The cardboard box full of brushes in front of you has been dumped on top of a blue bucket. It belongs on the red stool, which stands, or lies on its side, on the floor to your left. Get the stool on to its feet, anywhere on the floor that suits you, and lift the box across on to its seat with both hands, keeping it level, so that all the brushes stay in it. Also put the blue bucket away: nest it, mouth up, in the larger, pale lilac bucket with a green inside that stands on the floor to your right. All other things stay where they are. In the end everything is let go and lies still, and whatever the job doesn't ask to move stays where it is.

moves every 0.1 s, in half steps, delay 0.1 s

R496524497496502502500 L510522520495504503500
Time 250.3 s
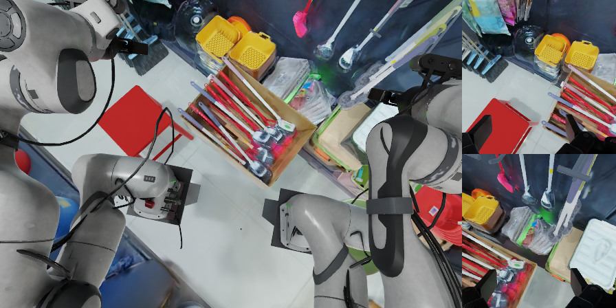C580 R608652315511587547597500476088e558607172 L430651353511586549598499480088e414607203

R491546496491506504500 L520544539489508505500
R485582492486510507493 L536582569483514511489
R480606492480514510493 L553610590478520513489
R479620493479516511491 L564634598473524518485
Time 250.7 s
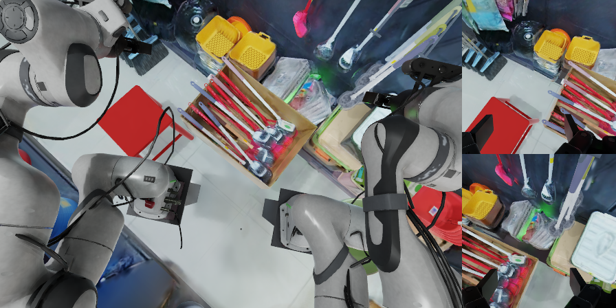C580 R606662314510591541596502474081e558605174 L433659358511589544597500477077e415600211

R479626495479518512500 L569644598471526519493
R481626494479518512493 L568648591473528518489
R482626495479520512495 L566650583475528517494
R482626495479520512491 L564656571475526517490
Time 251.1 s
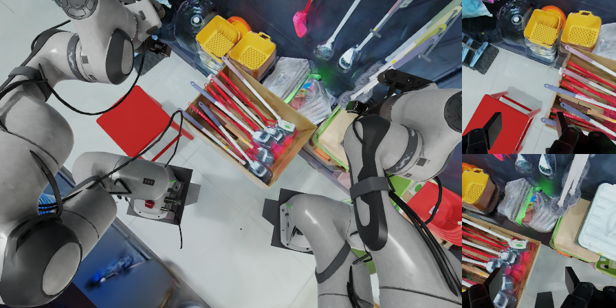C580 R602683311506596528594504465073e559599182 L443684370508596529593503464064e418585240

R482626495479520512500 L562658558477526516494
R482626495479520511493 L561660546478526515491
R482628495479520511500 L560662535479526512495
R480628496477520512493 L556664523481526512490
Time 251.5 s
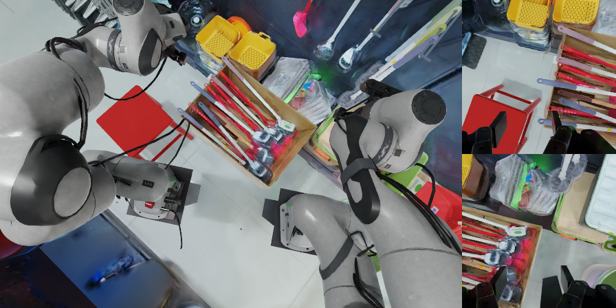C580 R599699309503598518590505458065e562591192 L451705373504598518589505454054e424581263

R480630496478518513495 L554666514481526512494
R479630499478518513492 L549656505483524511492
R478632500478518513500 L547646499484524508500
R473634500476518514493 L539624498487520506495
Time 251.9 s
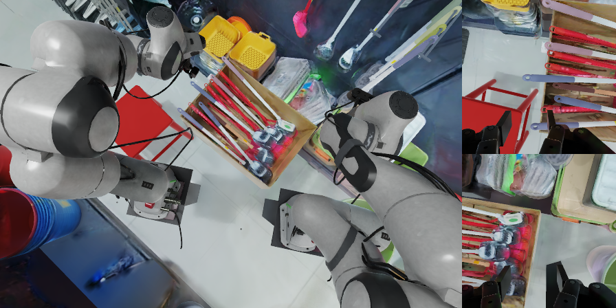C580 R596718307498600507586505450056e568583212 L457729372500600507583504445045e431583285

R472634503476518514500 L532606497489518505500
R477626507477518512493 L524578499493516504500
R480618510479518511500 L521558501495512503500
R484604512480516510500 L516532505498510501500
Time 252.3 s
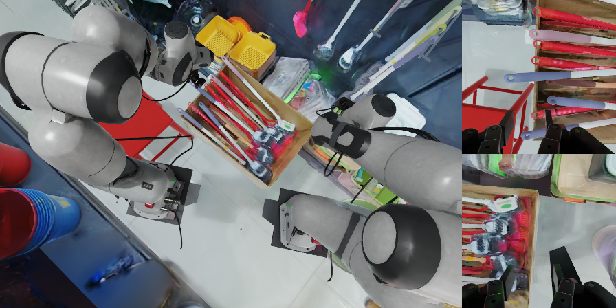C580 R592736304492600496582504443049e575580235 L460744369498600501580502440042e436589298

R487590515484514508500 L511514508501508502500
R491570518487510506500 L509500509503506501500
R493554517491506504500 L509496509503506501500
R495534518497504504500 L506494508
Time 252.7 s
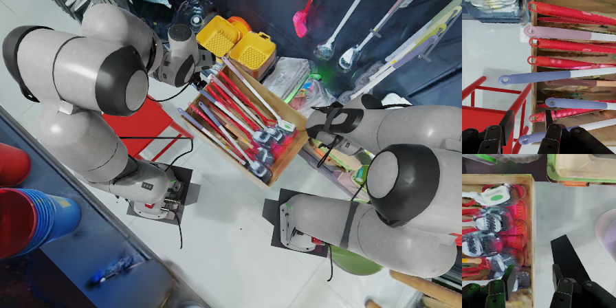C580 R590747303488599488578502437049e579583253 L461746370498600500579502438042e438590301

R497518517 L506494508
R499506516 L505496506
R499500516 L504496503
R499498516
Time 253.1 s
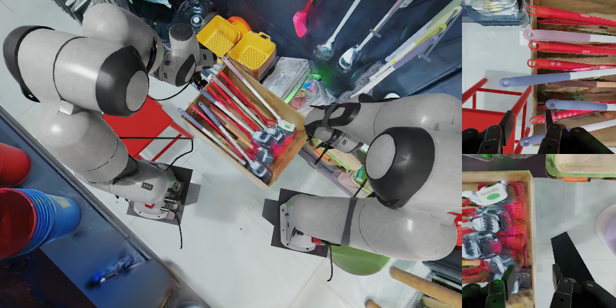C580 R590750304487598487577502436049e580585258 L462746370498600501577502437042e438590301

R498498514
R499498512
R499498507
hold
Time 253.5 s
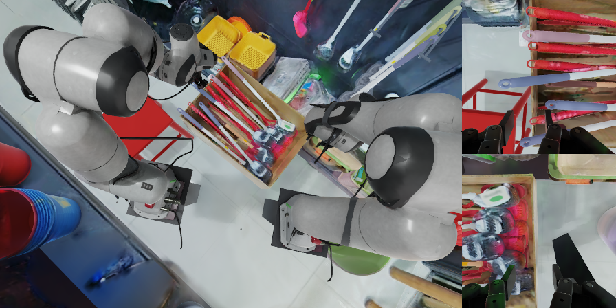C580 R590749305487598488577503437049e580585258 L462746371498600501577503437042e438590301

hold
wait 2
R493530495500500500495 L496528497500500500495
R487558491500500500495 L493558495500500500495
R485562487 L493564495
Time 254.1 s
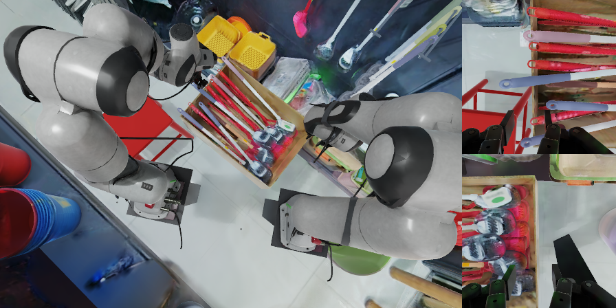C580 R589753306487599490577504437044e580587262 L461748371498600502577503437037e439592303

R482580482 L491586491
R483588484 L492596493
R488574490 L494582496
R489582492 L496588500500500500494
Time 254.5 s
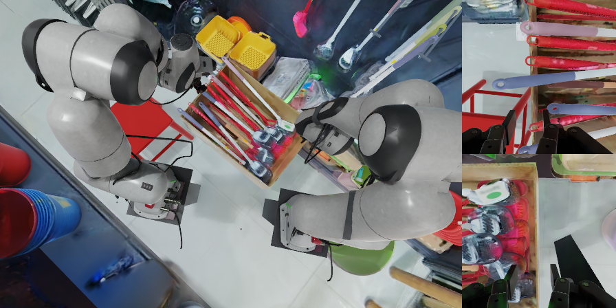C580 R586762303488599489578503437044e582592272 L460758369498600502577503436037e441596310

R490588494 L497592504500500500494
R492574497 L498578505
R490582494 L501586506
R488588495 L501594506
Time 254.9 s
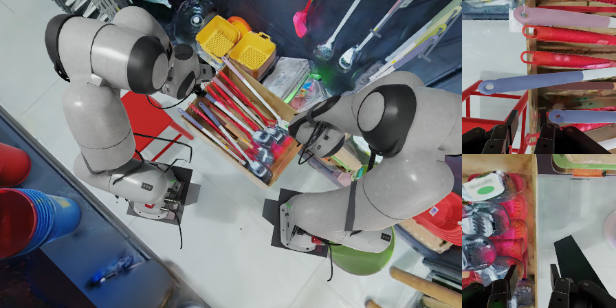C580 R584774301488599488578502437044e589602285 L459770368498600502577503436030e444605318

R492574497 L502582508
R489582496 L501590506
R489588496 L502596508
R491576500 L503584505
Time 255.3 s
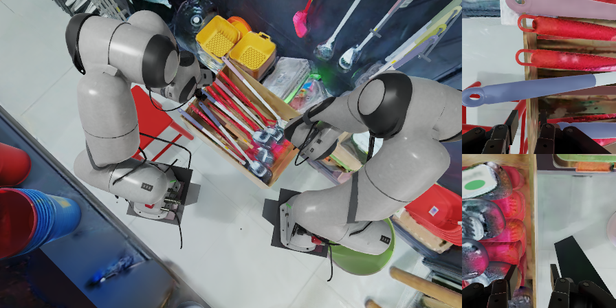C580 R583783300488599488578502437044e593612293 L458779369498600502577503436030e446612324

R494554501499502503460 L506564499497498499470
R496530504499502503460 L510542497497498499470
R500512509501500502460 L510522497499498498474
R503500510503500501468 L509512500499498498483
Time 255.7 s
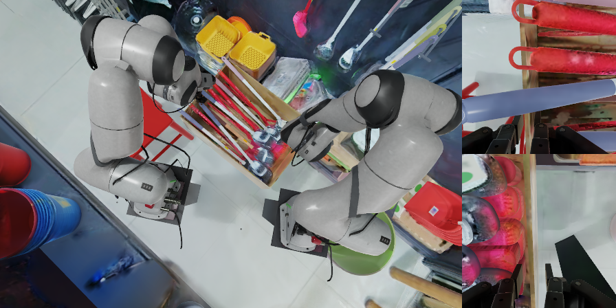C580 R582791299487598487577501436017e597620297 L458786369498600502576503435008e448618328

R504496507503500501478 L509508500499496498492
R504496504503500501488 L504508500499496498495
R501496506501500502493 L506508499499496498495
R500496504501500502493 L506508499499496498495
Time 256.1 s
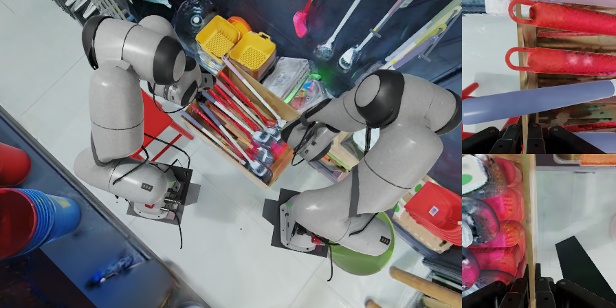C580 R582791299488598487577501436006e597620298 L458786369498600502576503435006e448618328

R500496504501500502493 L506508499
R500496504 L506508499
R502496504 L506506499
R501496502 L507506496
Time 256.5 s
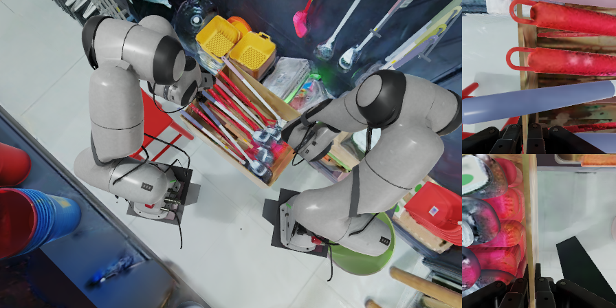C580 R582791300487598488577502437006e598620297 L458786370498600502577503436006e448618329

L507506496
R500474500 L507488496
R500452500 L507470496
R502418499 L506442495
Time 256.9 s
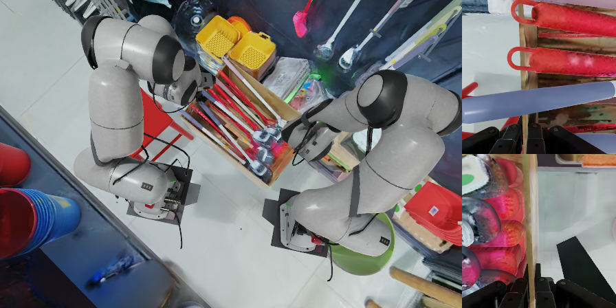C580 R582790300487598488577503437006e597618296 L458786370498600502578503437006e447618329

R501388497 L506416495
R497396495 L505418493
R492412493 L499424489
R488436488 L492440484
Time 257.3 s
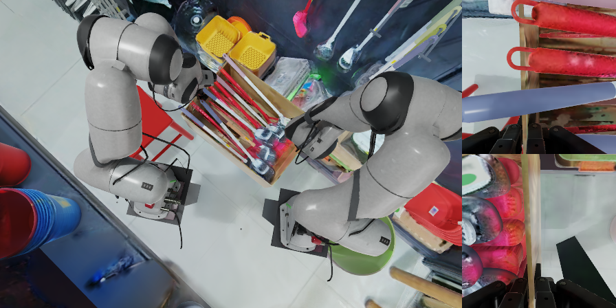C580 R584782302487598489577503437007e595612292 L460781372499600503578502437006e446616327

R485454487 L489454479
R485466487 L488464479
R486468489 L488466481
R489470496 L492466488
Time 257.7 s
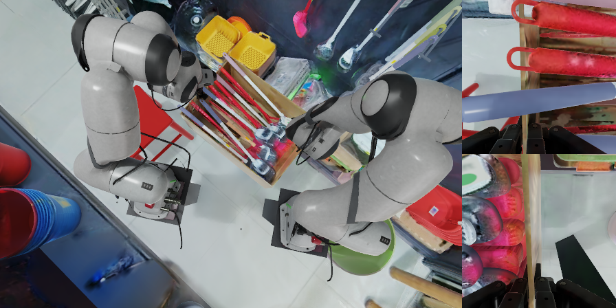C580 R583779299486598487577502437007e593607289 L459780370499600501578502437006e445612325

R494472505 L497468499
R497480513 L503474505
R501488515 L505482506
R502496513 L506494504
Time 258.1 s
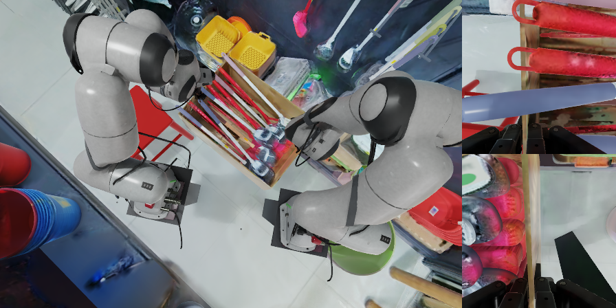C580 R582776299487598487577502437006e590604287 L458775369499600501578502437006e444610323

R502504508 L504502500
R500508504 L504508496
R499508503 L504510496
R500508504 L504508496
R500508504 L505508497
R500508504 L504508498
R498508505 L504508498
R499508507 L504508500
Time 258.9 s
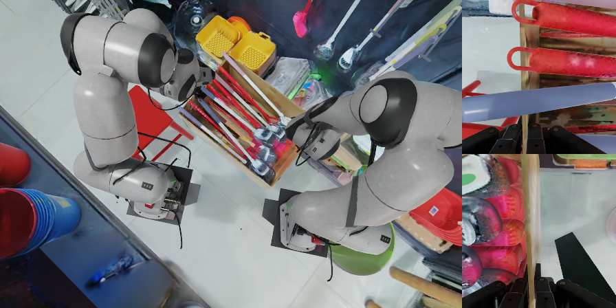C580 R582775299487598487577502436006e590603286 L458775369498600501578502437006e444609322

R500506509 L504506503
R499504512 L504504504
R499502512 L504502504
R499502512 L505502506
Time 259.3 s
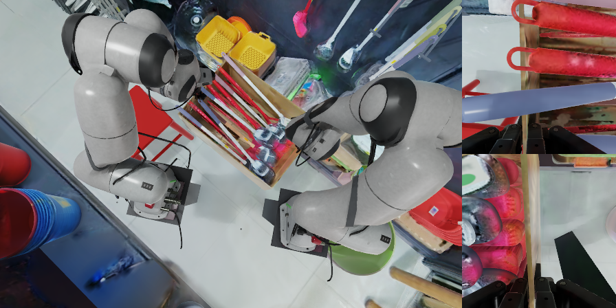C580 R582776299487598487577502436006e588603286 L458775369498600501578502437006e444608322

R499502512 L505502506
R499502512 L505502506
R499502512 L505502506
R499502512 L504502504
R499502512 L504502504
R483470529 L486468525
R467438546500500500493 L467436546
R450406565 L450406565
R439380579 L439382579
R433368585 L430370579501498497495
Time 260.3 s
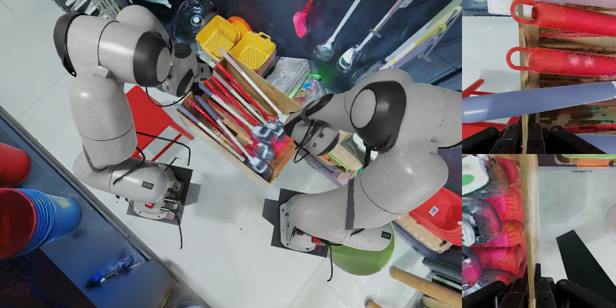C580 R576767307487598486576501436006e580597280 L452766377497600501577503437006e439604319

R431366581504496500493 L426370572
R437394562502492499493 L425400537501492497495
R444424548502488499493 L422430505499490498495
R454454534502486499493 L426462477499486498495
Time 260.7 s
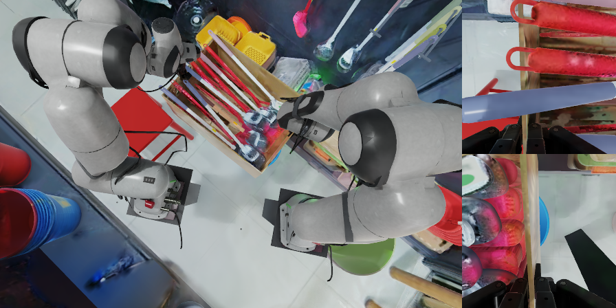C580 R565754316487598486578502438006e572589270 L440753384497600501579503438006e431597313

R460476527500484500493 L427482460498484496495
R461486526500484500493 L428490453500484496494
R459488529502484499493 L426490454503482496494
R455490536502484499493 L424486460505482497495
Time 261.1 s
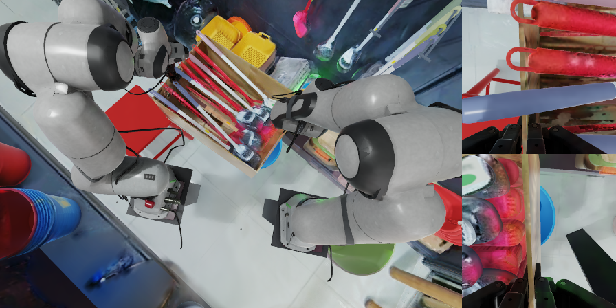C580 R559752317488598485582501442006e570588268 L431753378497600498582502443006e427595310

R452492539502484499493 L421484461505482497495
R452494542502484499493 L421484463505482497495
R452494544503484501493 L421484463505482497495
R452496544503484501493 L424486464507482496495
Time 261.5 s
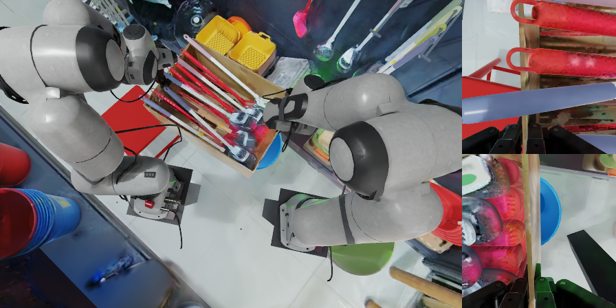C580 R551752320489598484586501449006e567589269 L418753371497600498586501449006e423593307

R452496542503484501493 L423486462507482496495
R450496543502484499493 L425486461508484498495
R448496544502484499493 L423486462506484499495
R448496544502484499493 L423484462506484499495
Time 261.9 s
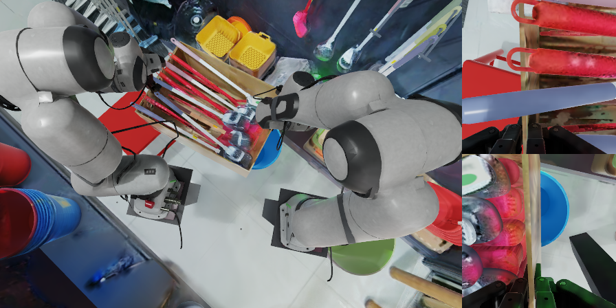C580 R544752322490598484589501455006e565590270 L408753364497600497589501455006e419591305

R446498545502484499493 L426484463506484499495
R446498545502484499493 L426484463508484498495
R445498543502484499493 L428486462506484499495
R445500543500484500493 L427486460506484499495
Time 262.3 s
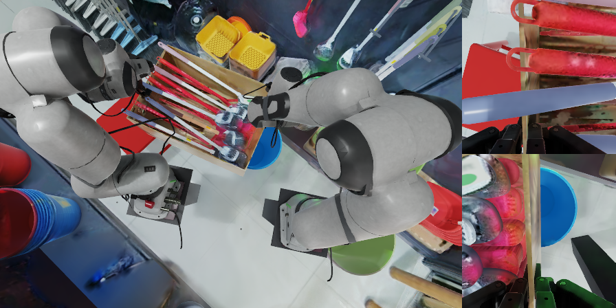C580 R537752325491598483592501460006e562592272 L399753359498600497592501460006e416591303

R444500544500484500493 L427486460506484499495
R444500544500484500493 L429486461507484501495
R442500545503484501493 L429486461507484501495
R441502543503484501493 L429484461507484501495
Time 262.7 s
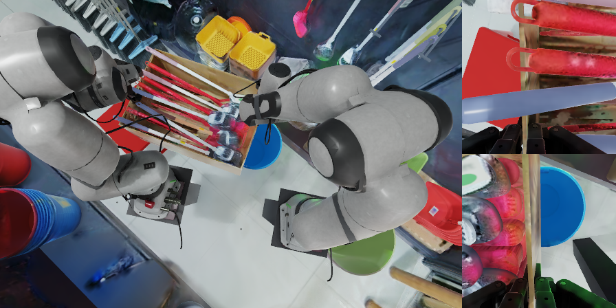C580 R528752328492598482594501467006e559594274 L387753352498600497595501467006e412590301

R439500544502484499493 L429486461507484501495
R433500545500484500493 L424486460507482501495
R427500547500484500493 L420486460507482501495
R417502548500484500493 L411486468507484501495
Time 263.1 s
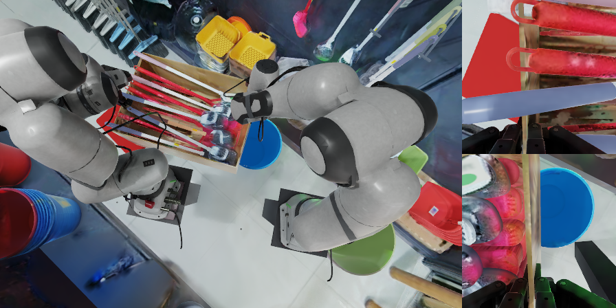C580 R520752331493598482596501473006e556596277 L378754346498600497596501473006e409590299

R408502548500486500493 L403486475507486501495
R411504546500488500493 L409488483507488501495
R407504546503490501493 L406490491505488502495
R405506547502490499493 L404494496504490500495
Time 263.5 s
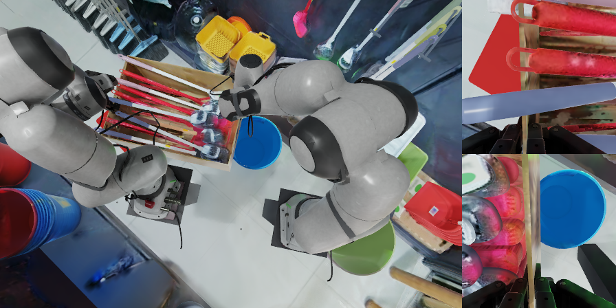C580 R508752335494598482598502478006e552599279 L365752342498600499598502479006e404590297

R405506547500492500493 L405498498502490499495
R401508547500492500493 L403500497502490499495
R399508548500492500493 L400502496501490497495
R401510547502490499493 L403504497501490497495
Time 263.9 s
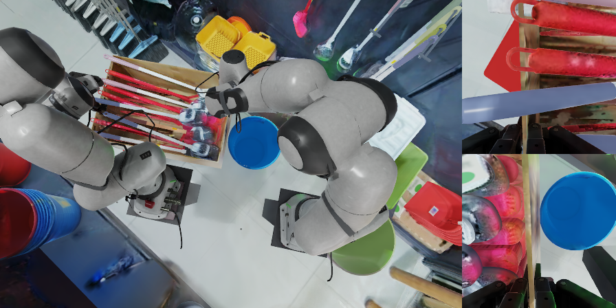C580 R495752338494598482598502481006e547603282 L352751341497600500598503482006e399591296

R399510548502490499493 L402506495501490497495
R399510548502490499493 L402506495501490497495
R400512550500490500493 L403506494501490497495
R398512551500490500493 L402506495501488497495
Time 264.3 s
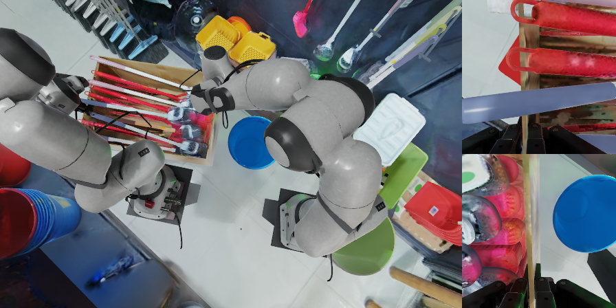C580 R479752342495598481599502485006e541609285 L337752340497600500599503485006e393594297

R396512552500490500493 L401506493501488497495
R398512551502492499493 L401506493501488497495
R395514550502492499493 L401506493501488497495
R393514551502492499493 L400506492501488497495
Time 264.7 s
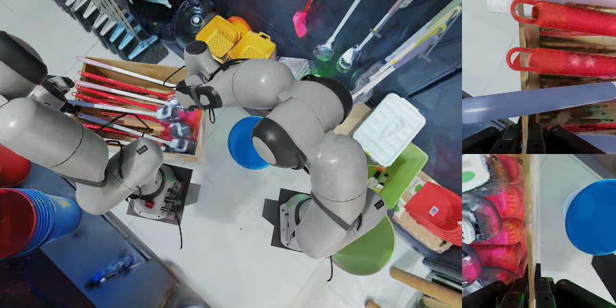C580 R467751345496598481599502488006e535616287 L325752339497600499599503488006e388597298

R395516550502492499493 L402506491501488497495
R393520551502490499493 L402512491501488497495
R392524552502490499493 L400516492501488497495
R396528552502492499493 L404518492501488497495
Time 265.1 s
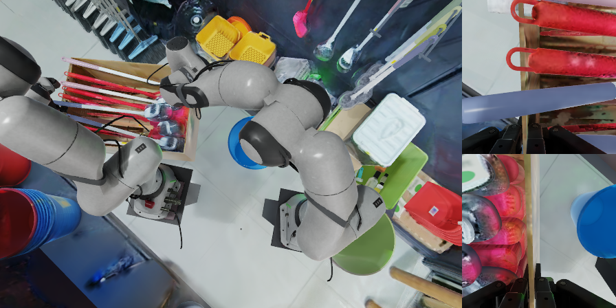C580 R454751349497598481600501492006e529625289 L311752338497600499600503491006e383601299

R420528546503494501493 L429518493501490497495
R435538544 L441528494504490498495
R446544540503496501493 L454536494503492496495
R452546539 L461540493503492496495
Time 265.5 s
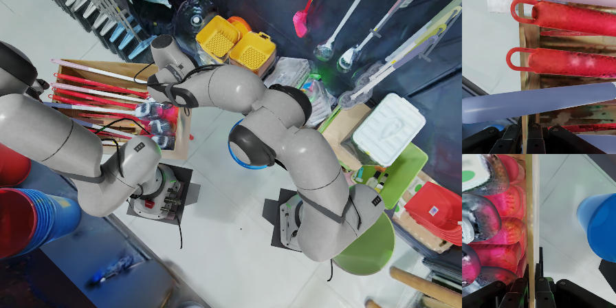C580 R443755352498598480600501495006e524636290 L301755337497600499600503494006e377606300

R460542536 L468534494503492496494
R469542531 L476534496503494496494
R478538529 L485530496503494496495
R486536525 L492530497503494496495
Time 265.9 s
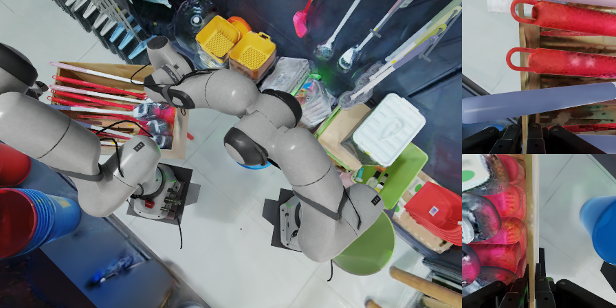C580 R440759353498598480600501496006e522642291 L298759337497600498600503495006e375610302

R490534525 L496528496504494498495
R492534524 L497528495504494498495
R491534522 L498526492504494498495
R491534522 L496526493504494498495
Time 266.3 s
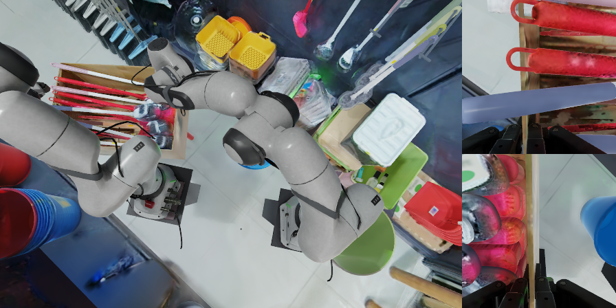C580 R440762353498598480600501496006e521646291 L298762337497600498600503495006e373612303

R490528521 L496520493504494498495
R490522521 L496514493505494497495
R491518522 L496510493505494497495
R491514522 L496506493505494497495
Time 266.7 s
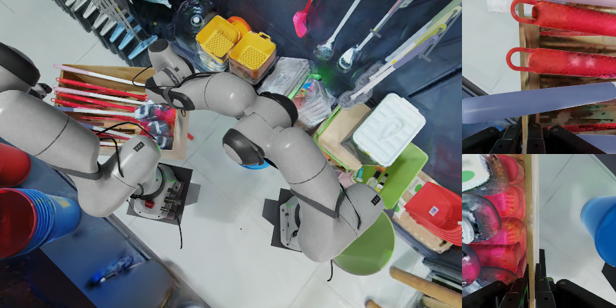C580 R440763353498598480600501496006e521647292 L298764337497600498600502495006e372613303

R492514520 L496506493505494497495
R492516520 L498506492504496498495
R494516519 L498506492504496498495
R494516519 L498506492504496498495
R494516519 L498506492504496498495
R494516519 L498506492504496498495
R494516519 L498506492504496498495
R494516519 L498506492504496498495
R494516519 L498506492504496498495
R494516519 L498506492504496498495
R494514519503498501525 L498504492504496498527
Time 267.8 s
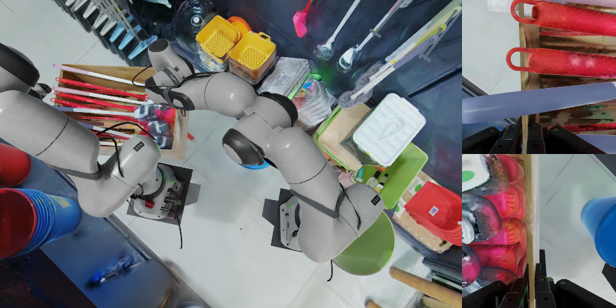C580 R440763353498598480600501496006e521647292 L298764337497600498600502495006e372613303

R494512519503498501525 L498502492504496498527
R494512519503498501525 L498502492504496498525
R504524513502500499515 L495498485504496498515
R514504515502500499506 L500476478501496497507
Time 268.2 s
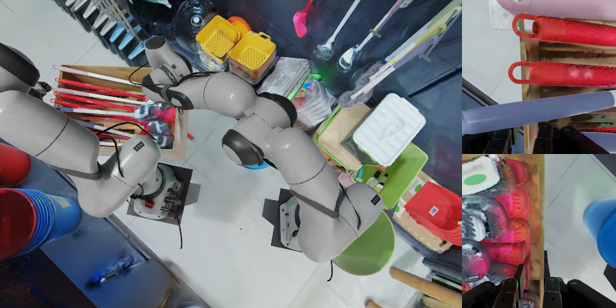C580 R436759355497598481600503496032e520647291 L297763340497600499600503495033e373612303

R522482518 L504452476
R560452522503498496500 L505410473
R597430525504496494500 L505374473
R653454516504494491507 L505348469500496500513
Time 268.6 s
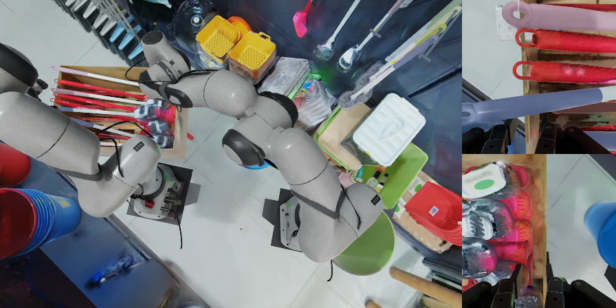C580 R437747359495599484600504496032e523639291 L299751341499600501600501495034e377606299

R701492501505490487507 L505338462498496501513
R733546483505488484511 L511350454496496502532
R743584468507486483505 L515364450496494502523
R717626442509484482505 L514390451496494502536
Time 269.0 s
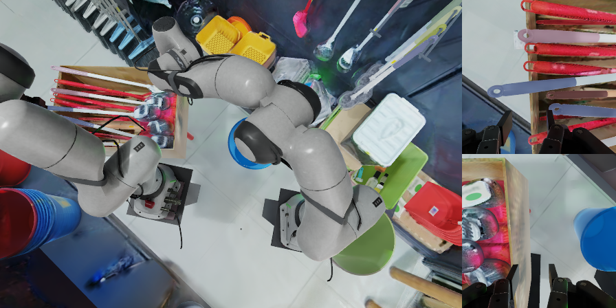C580 R456744361499599486600501498044e529627290 L300731340499600501600501494054e385596293

R686652421510484484500 L513408454496494502527
R646670403508484485500 L505434457496492502526
R618680397507484487500 L501450462496492502517
R602682400509484487500 L497472466495492503508
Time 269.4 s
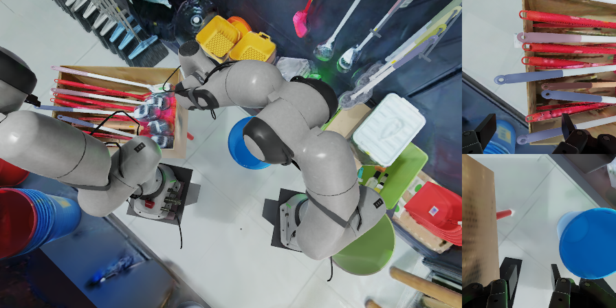C580 R473762351504599490600496503045e532622289 L303718338499600502600501494089e392590287

R591686410509486487500 L491488469495492503500
R587690414509488487505 L488498470495492503500
R585692415510488488505 L486502471495492503500
R586692417510488488505 L484502472495492503500
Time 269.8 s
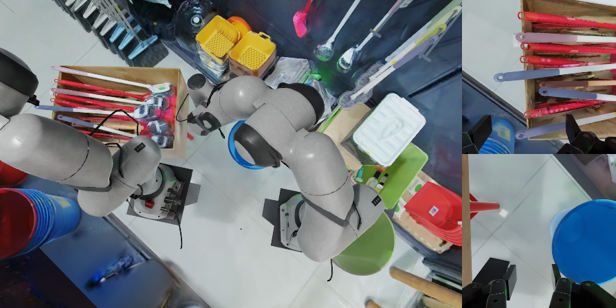C580 R479784337508599494599492508050e526629288 L304717337499600502600501494089e394589286

R586692417508488489500 L482500473496492502500
R584680422508488489500 L484500477496494502500
R582668430508490489500 L490500485
R576646442506490490500 L495500494
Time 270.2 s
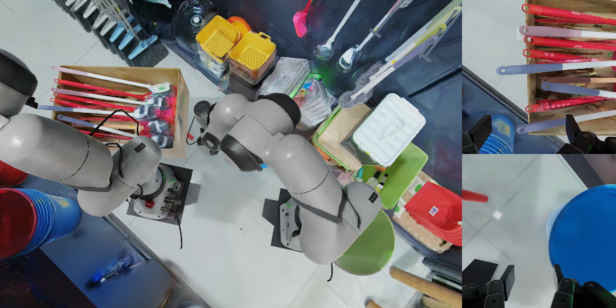C580 R484807325512599498599489511051e518641287 L302717334498600500600502497089e394589285

R571630454507490492500
R563606469505490493500
R561590479505492493500
R557568489504494494500
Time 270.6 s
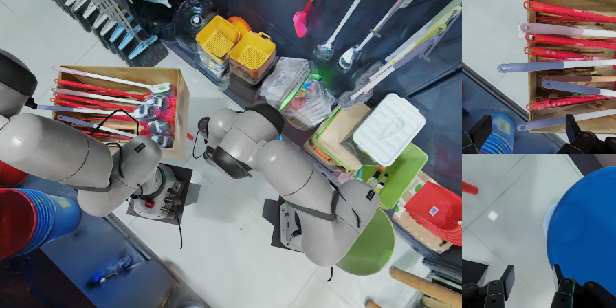C580 R487820318514599501598486512051e512651284 L302717334498600499600502497089e394589285

R554552496502494495500
R553542498503494496500
R554536500503494496500
R555536497502494495500
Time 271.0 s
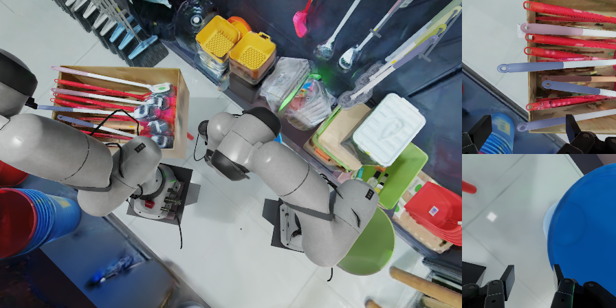C580 R487822319514599502598486513051e511655284 L302717334498600499600502497089e394589285

R555536495500494496500
R548532494
R534522492
R517510494
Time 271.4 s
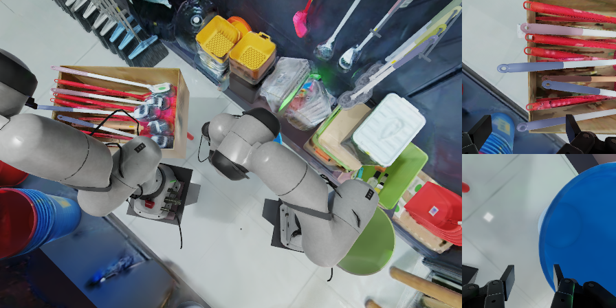C580 R493826318516599503598484515051e512657284 L302717334498600499600502497089e394589285

R504498496
R497490499
R496488500
R497488499
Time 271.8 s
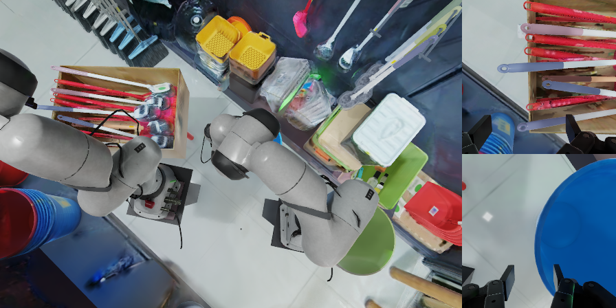C580 R494827318516599503598484515051e512658284 L302716334498600499600502497089e394589285

R497490499
R500492496
R502494495
R503496492
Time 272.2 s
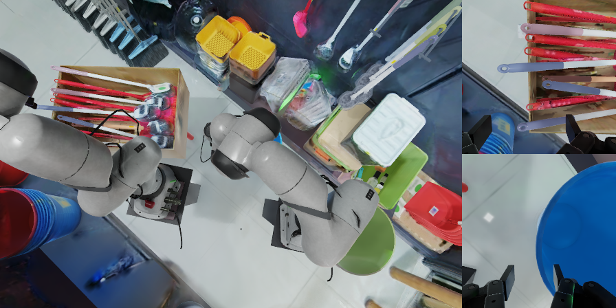C580 R493826319515599503598485515051e512657285 L302716334498600499600502497089e394589285

R504498494
R503500496
hold
hold
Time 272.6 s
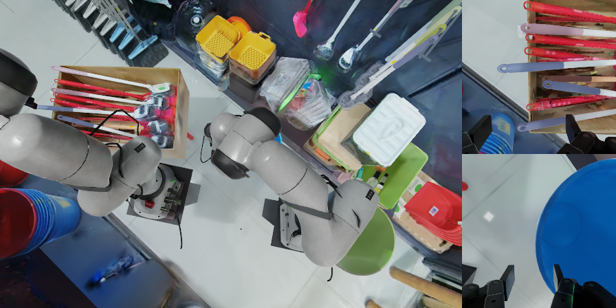C580 R494826318515599502598485515051e512658285 L302717334498600499600502497089e394589286

hold
R509530504
R516558505
R520574508
R519598511
R514612515
R506602517
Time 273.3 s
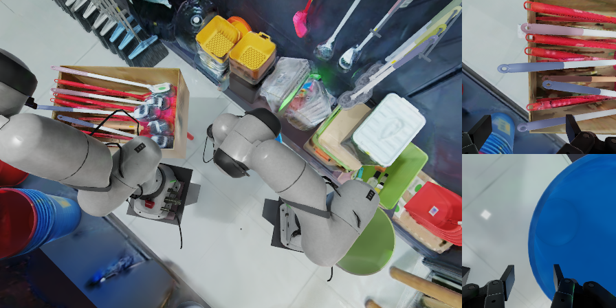C580 R498834317517599500598483514051e513664286 L302717334498600499600502497089e394589286

R502602517504498503495
R497600517504498503495
R497602517504498504493
R499606516
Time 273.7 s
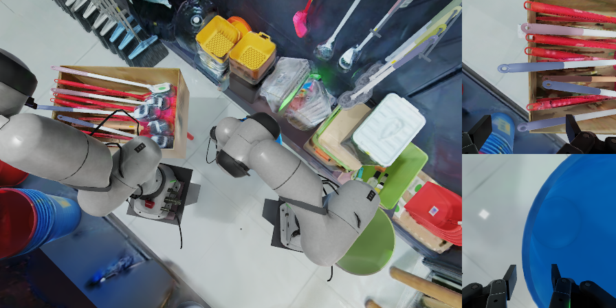C580 R501846318517599501597483515044e515676286 L302717334498600499600502497089e394589286

R498586514504498503494
R495564513
R491542513
R490528512
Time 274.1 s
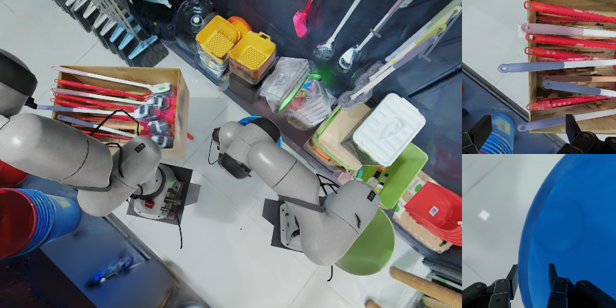C580 R501853318516599501598484515039e517683286 L302717334498600499600502497089e394589286

R492522511
R495518507
R498514505
R499508503
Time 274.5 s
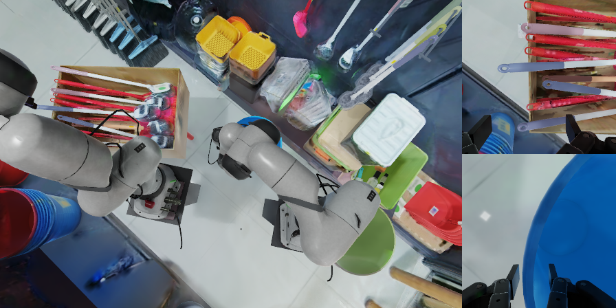C580 R500855319516599502598484515039e517686285 L302717334498600499600502497089e394589286

hold
hold
R501496502500500500460
R502496499500500500460
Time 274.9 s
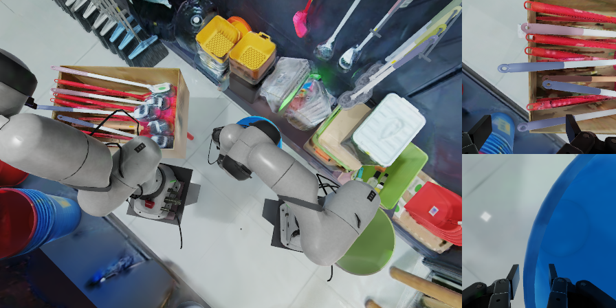C580 R500856320515599502598485515037e518687285 L302717334498600499600502497089e394589286

R502496499500500500463
R502496499500500500473
R502496499500500500482
R501496497500500500492
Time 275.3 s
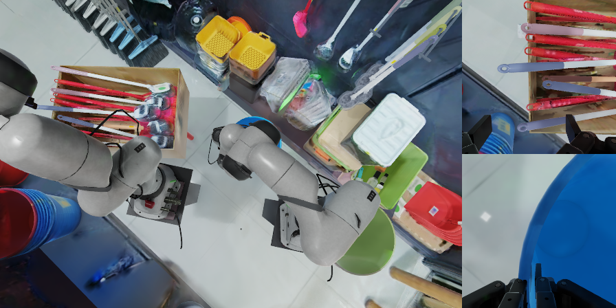C580 R500856320515599502598484515007e518687285 L302717334498600499600502497089e394589286

R501496497500500500493
R501496497500500500492
R501496497
R501496497
R501496497
R501496497
R501476497
R501456497
R499416498
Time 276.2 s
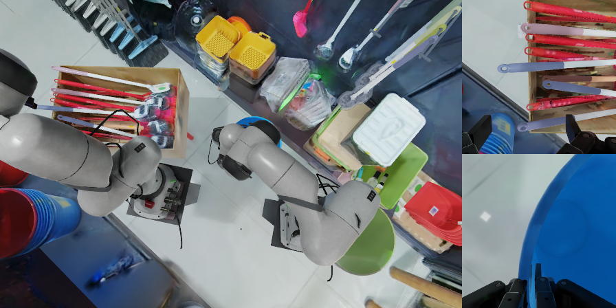C580 R500854319515599502598484515007e517683285 L302717334498600499600502497089e394589286

R498382501
R501394502
R504420500
R508450498
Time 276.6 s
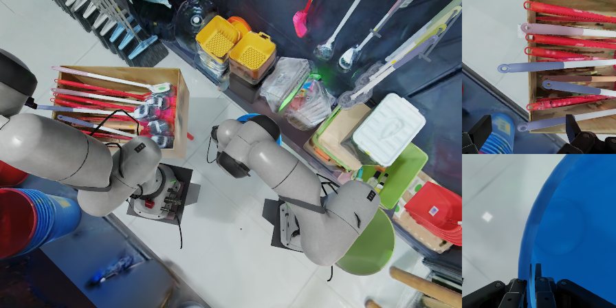C580 R499843320515599502598485515007e515675286 L302717334498600499600502497089e394589286

R510474497
R508486498
R505490502
R501490506
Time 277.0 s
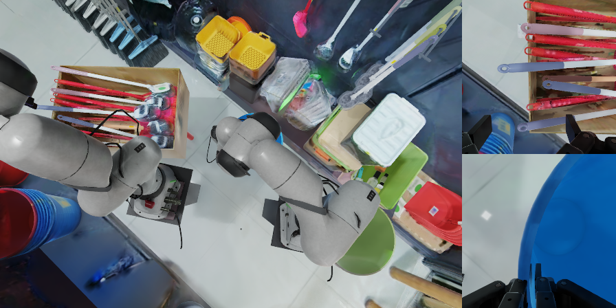C580 R500842318516599501598484515007e514672287 L302717334498600499600502497089e394589286

R497490508
R497492508
R497496504
hold
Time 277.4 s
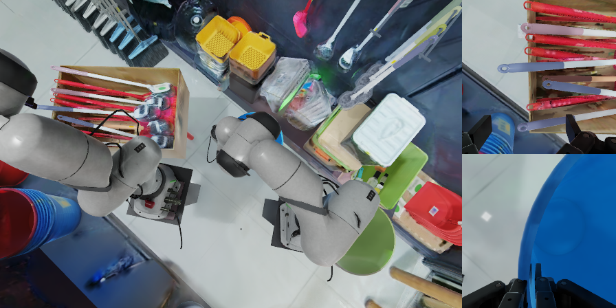C580 R500840320515599502598484515007e514671286 L302717334498600499600502497089e394589286

hold
hold
hold
hold
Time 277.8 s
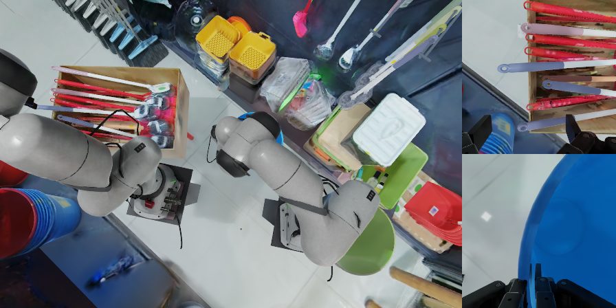C580 R500840319516599502598484515007e514669287 L302717334498600499600502497089e394589286

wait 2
R506474504500502500492
R512446505
R521398507500506500492
R530360505500508500492
R537332502497510499492
R541316497497510499492
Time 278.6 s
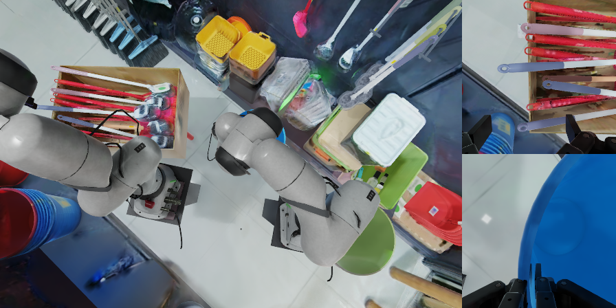C580 R503824323515599504598484512007e515654287 L302717334498600499600502497089e394589286

R546312493496510500492
R548312489496510500493
R554316487495510498493
R555318486495510498492
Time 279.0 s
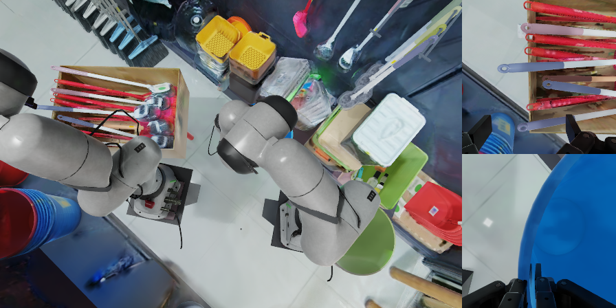C580 R508800324515599504599485507007e521632284 L302717334498600499600502497089e394589286

R561320488494510496492
R564322489493512499493
R570324492493514499493
R575326494496514500492
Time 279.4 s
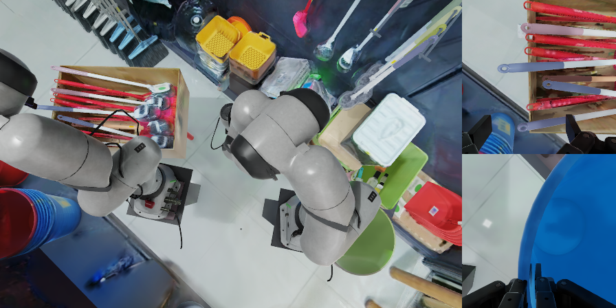C580 R516780323516599502599484501007e530613279 L302717334498600499600502497089e394589286

R581330493496516500493
R583332492496518500493
R586336489496520500492
R587336490498520501493
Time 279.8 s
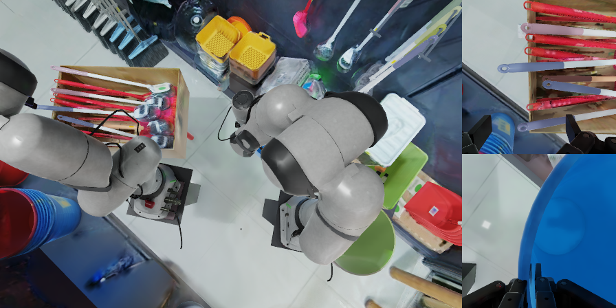C580 R528758323517599499598483492007e545596269 L302717334498600499600502497089e394589286

R587336490499520503493
R589336490501520502492
R589334490501520502492
R589332490503522501493
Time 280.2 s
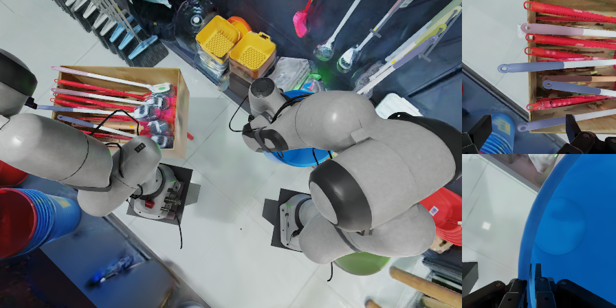C580 R541738320516599495597484482007e562585253 L302717334498600499600502497089e394589286

R587332490503524501492
R588330492504524500493
R594336491506528499492
R603340491507530496493
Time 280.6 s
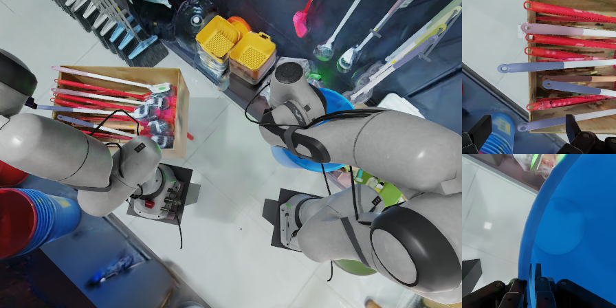C580 R554715317513599492594485470007e581581231 L302717334498600499600502497089e394589286

R620354485507536496493
R632368482506540495492
R647392476506544495492
R657410474506548495493
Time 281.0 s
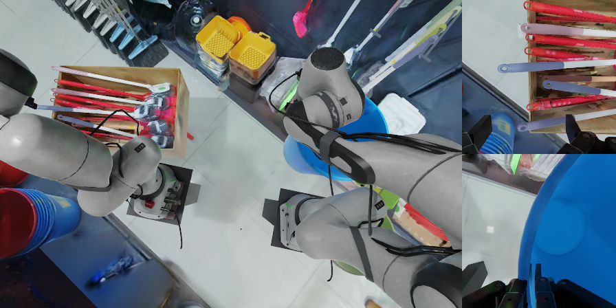C580 R571700312511599490587486453007e590584213 L302717334498600499600502497089e394589286

R665434467505550493493
R670450465505552493493
R671460462504552491493
R672466459504552491493
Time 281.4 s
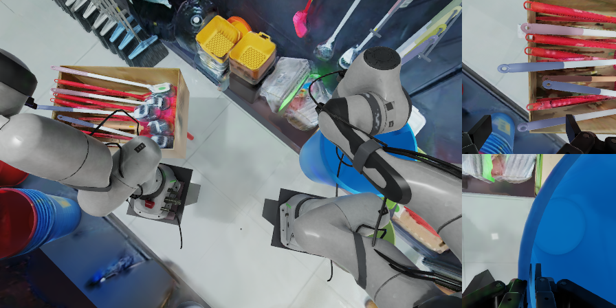C580 R591697306508599488576486436007e591588201 L302717334498600499600502497089e394589286

R672468455504552489492
R673468452502550490493
R671468444501548488492
R673466439499548489492
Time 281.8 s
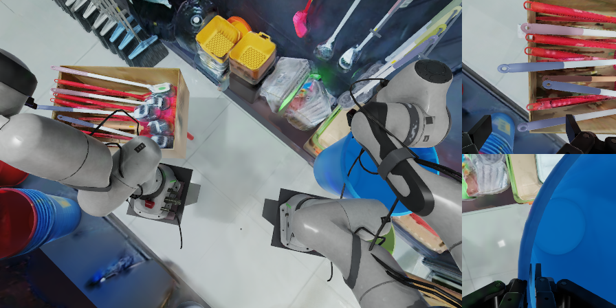C580 R614697296504599488556487418007e586590194 L302717334498600499600502497089e394589286

R673466430499546489493
R675464424497546490492
R672472415497544490493
R668480407495540489492
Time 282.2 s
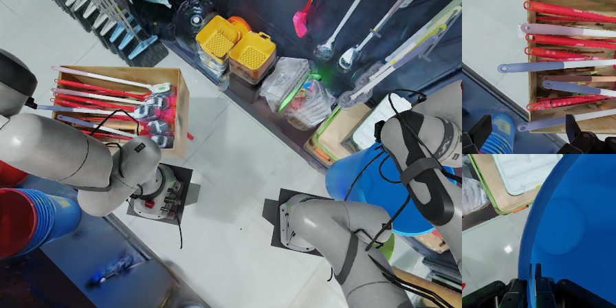C580 R631698286501599488539488409007e582591191 L302717334498600499600502497089e394589286

R664494399495538489492
R660506394493538490492
R651522390495536489493
R646532385492536488492
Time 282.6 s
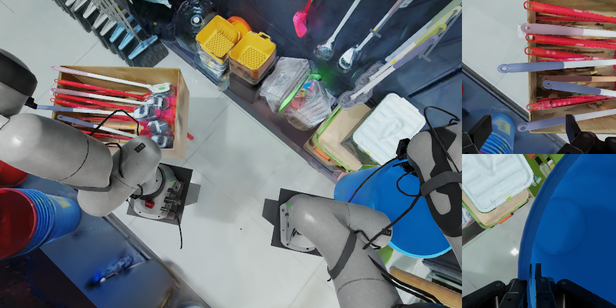C580 R646703270498599488522489403007e579591191 L302717334498600499600502497089e394589286

R636544379492534488493
R630550371489532487493
R623556365489532487492
R618560359488530488492
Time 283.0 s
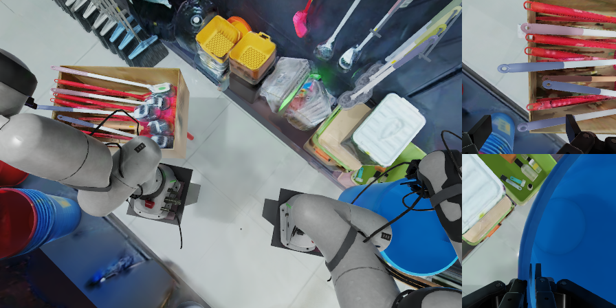C580 R658715253495599490503490401007e580588196 L302717334498600499600502497089e394589286

R608556362488528488492
R602552364486524489492
R594544380483520488493
R589538396481516489492
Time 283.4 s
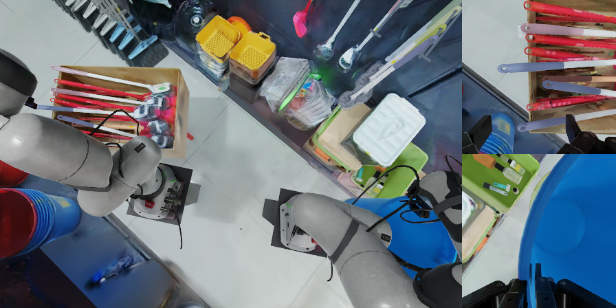C580 R663727238493599491490490401007e585585204 L302717334498600499600502497089e394589286

R580528427481510489493e561478624
R575520449479504490492e559482636
R574500461480502487492
R574484465480500487492
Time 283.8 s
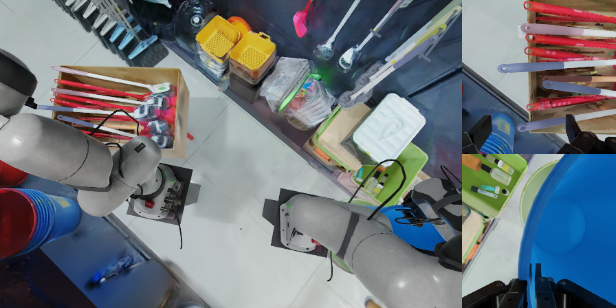C580 R664735234492599488488487402007e591584213 L302717334498600499600502497089e394589286

R575474463485500487493
R572470464488502488492
R571468467489502487492
R570468470490500489493
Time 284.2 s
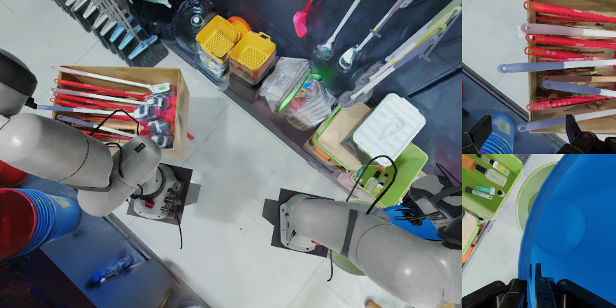C580 R665735233493599486487485402007e593583219 L302717334498600499600502497089e394589286

R561472474490500489492
R543480479492500493493
R523490488496500496492
R505498497
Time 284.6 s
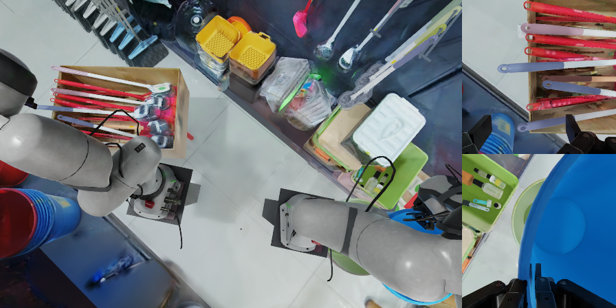C580 R673731229498598482486482403007e593583221 L302717334498600499600502497089e394589286

R497502504
R494502505
R495502507
R494502505
R494502505
R493502504
R493502504
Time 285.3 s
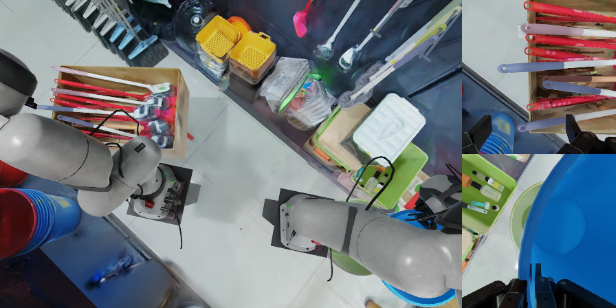C580 R673731229498598481487481403007e593583223 L302717334498600499600502497089e394589286

R495502503e498500496
hold
hold
hold
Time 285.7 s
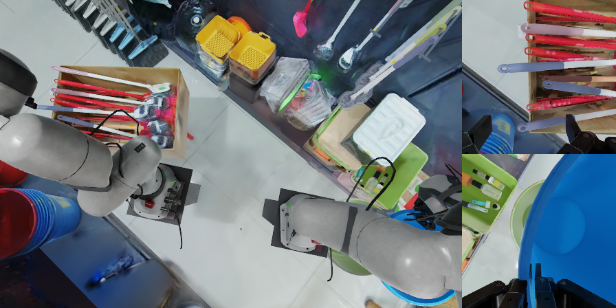C580 R673731230498598482487482403007e593583222 L302717334498600499600502497089e394589286

hold
hold
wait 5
R501530497
R498560496
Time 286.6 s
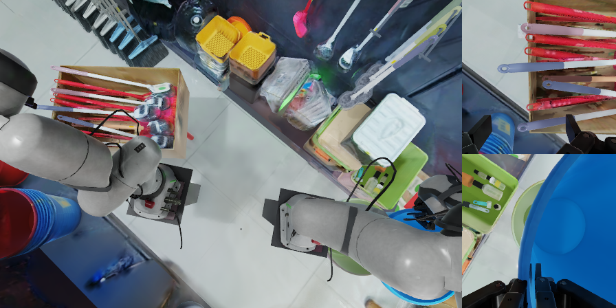C580 R672731231497599485486484402007e594583226 L302717334498600499600502497089e394589286

R501588488494498501492e569540734
R501590470484496499492e573544714
R498610456478496500492e593562688
R495618453479496502492
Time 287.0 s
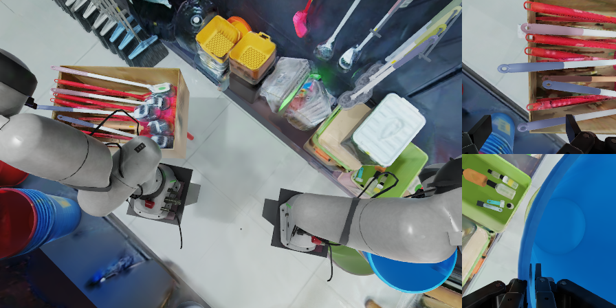C580 R673740234498599489486489402007e600586243 L302717334498600499600502497089e394589286

R498616461483498502493
R506584472489498501492
R516578483494498501492
R521578492
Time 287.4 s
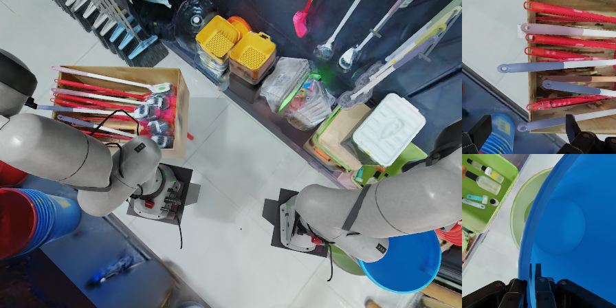C580 R670756230496598482487482403007e613595257 L302717334498600499600502497089e394589286

R522586496
R519572493
R515578490
R516582492
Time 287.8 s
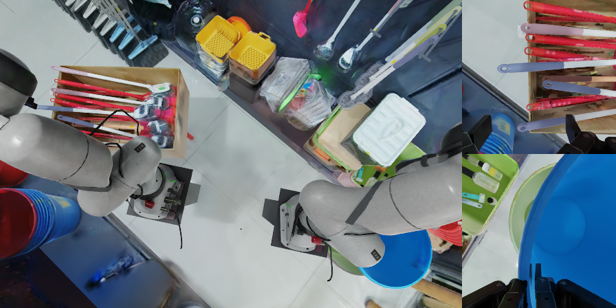C580 R670767230496598483487482402007e624603259 L302717334498600499600502497089e394589286

R517590494
R516574492
R515578490
R515582490
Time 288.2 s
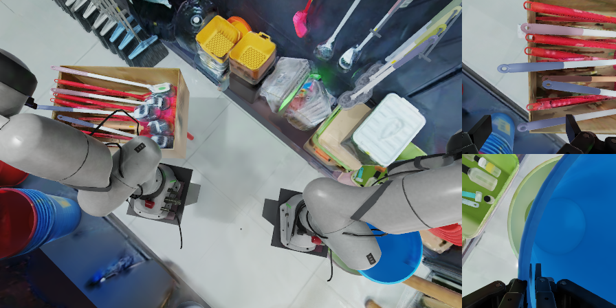C580 R670779230495598483487482402007e633613258 L302717334498600499600502497089e394589285

R515590495
R514574493
R513578491
R513580491
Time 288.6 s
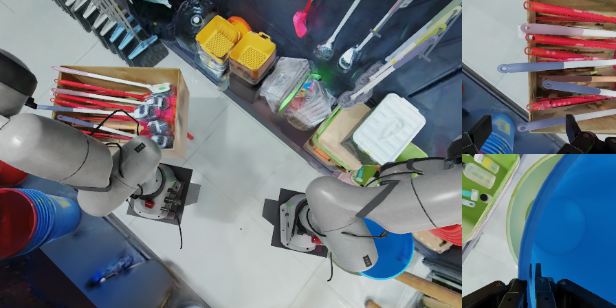C580 R670793230495598483487482402007e642625256 L302717334498600499600502497089e394589285

R516588492
R514572493
R515576490
R515582490
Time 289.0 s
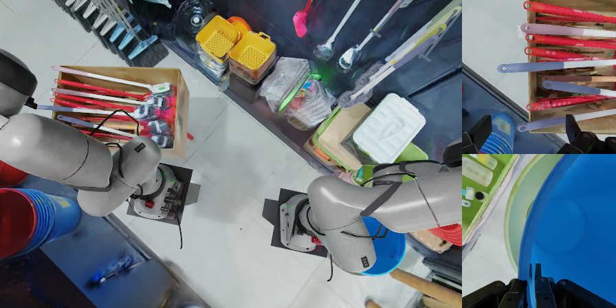C580 R670805230495598483487483402007e647637255 L302717334498600499600502497089e394589285

R515590490
R513574491
R513578489
R513582491
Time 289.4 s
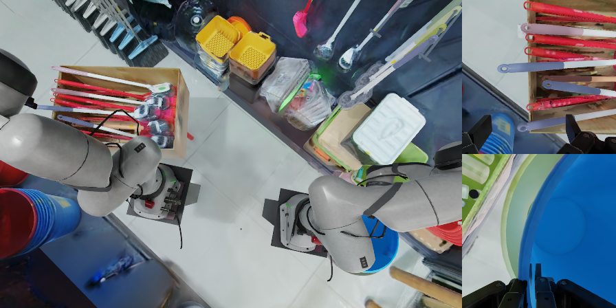C580 R670817230495598483487483402007e650648255 L302717334498600499600502497089e394589285

R514568493
R514576493
R513582494
R511562495498500496523
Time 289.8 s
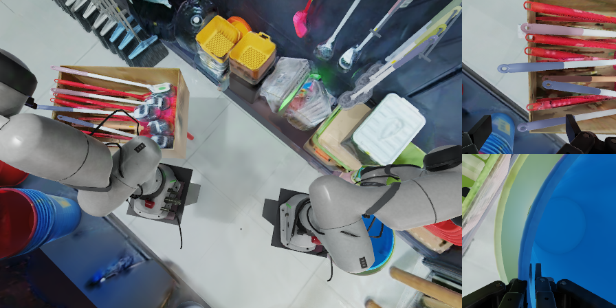C580 R671826230496598483487482402007e652657254 L302717334498600499600502497089e394589285

R512540496498500496523
R511518499500500496521
R511506499498502496512
R507500496
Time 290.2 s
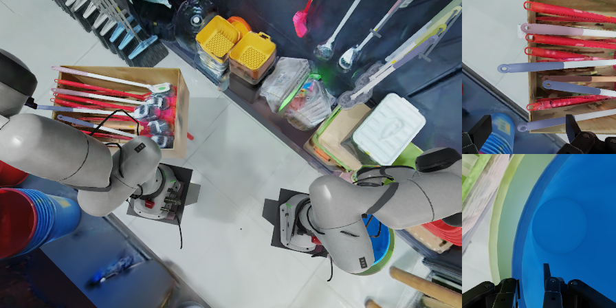C580 R671831230497598483487482402030e652663254 L302717334498600499600502497089e394589285

R505502497
R503502496
R500502496
R500502496
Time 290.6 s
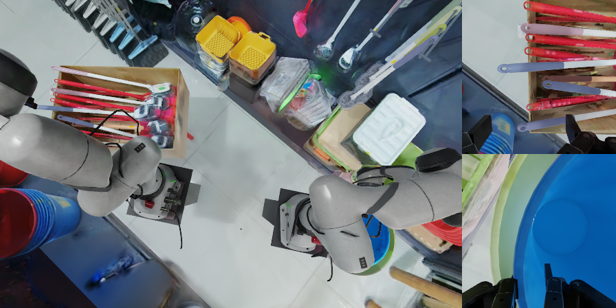C580 R672831230497598482486482403030e652663254 L302717334498600499600502497089e394589285

R500500496
hold
hold
R502462508
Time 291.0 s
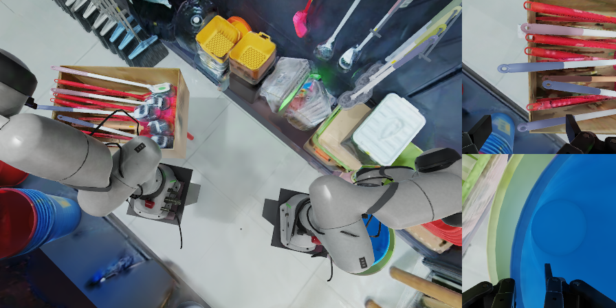C580 R672831229497598482486482403030e652662255 L302717334498600499600502497089e394589285

R501426515
R500390518501500502510
R494360519501500502510
R487344513502502504532
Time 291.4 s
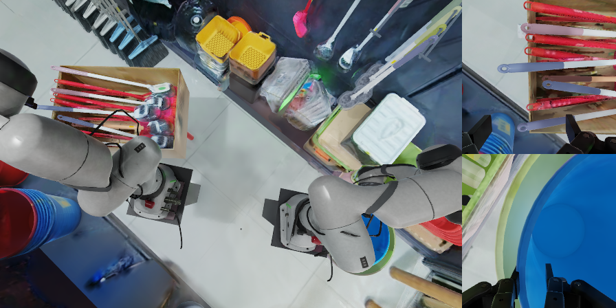C580 R675824231500598481487481403040e651655257 L302717334498600499600502497089e394589285

R478338509503502505524
R469338504504502507540
R463340503503504510537
R462378503503504510528
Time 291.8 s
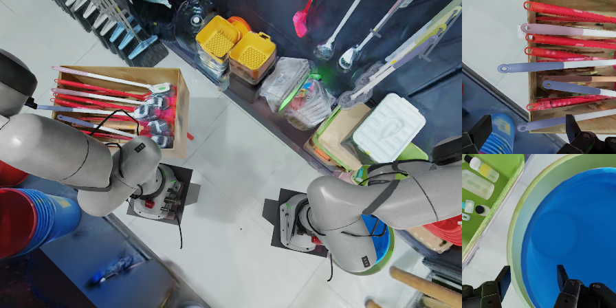C580 R677802231502598480487481403073e646638259 L302717334498600499600502497089e394589285

R462418505503502510519
R463452507504502509510
R466474503504502509500
R469484500504504507500
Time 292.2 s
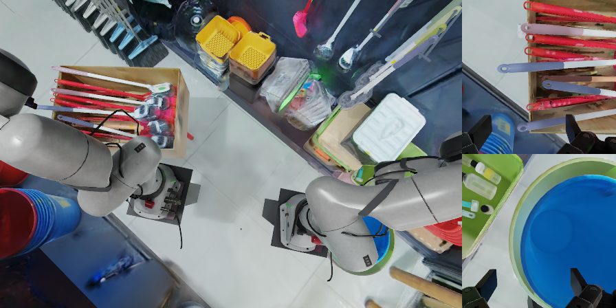C580 R676796232501598481487481403088e643629259 L302717334498600499600502497089e394589285

R474486502504502507500
R481484503503502505500
R491486504
R497488504
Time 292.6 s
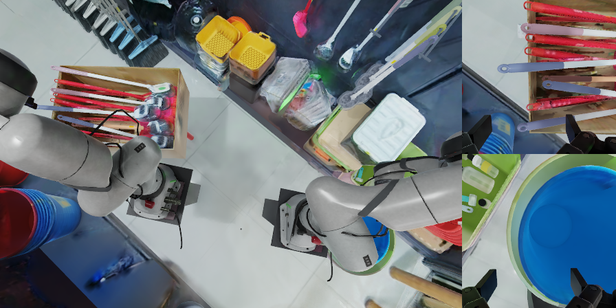C580 R672795232498598481486481403088e642627259 L302717334498600499600502497089e394589285

R501494502
hold
hold
R500506500
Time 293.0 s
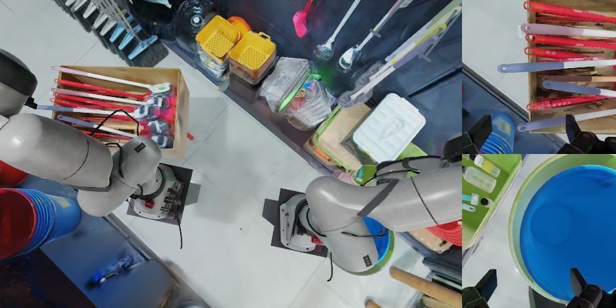C580 R672793232497598482487482403088e642626259 L302717334498600499600502497089e394589285

R500506500
R500506500
R502506499
R502506499
R502506499
R502506499
R502506499
R502504499
R504502500
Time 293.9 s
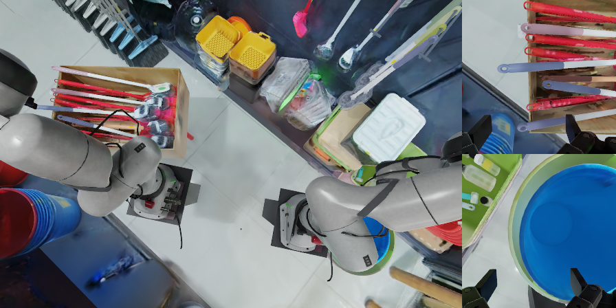C580 R672794232497598482487482403088e642626259 L302717334498600499600502497089e394589285

R506502499
R507502501
R507502501
R504502500
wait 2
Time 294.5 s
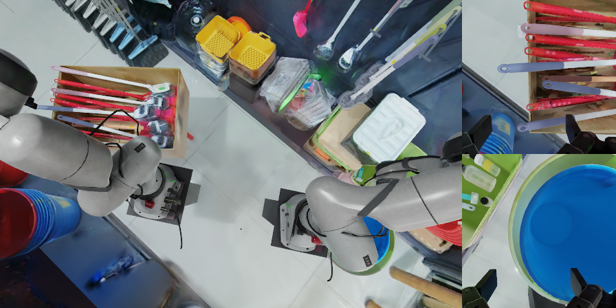C580 R672794232497598482487482403088e642626259 L302717334498600499600502497089e394589285

hold
hold
hold
hold
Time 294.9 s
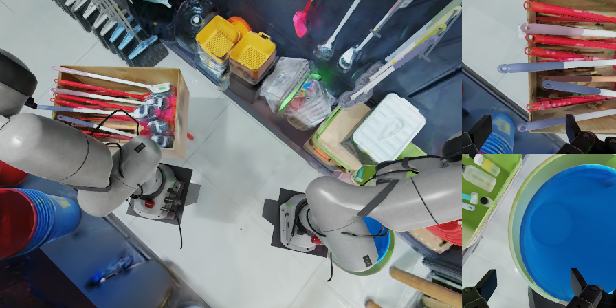C580 R672794232497598482487482403088e642627259 L302717334498600499600502497089e394589285

done
